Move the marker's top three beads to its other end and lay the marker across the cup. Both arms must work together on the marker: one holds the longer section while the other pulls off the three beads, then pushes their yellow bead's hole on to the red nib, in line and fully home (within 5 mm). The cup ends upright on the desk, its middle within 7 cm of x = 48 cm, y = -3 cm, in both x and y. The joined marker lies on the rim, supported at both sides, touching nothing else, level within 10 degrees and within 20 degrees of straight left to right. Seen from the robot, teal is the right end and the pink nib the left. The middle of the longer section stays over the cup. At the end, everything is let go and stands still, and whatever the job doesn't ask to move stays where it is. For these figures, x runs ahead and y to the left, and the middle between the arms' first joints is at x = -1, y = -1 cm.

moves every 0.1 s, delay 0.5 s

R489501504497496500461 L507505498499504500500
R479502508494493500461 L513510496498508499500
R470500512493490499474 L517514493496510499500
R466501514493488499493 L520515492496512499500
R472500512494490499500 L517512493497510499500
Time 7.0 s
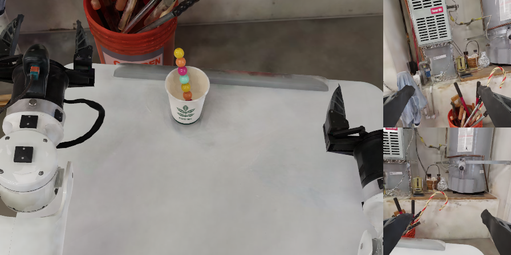C558 R567652366503506600600500497084e549660223 L447645390497502600598517503085e446654247

R472500512494491499500 L516513494497510499500
R468501513493489499500 L520516493496512499500
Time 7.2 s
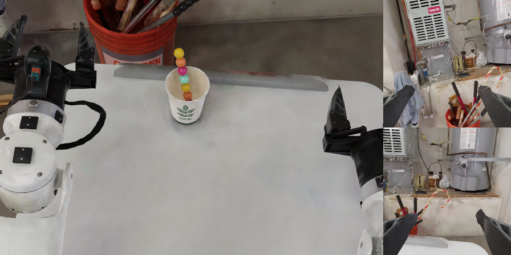C558 R563653368498511599600501502052e549660225 L449647389503504600599517497085e445655246

R472500511494490500500 L516515494496510500500
R473499512493490500500 L517515493497510499500
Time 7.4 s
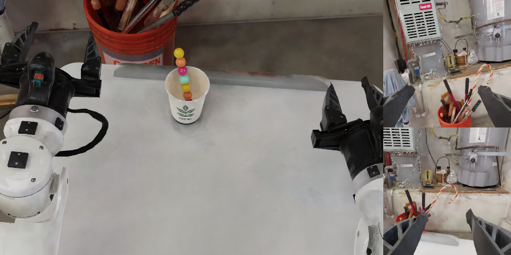C558 R556654370490516598599500511045e551660228 L454650388511507599598516488085e443655245

R468502513492489499500 L520517493496511499500
R472499512494491499500 L516516494496509499500
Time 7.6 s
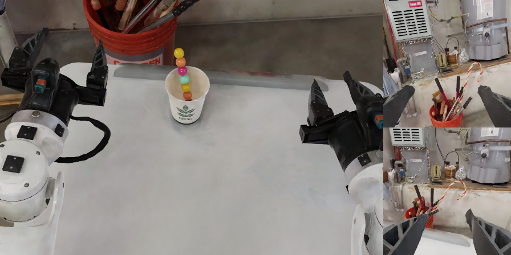C558 R551654372484521596599501516045e553659232 L457652386518508598597514481085e442655244

R472500512494491499500 L517514494496510499500
R468502513492489499500 L520515493497512499500
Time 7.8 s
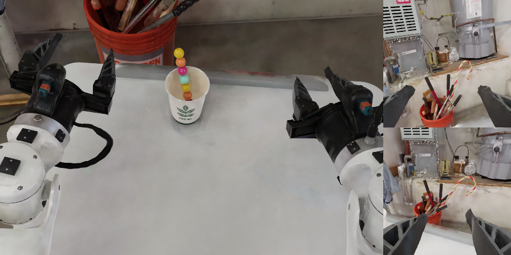C558 R545655375476525594597502524045e554658236 L461655385526511596595514473085e440654244

R472500512494490499500 L516513495497510499500
R473499513494490500500 L516514495496510499500
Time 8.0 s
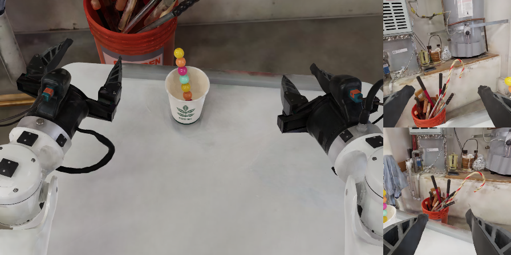C558 R539656377469531590595504531045e555657240 L465658383534513593593512465085e439654244

R469502513492489500500 L520514494496512499500
R473499512493491499500 L516513495497510500500
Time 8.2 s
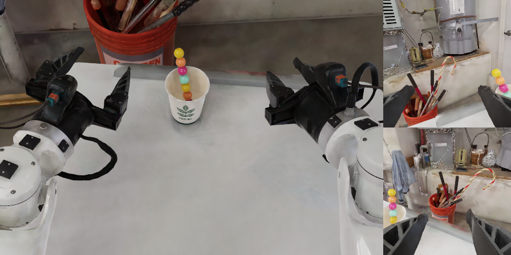C558 R533656379464536586593505537045e556655246 L468661382540515590590510458085e438654244

R476499511494492499500 L514512495497508500500
R477500510494492499500 L514511495497508499500
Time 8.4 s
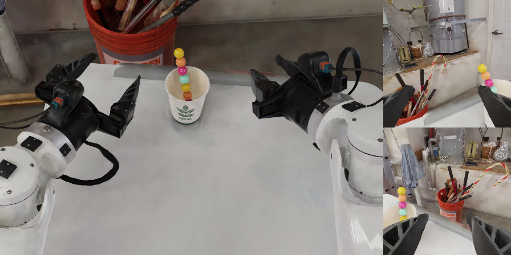C558 R527657382458540581590506543045e557653251 L472664380547517587587508451085e436653245

R478500509495492500500 L513510496498508499500
R482499508496494500500 L510507498498506499500
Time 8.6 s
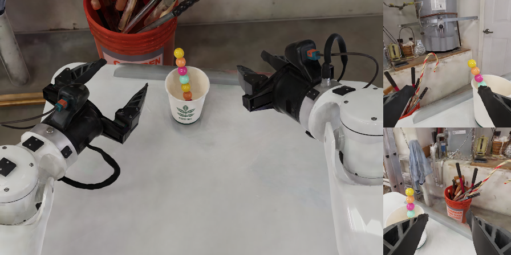C558 R521658384451544575586510550045e558649257 L476667379555519582582506444085e436653247

R489499506498496500500 L506505499499504500500
R490498504498497500500 L505504499499503500500
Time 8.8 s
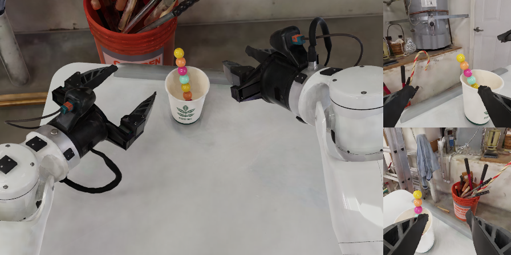C558 R516658386448548570583512554045e558646262 L479669377559520578579505439085e435652248

R491500504498497500500 L505504498499503500500
R490500503498497500500 L505503498499503500500
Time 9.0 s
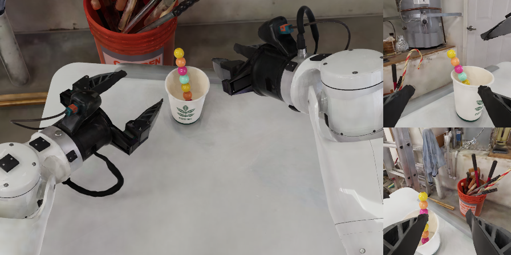C558 R512659388444551565580514558045e558642267 L482671376564521574575503434085e435651250

R492499503498497500500 L504503499499503500500
R492499503498497500500 L504503499499503499500
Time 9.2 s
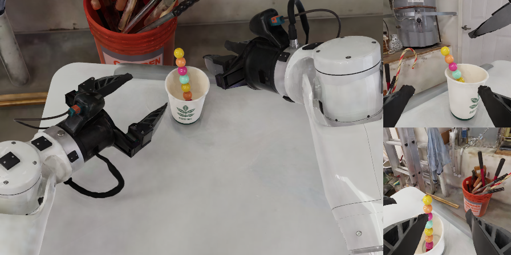C558 R509659389442552563578515560045e557640270 L483672376566522572573502432085e435651251

R492499504499497500500 L504503499
R492499503499498500500 L504503499500502500500
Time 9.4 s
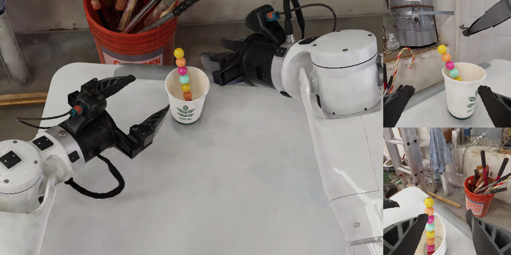C558 R508659389441553561577516562045e557638271 L484673375568522570572501430085e435651252

R495499501 L503501500
R498499500
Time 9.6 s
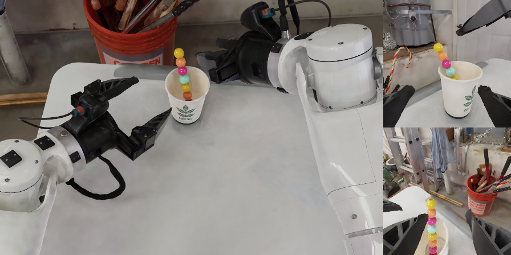C558 R506659390440554559576517563045e557636273 L485674375569523569570501429085e435650252

hold
hold
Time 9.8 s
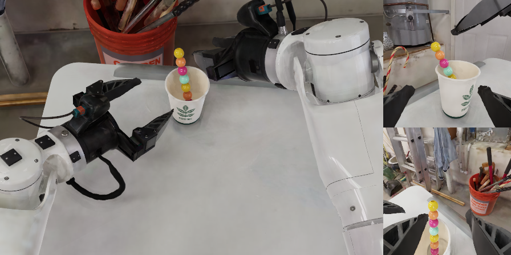C558 R505659391439555557575517564045e556634275 L486675375570523568569500428085e435650253

hold
R494504493 L512507502
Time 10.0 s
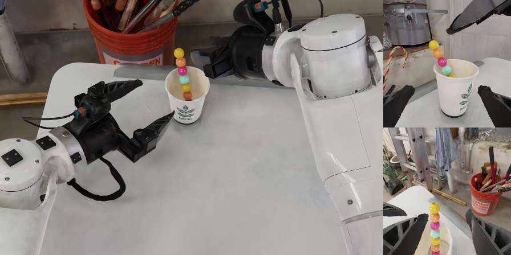C558 R504659391438555556574518564045e556634276 L486675375571523567568500427085e435650253

R488508485 L522515504
R484513492 L527515509
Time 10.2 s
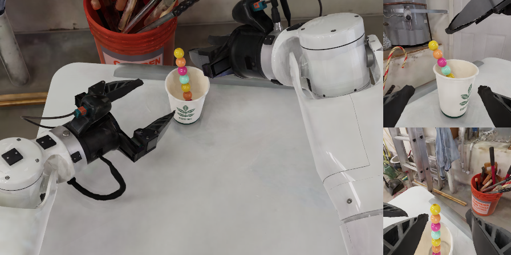C558 R504659391438555556574518564045e556634275 L486675375571522567568500427085e435650254

R486513502 L521509513
R489510506 L517504514
R493505506 L512503511
R494505505 L510503509
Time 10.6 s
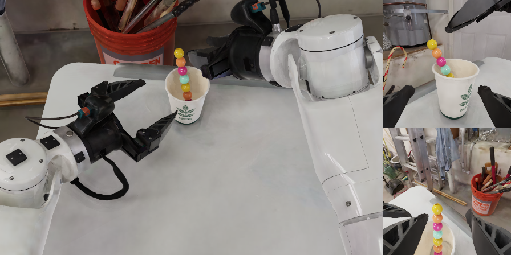C558 R502660389438555556574518564045e555635274 L490678375571522567568501427085e437650255

R495504506 L508502508
R495504505 L508501507
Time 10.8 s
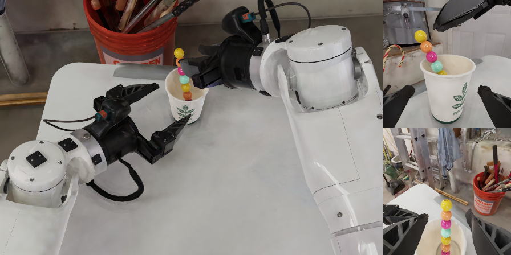C558 R499663389438555556574518564045e553636274 L495680378571523567568500427085e440649258

R496503505 L507501506
R496503504 L506501506
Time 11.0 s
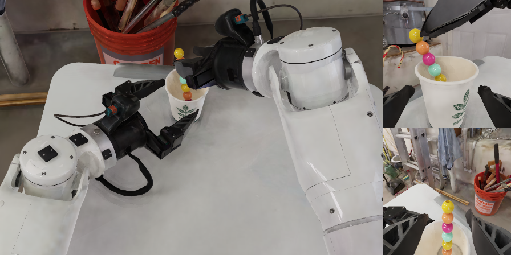C558 R497664390438555556574518565045e552635275 L497681380571522566568500427085e442648260

R496502504 L506501506
R496502504 L506501506
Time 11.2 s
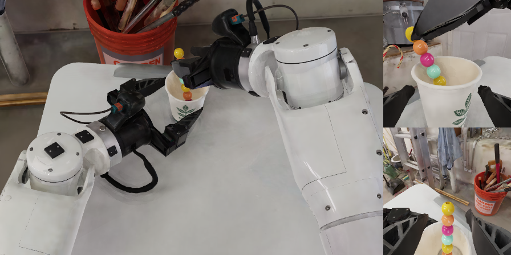C558 R496665391438555556574518565045e551634275 L499681381571522567568500427085e443647262

R497501503 L505501504
R499500502 L502500502
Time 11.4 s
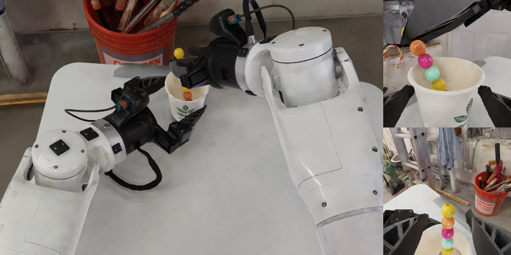C558 R495666391438555556574518564045e550633276 L500682382571522567568500427085e444646264

hold
hold
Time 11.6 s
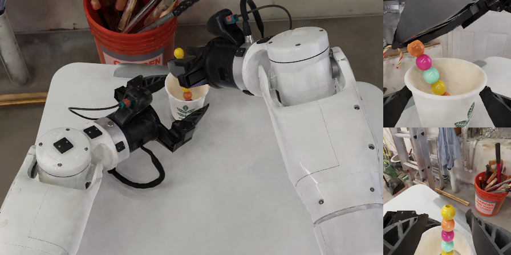C558 R494667392438555556574518564045e550632277 L501682383571522567568500427085e445645265

hold
R500500501500500500460
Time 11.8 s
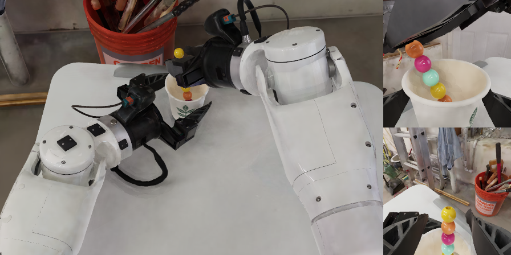C558 R494667392438555556574518564045e549632277 L502682384571522566568500427085e446645266

R500500501500500500460
R500500501500500501469
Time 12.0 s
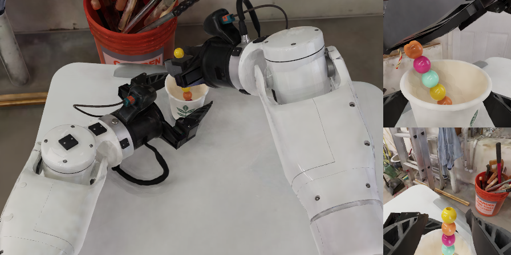C558 R494667393438555556574518564045e549632277 L502682384571522567568500427085e446645266

R500500500500500501488
R500500500500500500489
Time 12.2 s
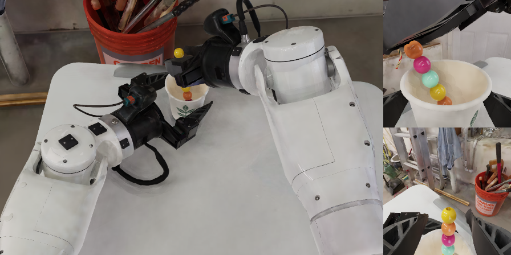C558 R494667393438555556574518565045e549631277 L502682384571522567568500427085e446645266

R500500499500500500489
hold
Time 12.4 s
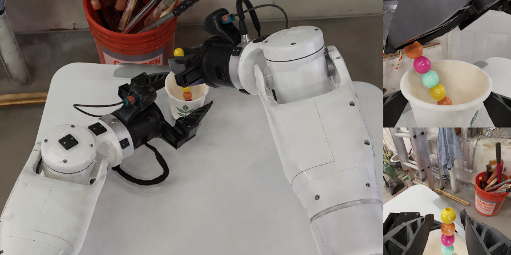C558 R494667393438555556574518564012e549631277 L502682384571522566568500427085e446645266

hold
hold
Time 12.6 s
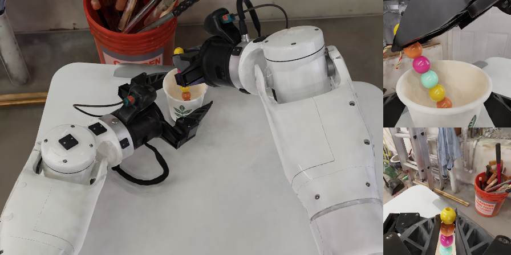C558 R494667393438555556574518564012e549631277 L502682384571522567568500427085e446645266

hold
R500488501 L500500500500500500476
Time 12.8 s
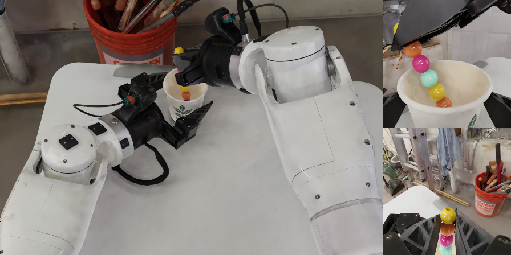C558 R494667393438555556574518565011e549631277 L502682384571522567568500427085e446645266

R500474502 L500500500500500500476
R499462505 L500500500500500500486
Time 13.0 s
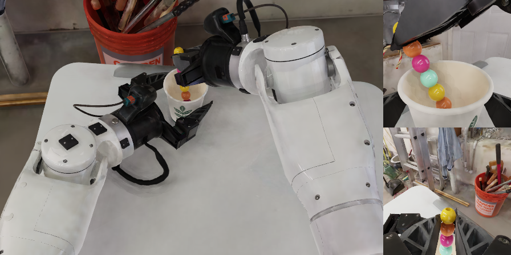C558 R493667393438555556574518565011e549631277 L502682384571522567568500427085e446645266

R499458505
R499459505
R499458505502499506490
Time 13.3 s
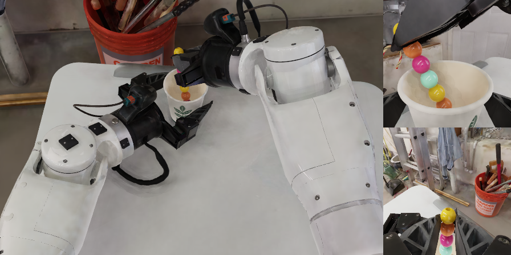C558 R494667392438555556574519564011e549631277 L502682384571522567568500427075e446645266

R499458504502499512490 L500500500500500500506
R501469503501500512490
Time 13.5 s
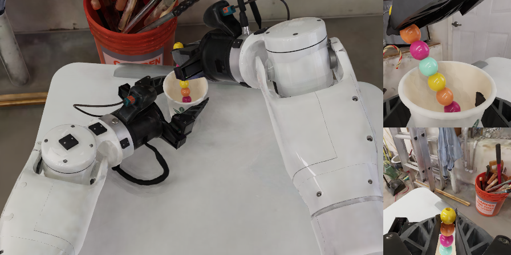C558 R493660393438555555574519564011e549630278 L502682384571522567568500427065e446645266

R506470497501499513490 L502489496
R510467490501498516490 L503478491
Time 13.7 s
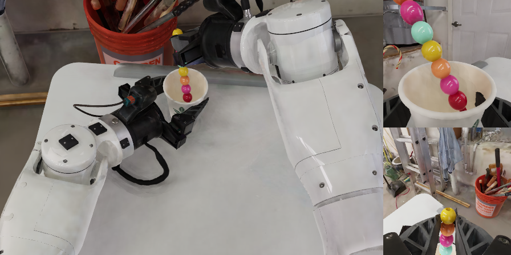C558 R493652394438555555574519564011e549628280 L502682384571522567568500427065e446645266

R518474486501499515490 L505481479
R519483483501500513490 L507493468
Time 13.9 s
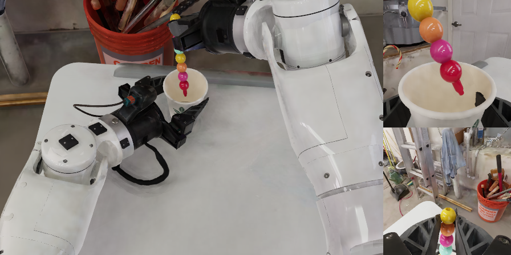C558 R493644394433549555572524565011e550627280 L502682384571522567568500427065e446645266

R519487481501500512490 L510502462
R512493488500499508490 L506502476
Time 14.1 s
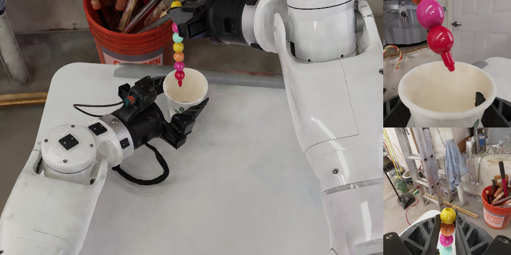C558 R493638394428543555569530566011e551628280 L503681384571523566568500427065e446645265

R513494489500499507490 L506502475
R514489485501499510490 L508501470
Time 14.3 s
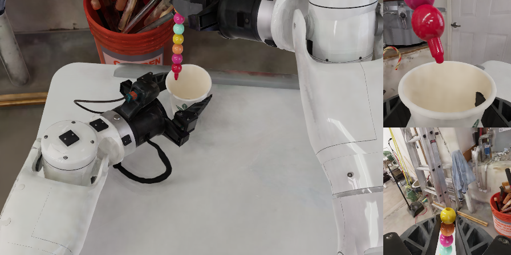C558 R496632391423534554564537567011e552630278 L504676381571522567568501427065e445648261

R519488482501500511490 L511503462
R513493487500500508490 L508503472
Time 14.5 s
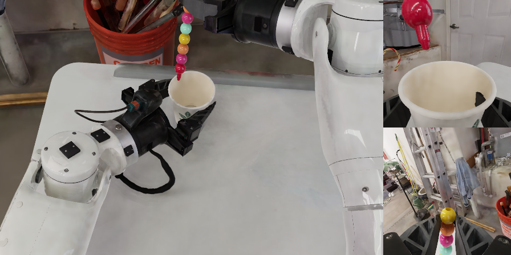C558 R499629387420526555560542568011e554634275 L506675374571522567568500427065e444651255

R511494490500500506490 L507504474
R509493490500499506490 L507503474
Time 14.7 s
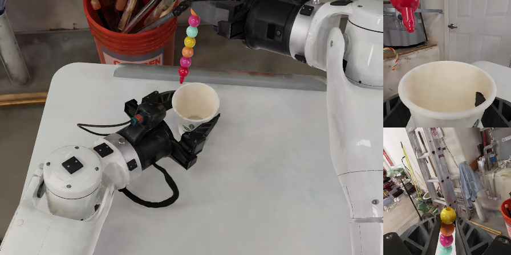C558 R501628385419523554558544569011e555637273 L507675370571522567568500427065e444653249

R510493491500500506490 L508504472
R508495493500500504490 L506503478
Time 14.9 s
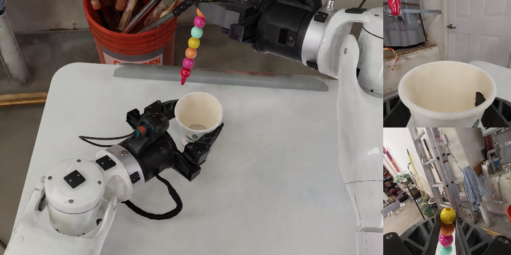C558 R504625381417516553554548569011e555639271 L509675363571522567568500427065e443655244

R504497496 L504507485
R501499499 L503510490
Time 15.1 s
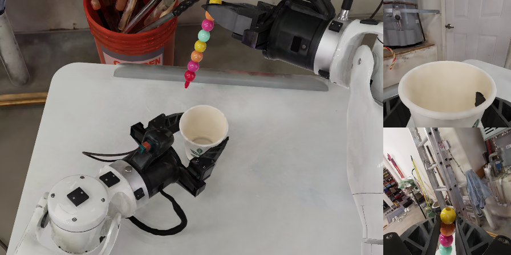C558 R506624379416512553551550569011e556641269 L510675359571522567569501427065e443656239

L502511492
Re506501499 L502509494
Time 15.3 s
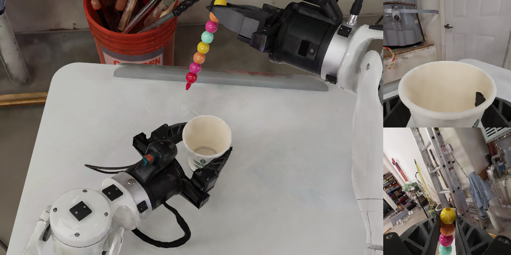C558 R508622377416509553549552570011e556642267 L511676354571522567568500427065e443657235

Re507501499 L501508496
L501508498
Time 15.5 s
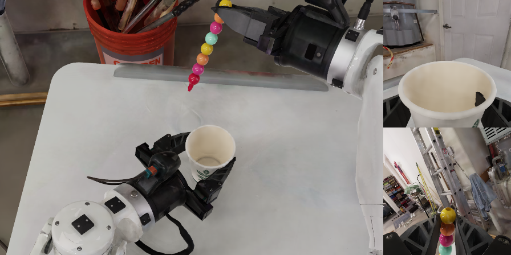C558 R509622376415507553548553570011e556643267 L512677351571522567568500427065e442657232

L500510499
L501509499
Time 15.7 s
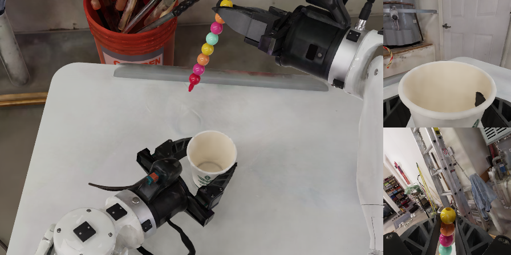C558 R509622376415507553548553570011e557643267 L512678349571522567568501427065e442657231

L501507499
L501504499
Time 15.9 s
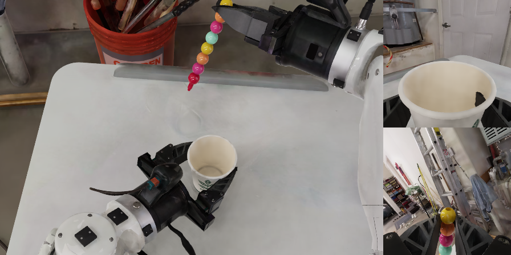C558 R509622376415507553548553570011e557643267 L513679349571522567568501427065e442657231

L500502499
hold
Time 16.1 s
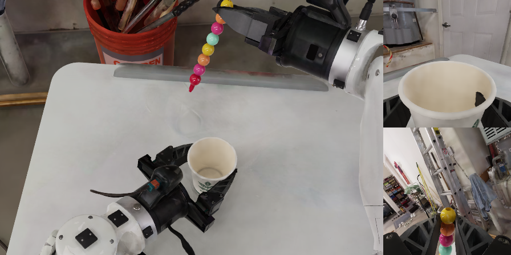C558 R509622376415507553548553570011e558643266 L513681349571522567568500427065e443657231

hold
hold
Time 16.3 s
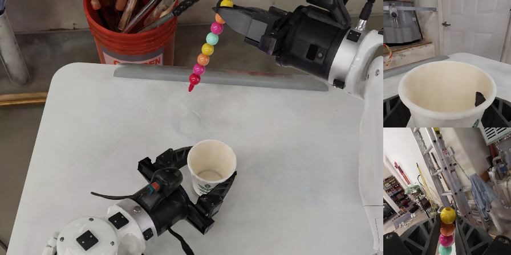C558 R509622376415507553548553570011e558643266 L513682348571522567568500427065e443657231

L500501500500500500520
L500501500500500500520
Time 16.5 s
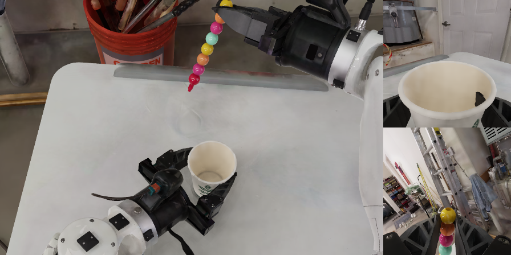C558 R509622376415507553548553570011e558643266 L513683348571522567568500427065e443657231

L500501499499500500513
hold
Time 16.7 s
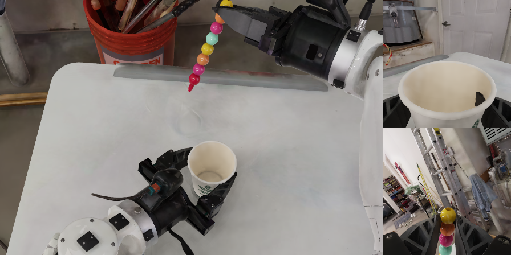C558 R509622376415507553548553570011e558643266 L513683348571522567568500427065e443657231

hold
hold
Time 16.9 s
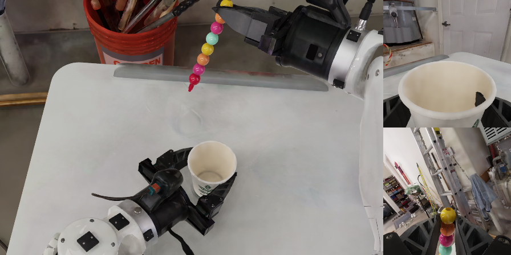C558 R509622376415507553548553570011e558643266 L513683348571522567568500427071e443657231

hold
L493497493
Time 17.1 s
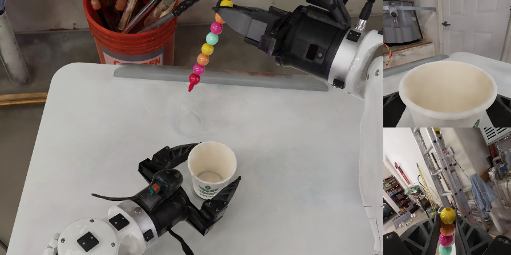C558 R509622376415507553548553570011e558643266 L513683348571523567568500427084e443657231

L485495486
L479490485
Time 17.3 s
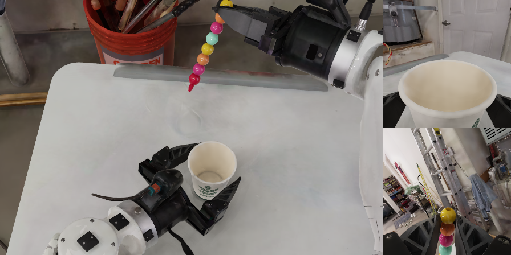C558 R509622376415507553548553570011e558643266 L513683348571523566568500427084e443657230

L478485488499501500500
L481470502497504498500
L484459516496505498500
L486448526497505498500
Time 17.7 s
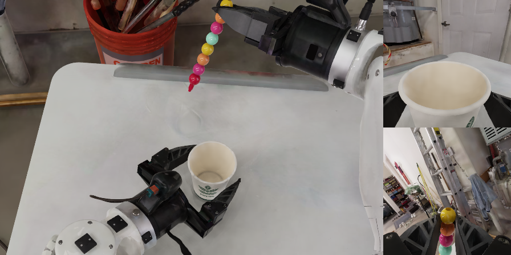C558 R509622376415507553548553570011e558643266 L510682346571523566568500427084e441657228

L487447526497506497500
L486447526497506497500
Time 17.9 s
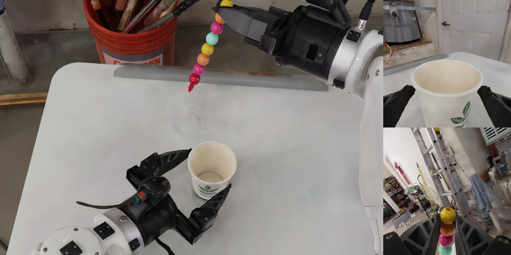C558 R509622376415507553548553570011e558643266 L507679343572523565567499426084e438657226

L485449527497505498500
L486450527497505498500
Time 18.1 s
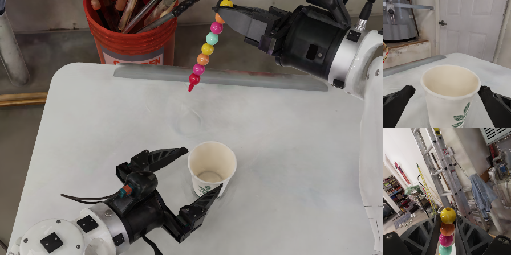C558 R509622376415507553548553570011e558643266 L504672345575525561564494423084e435656229

L486449526497505497500
L498462524497505498500
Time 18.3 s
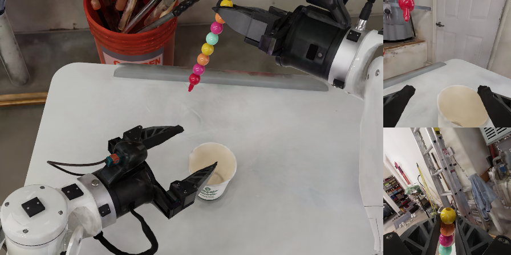C558 R509622376415507553548553570011e558643266 L502662349579525556560490421084e433655236

L509477521497504498500
L515488515497504498500
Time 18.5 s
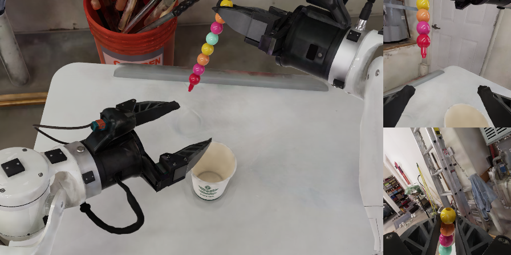C558 R509622376415507553548553570011e558643266 L500653353582526552556486419084e431652244

L513491512497503498500
L511496508
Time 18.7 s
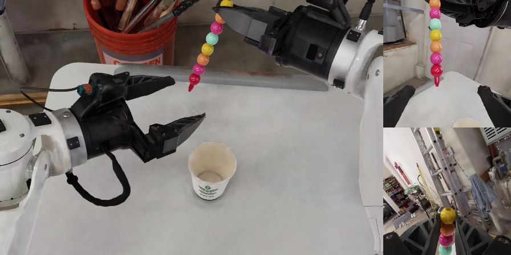C558 R509622376415507553548553570011e558643266 L498644358584526547552482417084e430649252

L510500505
L509503504
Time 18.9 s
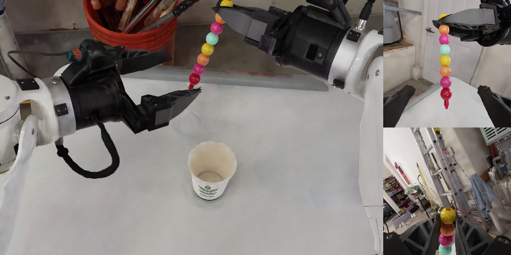C558 R509622376415507553548553570011e558643266 L499639362586526544550480416084e430646259

L507503504500501500500
L507503504
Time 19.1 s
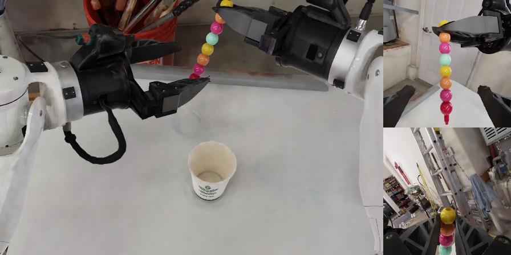C558 R509622376415507553548553570011e558643266 L502637364587525542547477415084e432644263

L506503504
L507502503499500500500
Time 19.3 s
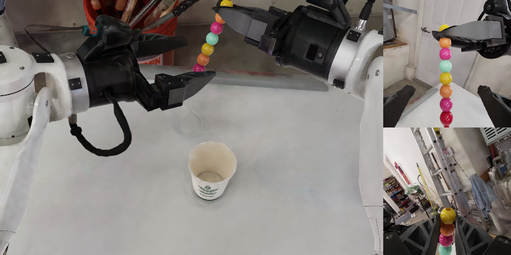C558 R509622376415507553548553570011e558643266 L504637365588525541547476415084e433643264

L504501502
L502501501
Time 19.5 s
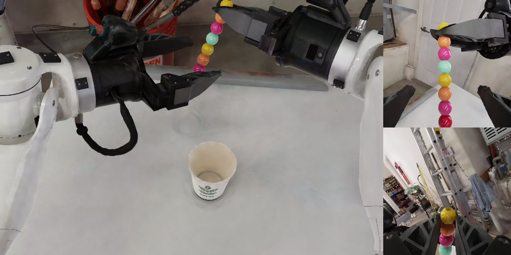C558 R509622376415507553548553570011e558643266 L506638365588525541546476415084e434643265

hold
hold
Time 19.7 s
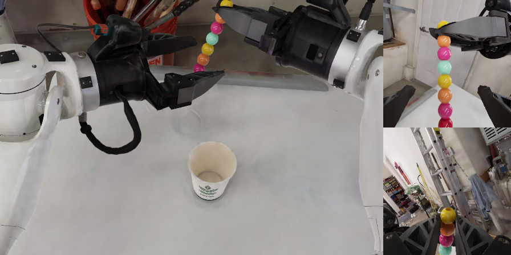C558 R509622376415507553548553570011e558643266 L507638366588525540546476414084e435643265

hold
L499503501500500500460
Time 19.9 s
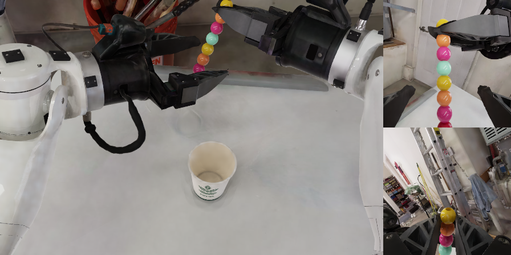C558 R509622376415507553548553570011e558643266 L508638366588525540546476414084e435643266

L497504500500500500460
L497504499500500500460
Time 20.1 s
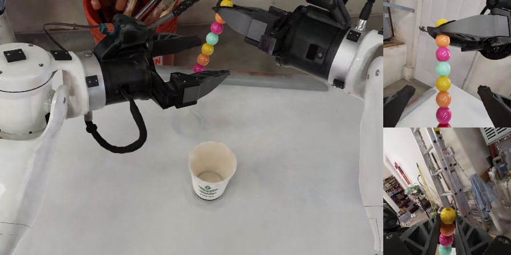C558 R509622376415507553548553570011e558643266 L508638366588525540546476414084e435643266

L498503500500500500460
L499501500500500500461
L499500500500500500476
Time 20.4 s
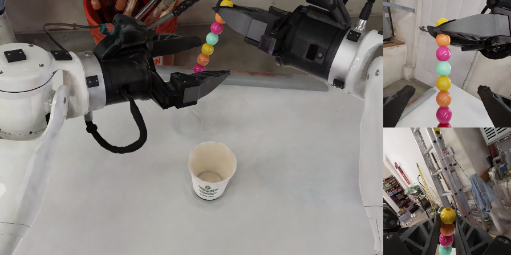C558 R509622376415507553548553570011e558643266 L508639366588525540546476415072e435643266

L499499500500500500487
L499499500500500500487
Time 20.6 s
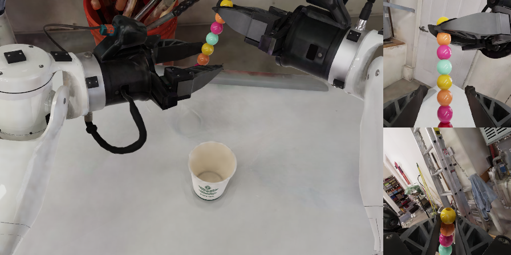C558 R509622376415507553548553570011e558643266 L508639366588525540546476414040e435643266

L499499500500500500487
hold
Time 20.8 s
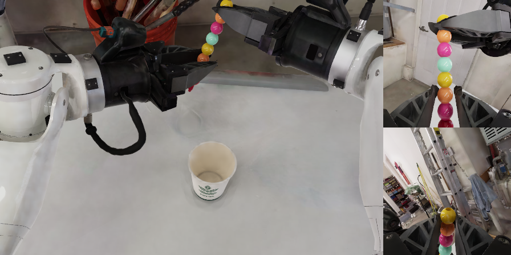C558 R509622376415507553548553570011e558643266 L507640366588525540546476415014e435643266

hold
hold
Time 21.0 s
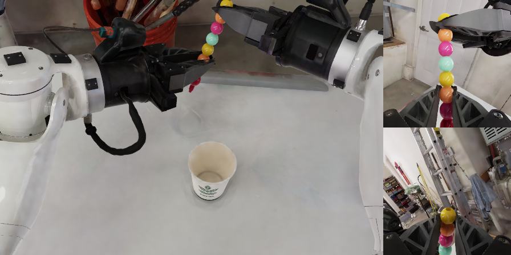C558 R509622376415507553548553570011e558643267 L507640366588525540546476415014e435643266

R503494503
R506487507
R510483508
R512483507
R519491494
R527497483
R524503485
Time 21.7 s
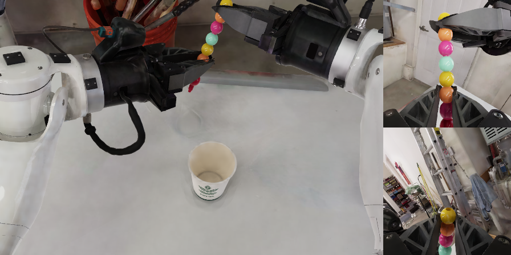C558 R509620377415507553548553570011e559641268 L507640366588525540546476414014e435643266

R509515484
R499524479e507518476
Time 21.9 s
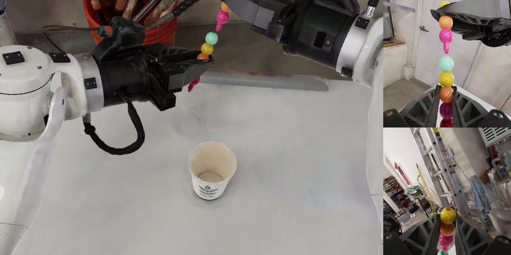C558 R512617378416507553548553570011e560640269 L507640366588525540546476414014e435643266

R497528478e507518473
R493532480
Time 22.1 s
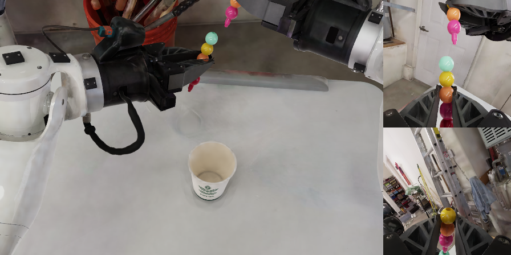C558 R517616375415507553548553570011e563641268 L507640366588525540546476414014e435643266

R488532482
R485533482
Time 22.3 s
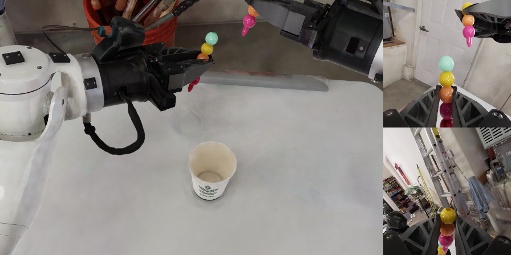C558 R519617373416507553549552570011e564643264 L507640366588525540546476414014e435643266

R485532482
R485532481
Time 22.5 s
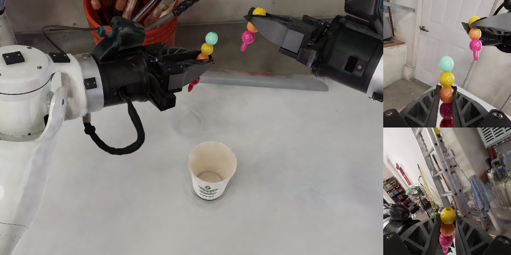C558 R519623368416507553548553570011e565646260 L507640366588525540546476414014e435643266

R485532481
R484533482e499509477
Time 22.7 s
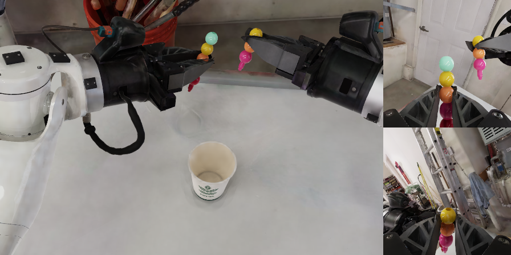C558 R517628365416507553548552570011e565649255 L507640366588525540546476414014e435643266

R484533483e499508478
R484532483
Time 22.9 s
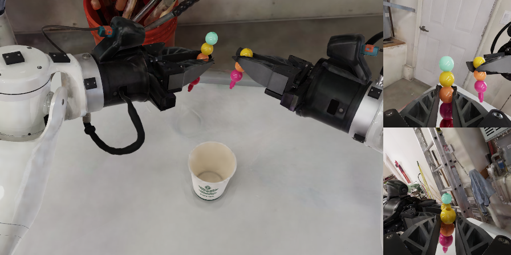C558 R514634362416507553548552570011e563652251 L507640366588525540546476414014e435643266

R490519490
R486510499
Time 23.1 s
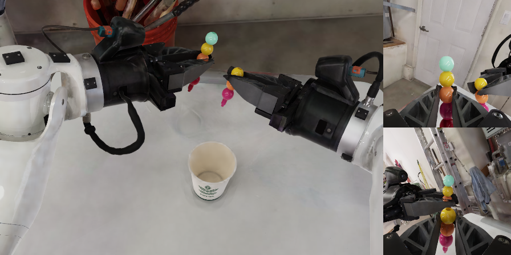C558 R511640358416507553548552570011e562654246 L507640366588525540546476414014e435643266

R483506505
R480506506
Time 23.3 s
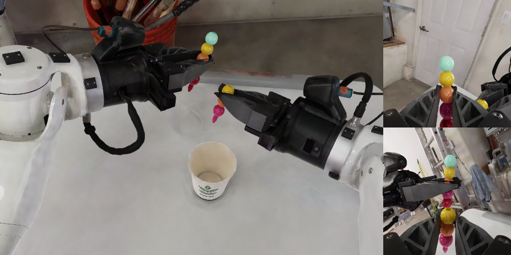C558 R508647355416507553548552570011e562656242 L507640366588525540546476414014e435643266

R486503505
R489500505
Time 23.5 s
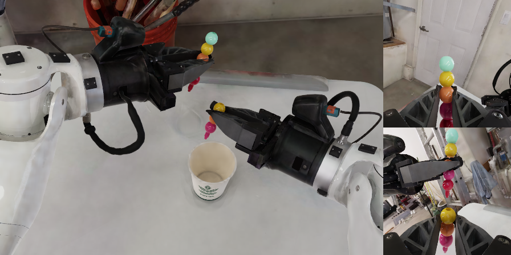C558 R506651353415507553548553570011e561657240 L507640366588525540546476414014e435643266

R491498506
R492497506
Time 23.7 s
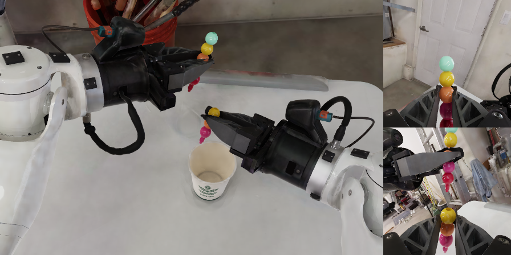C558 R503653354416507553548553570011e559657240 L507640366588525540546476414014e435643266

R493497506
R493497505
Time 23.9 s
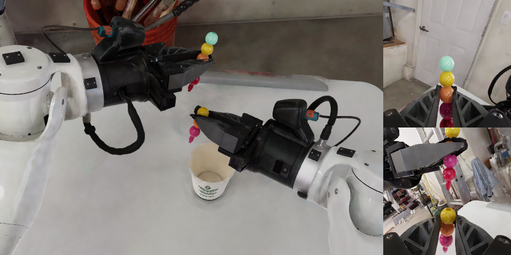C558 R500654355416507553548553570011e558657241 L507640366588525540546476414014e435643266

R493498505
R493498505
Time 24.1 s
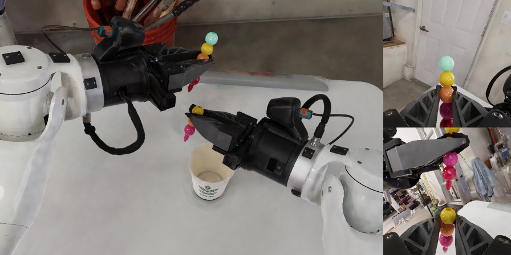C558 R499654356416507553548553570011e557656242 L507640366588525540546476415014e435643266

R495498504
R497498502
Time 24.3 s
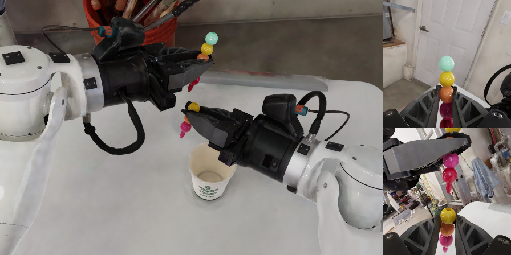C558 R498653357416507553548553570011e556656243 L507640366588525540546476415014e435643266

hold
hold
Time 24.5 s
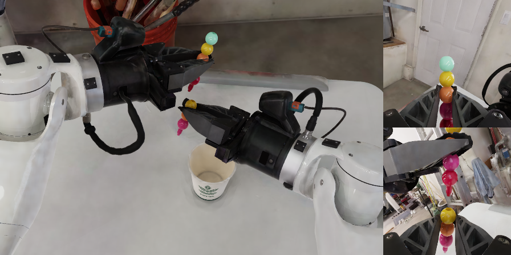C558 R496653358416507553548553570011e556656244 L507640366588525540546476415014e435643266

hold
hold
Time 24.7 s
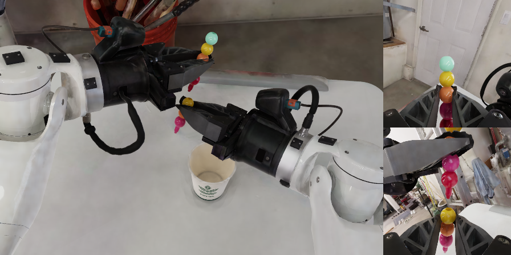C558 R495653359415507553548553570011e555656245 L507640366588525540546476415014e435643266

hold
hold
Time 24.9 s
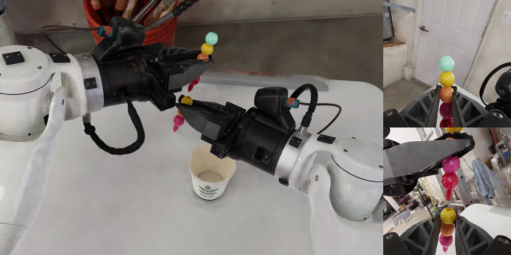C558 R495652359415507553548553570011e555655245 L507640366588525540546476415014e435643266

R500498501
R500496502
R501494503
R502494504
R502495503
R503495503
R504494503
R504494503
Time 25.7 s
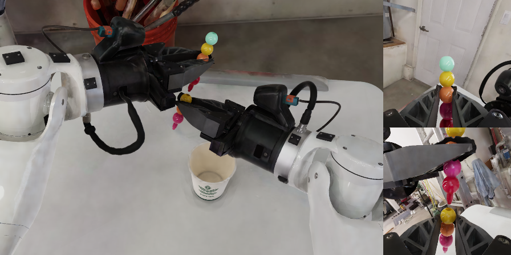C558 R495651360415507553548553570011e555655246 L507640366588525540546476415014e435643266

R503494503
R503493503
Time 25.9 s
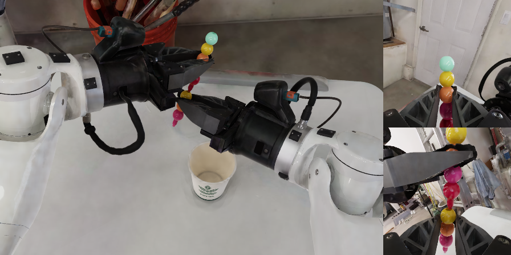C558 R495650361415507553548553570011e555655247 L507640366588525540546476415014e435643266

R503493502
R502496501
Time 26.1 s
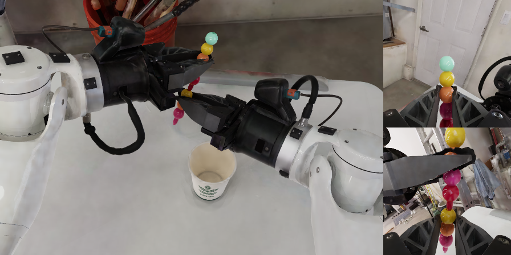C558 R496650361415507553548553570011e555655247 L507640366588525540546476415014e435643266

R502497500
R502497501
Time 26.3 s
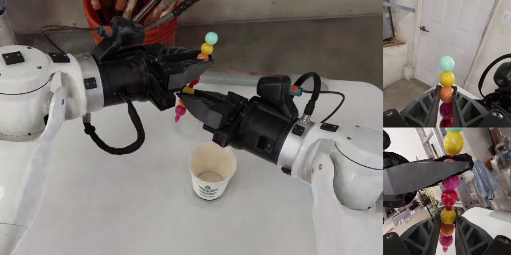C558 R496649361415508553548553570011e555654248 L507640366588525540546476415014e435643266

R502497501
R502497501
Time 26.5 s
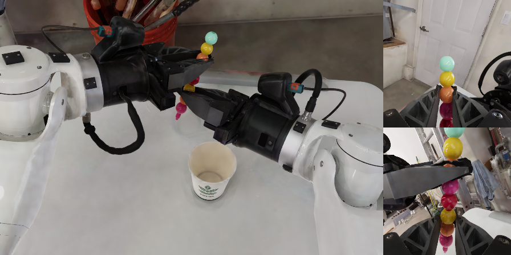C558 R497648362415508553548553570011e555654248 L507640366588525540546476415014e435643266

R501497501
R501498501
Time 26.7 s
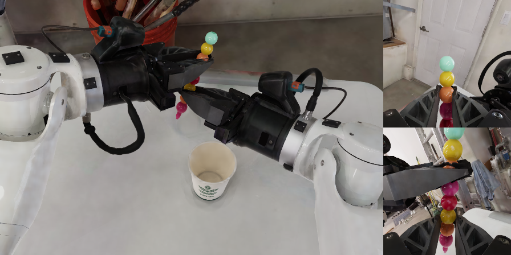C558 R497648362415507553548553570011e556654248 L507639366588525540546476414014e435643266

R501498500
R501498500501500501523
R501499500501500501523
R500501500500500500518 L500502500
R498504499
R498504499
R499503499
hold
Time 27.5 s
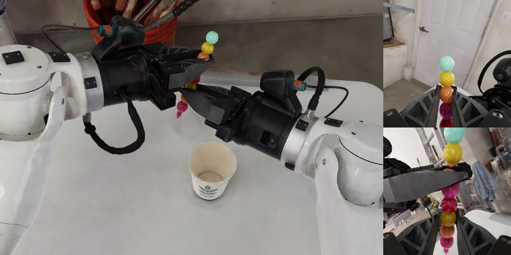C558 R497646362416506553548553570031e556654248 L507639366588525540546476414014e435643266

R509502493
R518502486
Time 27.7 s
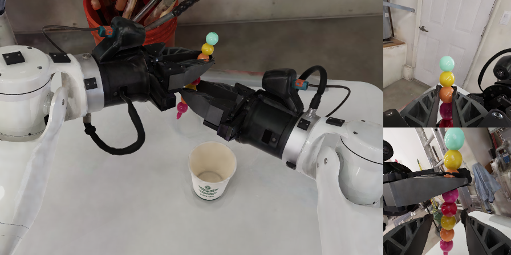C558 R497646362415506553548553570033e556654249 L507640366588525540546476414014e435643266

R529502484
R533502484
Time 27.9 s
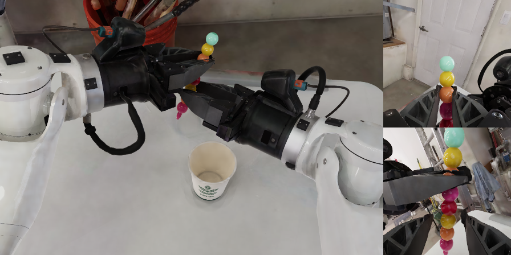C558 R497647362415506553548553570033e556654249 L507640366588525540546476414014e435643266

R523502491
R524502494 L501502497500502503490
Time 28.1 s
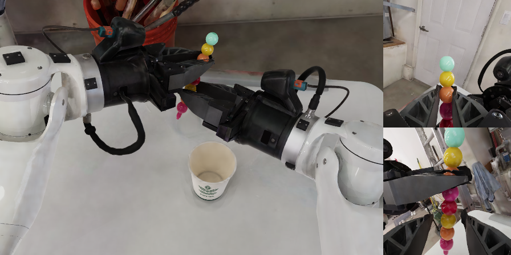C558 R498647361415506553548553570033e557654247 L507640366588525540546476415014e435643266

R530499493 L502505494501503506490
R536500495 L501504494502503507490
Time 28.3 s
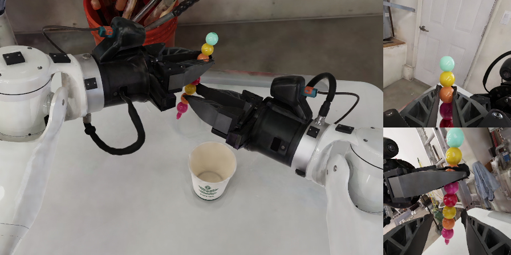C558 R503647358415506552547553570033e559655245 L507640366588525540546476415014e435643266

R535500495 L502505492502504509490
R536501495 L503506490502504512490
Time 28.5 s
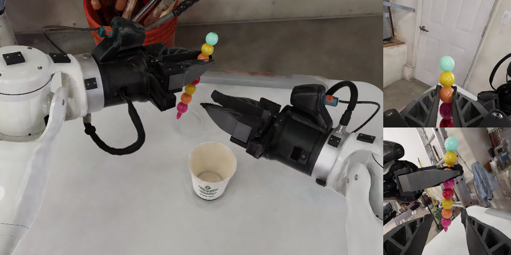C558 R508648356416507553548553570033e562656242 L507640366588525540546476415014e435643266

R535502496 L504505489503504512490
R536501496 L504505489503505511490
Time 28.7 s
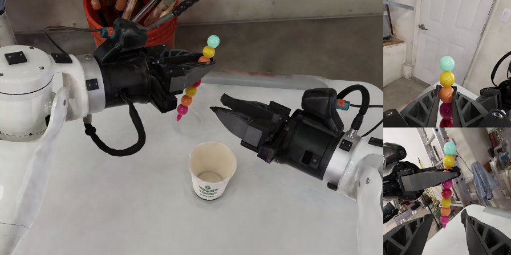C558 R514647354415506552547553570033e565656241 L508641365588529539545478414014e434643266

R537500496 L504507488503506512490
R536500497 L503506489503505511490
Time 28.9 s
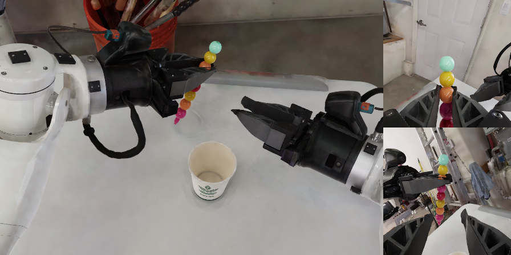C558 R520647353415506552547553571033e569655240 L508643364587533537544481412014e433642266

R532500497 L504507487503506513490
R531500496 L504510485503507516490
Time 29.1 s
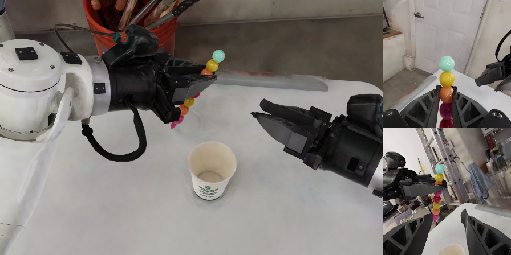C558 R527647352415506553548553570033e572654239 L509645362585540535543487411014e431641267

R520500498 L506510485504507518490
R508500500 L506511485504507518490
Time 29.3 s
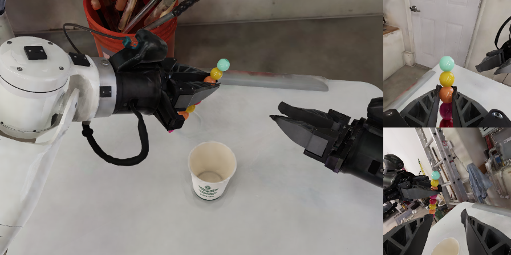C558 R534647351415506552547553570033e576653239 L509647359582547533541492409014e429640268

L505511485504508517490
Re505498498 L504512487504508517490
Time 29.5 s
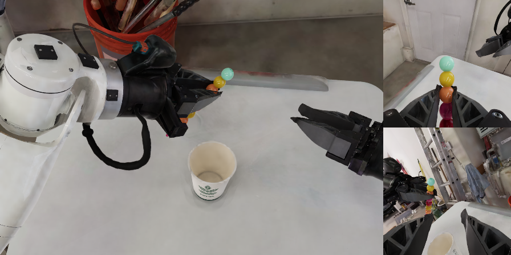C558 R540647350415506552547553570033e579652238 L510649357579553531538497408014e428638269

Re505498498 L503513490504507517490
R500502499 L503514491503507517490
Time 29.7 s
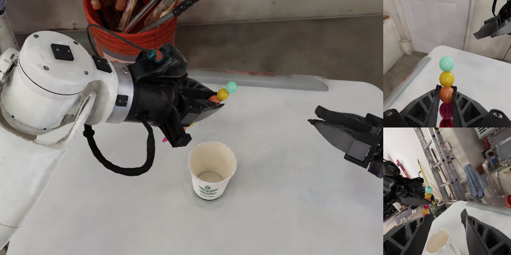C558 R545647349415507553548553570033e581651238 L511652354573562529534504406014e426636270

L502515493503507518490
L501515495504507517490
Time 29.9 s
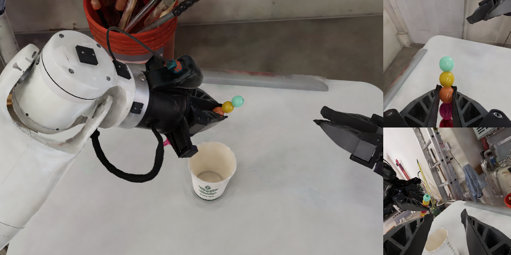C558 R545647349415507553548553570033e582651238 L512655351567570527528510404014e425633272

L502508497502505510490
L501508498501504508490
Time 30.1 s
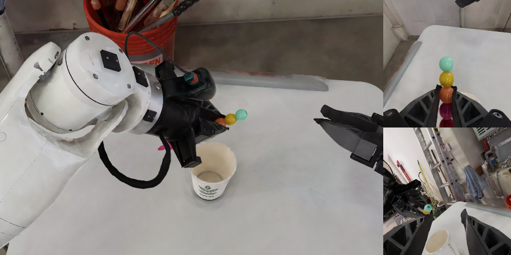C558 R545647349415506553548553570033e583651238 L512658349559577526521516404014e425630275

L499509501502503509490
L500509499502503509490
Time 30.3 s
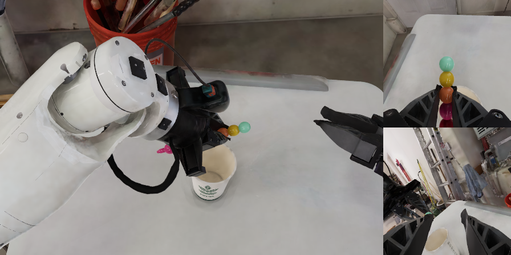C558 R545647349415507553548553570033e583651237 L512661347550583525515520403014e425627278

L500507499501503507490
L501503500501502504490
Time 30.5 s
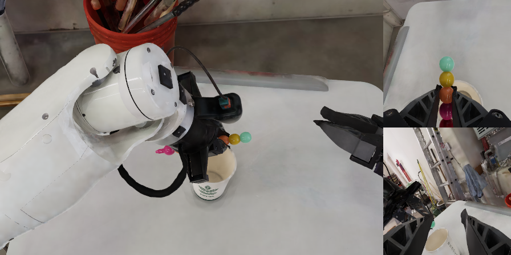C558 R545647349415506553548553570033e583651237 L513664346544586524509523403014e426625280

L500503501501502504490
L500505500501502505490
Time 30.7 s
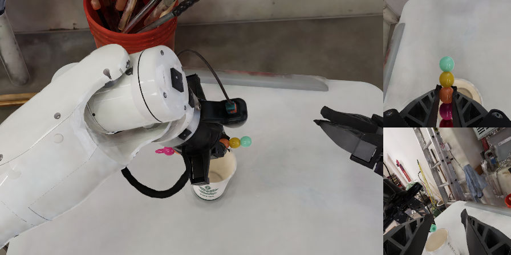C558 R545647349415506553548553570033e583651237 L512666346539589525505525403014e427623281

L500507500501502506490
L500505500501502505490
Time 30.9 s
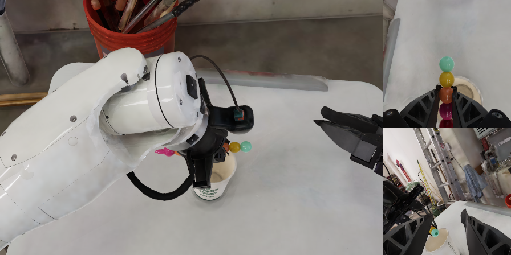C558 R545647349415506553548553570033e583651237 L512668346535590525502526403014e428622282

hold
hold
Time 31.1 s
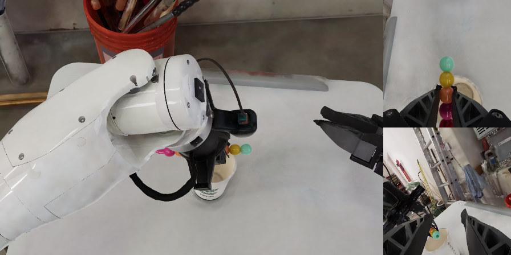C558 R545647349415506553548553570033e583651237 L512668346533591525500527404014e429621283

hold
hold
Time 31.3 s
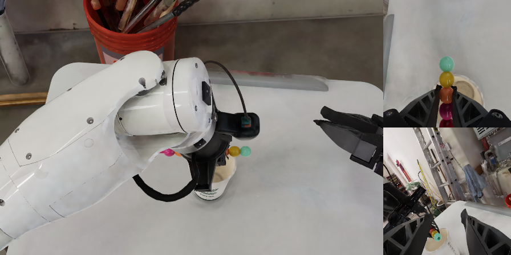C558 R545647349415506553548553570033e583651237 L512670346529592525497527404014e430621284

L500502500
L500505499
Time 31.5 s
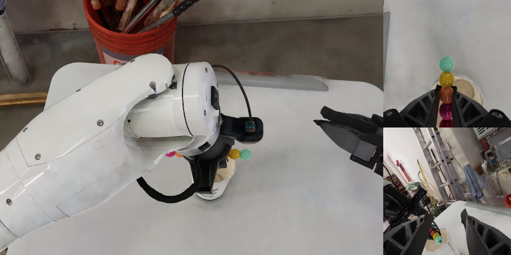C558 R545647349415506553548553570033e583651237 L512671346528593526496528404014e430620285

L499507498
L499508498
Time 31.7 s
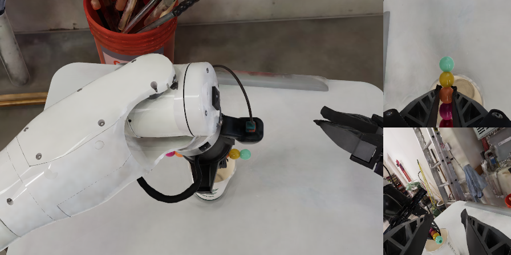C558 R545647349415506553548553570033e583651237 L512670346528593526496528404014e430620285

L499509499
L499507499
L499506499
L500506500
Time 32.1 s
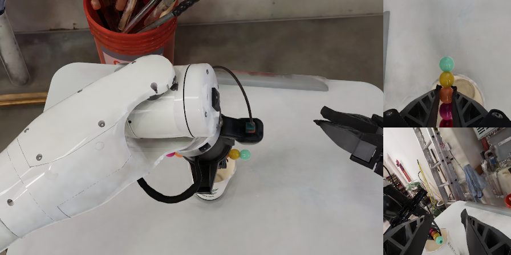C558 R545647349415506553548553570033e583651237 L512672346528593526496528404014e430621284

L500506500
L500500500
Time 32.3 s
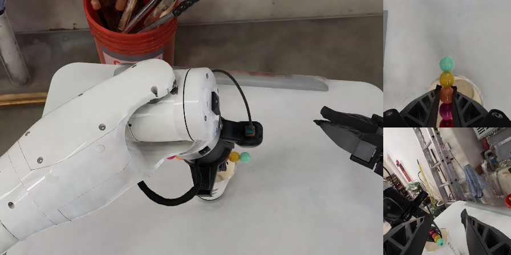C558 R545647349415506553548553570033e583651237 L512673345528592526496528404014e430621284

L500500500
hold
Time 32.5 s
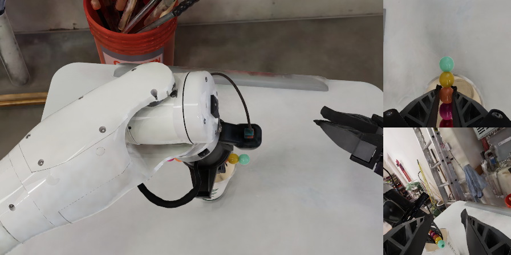C558 R545647349415506553548553570033e583651237 L512674345528593526496528404014e430622284

hold
L500500500501500500514
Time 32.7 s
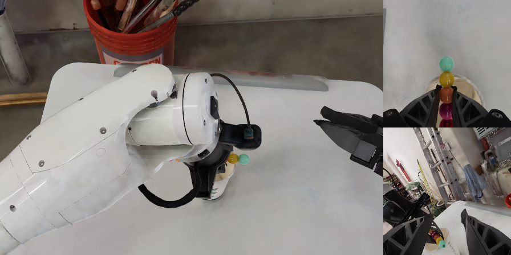C558 R545647349415506553548553570033e583651237 L512674346528592526496529404014e430622283

L500500500501500500514
L500501499500500500512
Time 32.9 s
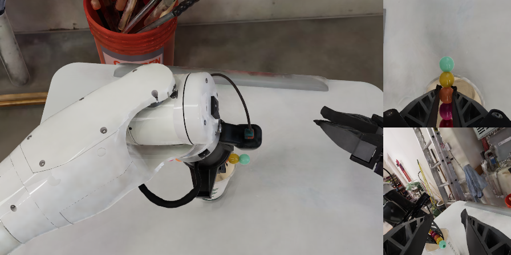C558 R545647349415506553548553570033e583651237 L512674346528593526496528404014e431622284

hold
hold
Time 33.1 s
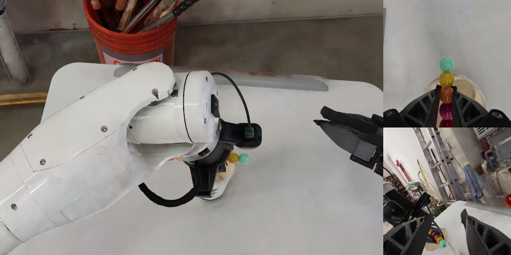C558 R545647349415506553548553570033e583651237 L512674346528593526496528404014e431622284

hold
hold
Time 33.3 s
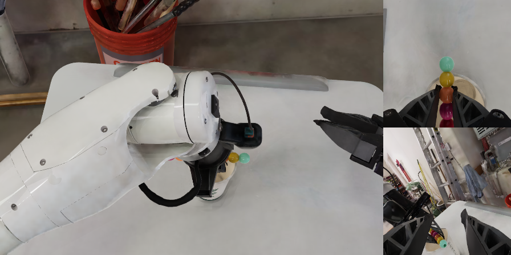C558 R545647349415506553548553570033e583651237 L512674346528592526496529404025e431622284

hold
hold
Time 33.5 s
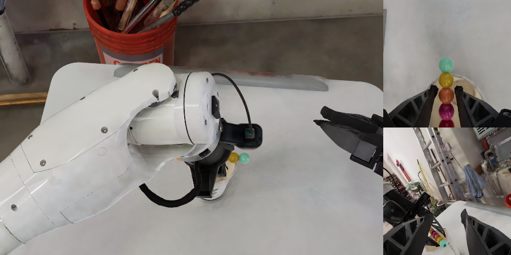C558 R545647349415506553548553570033e583651237 L512674346528592526496529404027e431622284

L497491497
L495482495
L491474495
L488472495
L475467494
L466463492
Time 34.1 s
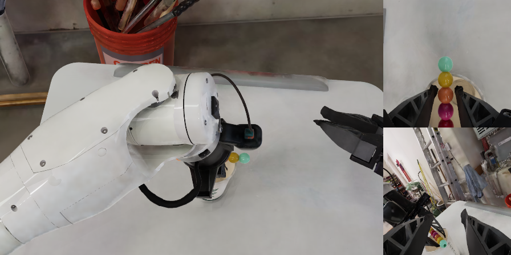C558 R545647349415506553548553570033e583651237 L511674345527593526496528404027e430621284

L466465494
L472471495
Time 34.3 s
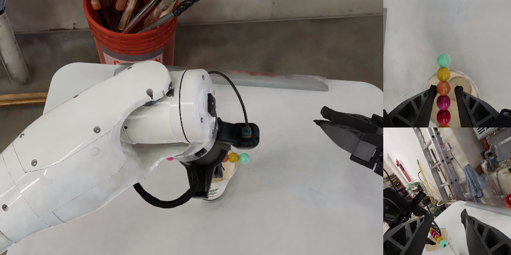C558 R545647349415506553548553570033e583651237 L510670344527593525496528404027e427620284

L485483497
L496492500e493491499
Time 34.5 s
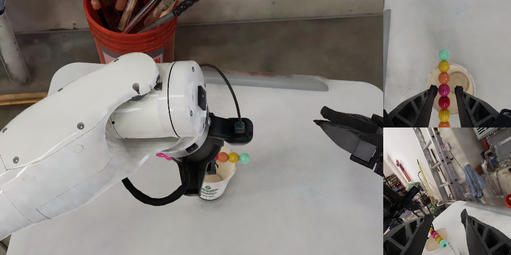C558 R545647349415506553548553570033e583651237 L506664342527593525495527404027e423617283

L502498500e498494501
hold
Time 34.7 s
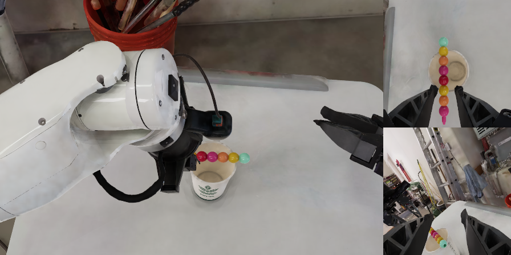C558 R545647349415506553548553570033e583651237 L498657341527593526496528404027e417614281

hold
hold
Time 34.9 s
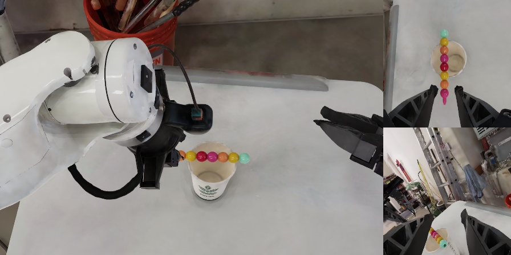C558 R545647349415506553548553570033e583651237 L494654340527593526496528404027e414612280

hold
hold
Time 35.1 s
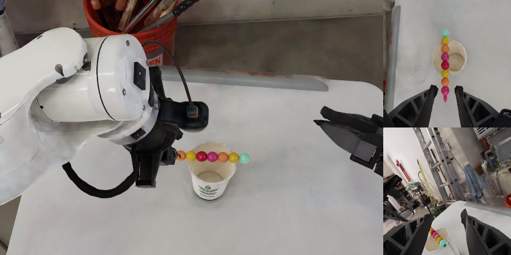C558 R545647349415506553548553570033e583651237 L494653340528592526496528404027e413610280

hold
hold
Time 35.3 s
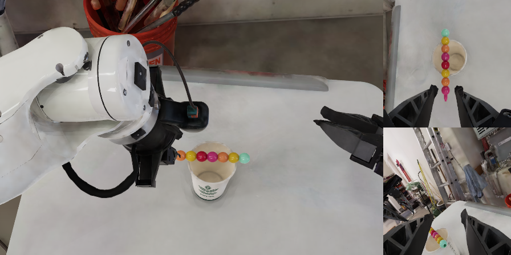C558 R545647349415506553548553570033e583651237 L494654340528593526496528404027e413610280

hold
hold
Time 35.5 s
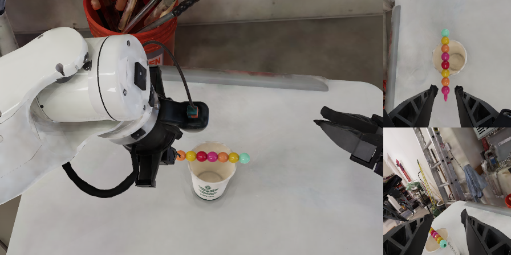C558 R545647349415506553548553570033e583651237 L494653340528592526496528404027e413610280

hold
hold
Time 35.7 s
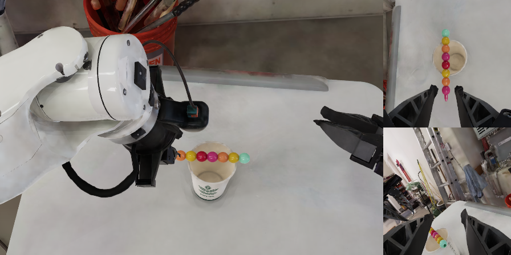C558 R545647349415506553548553570033e583651237 L494653340528592526496528404027e413610280

hold
hold
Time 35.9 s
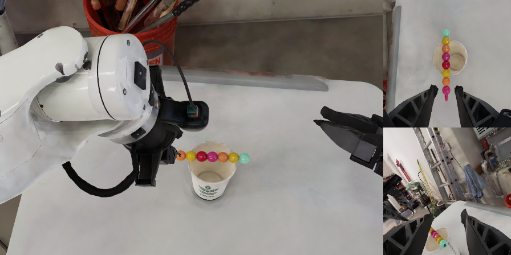C558 R545647349415506553548553570033e583651237 L494653340528592526496529404027e413610280

hold
hold
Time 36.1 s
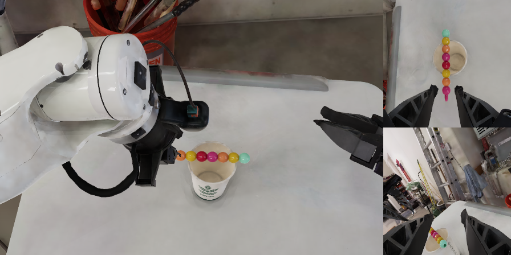C558 R545647349415506553548553570033e583651237 L494653340528592526496529404027e413610281

done
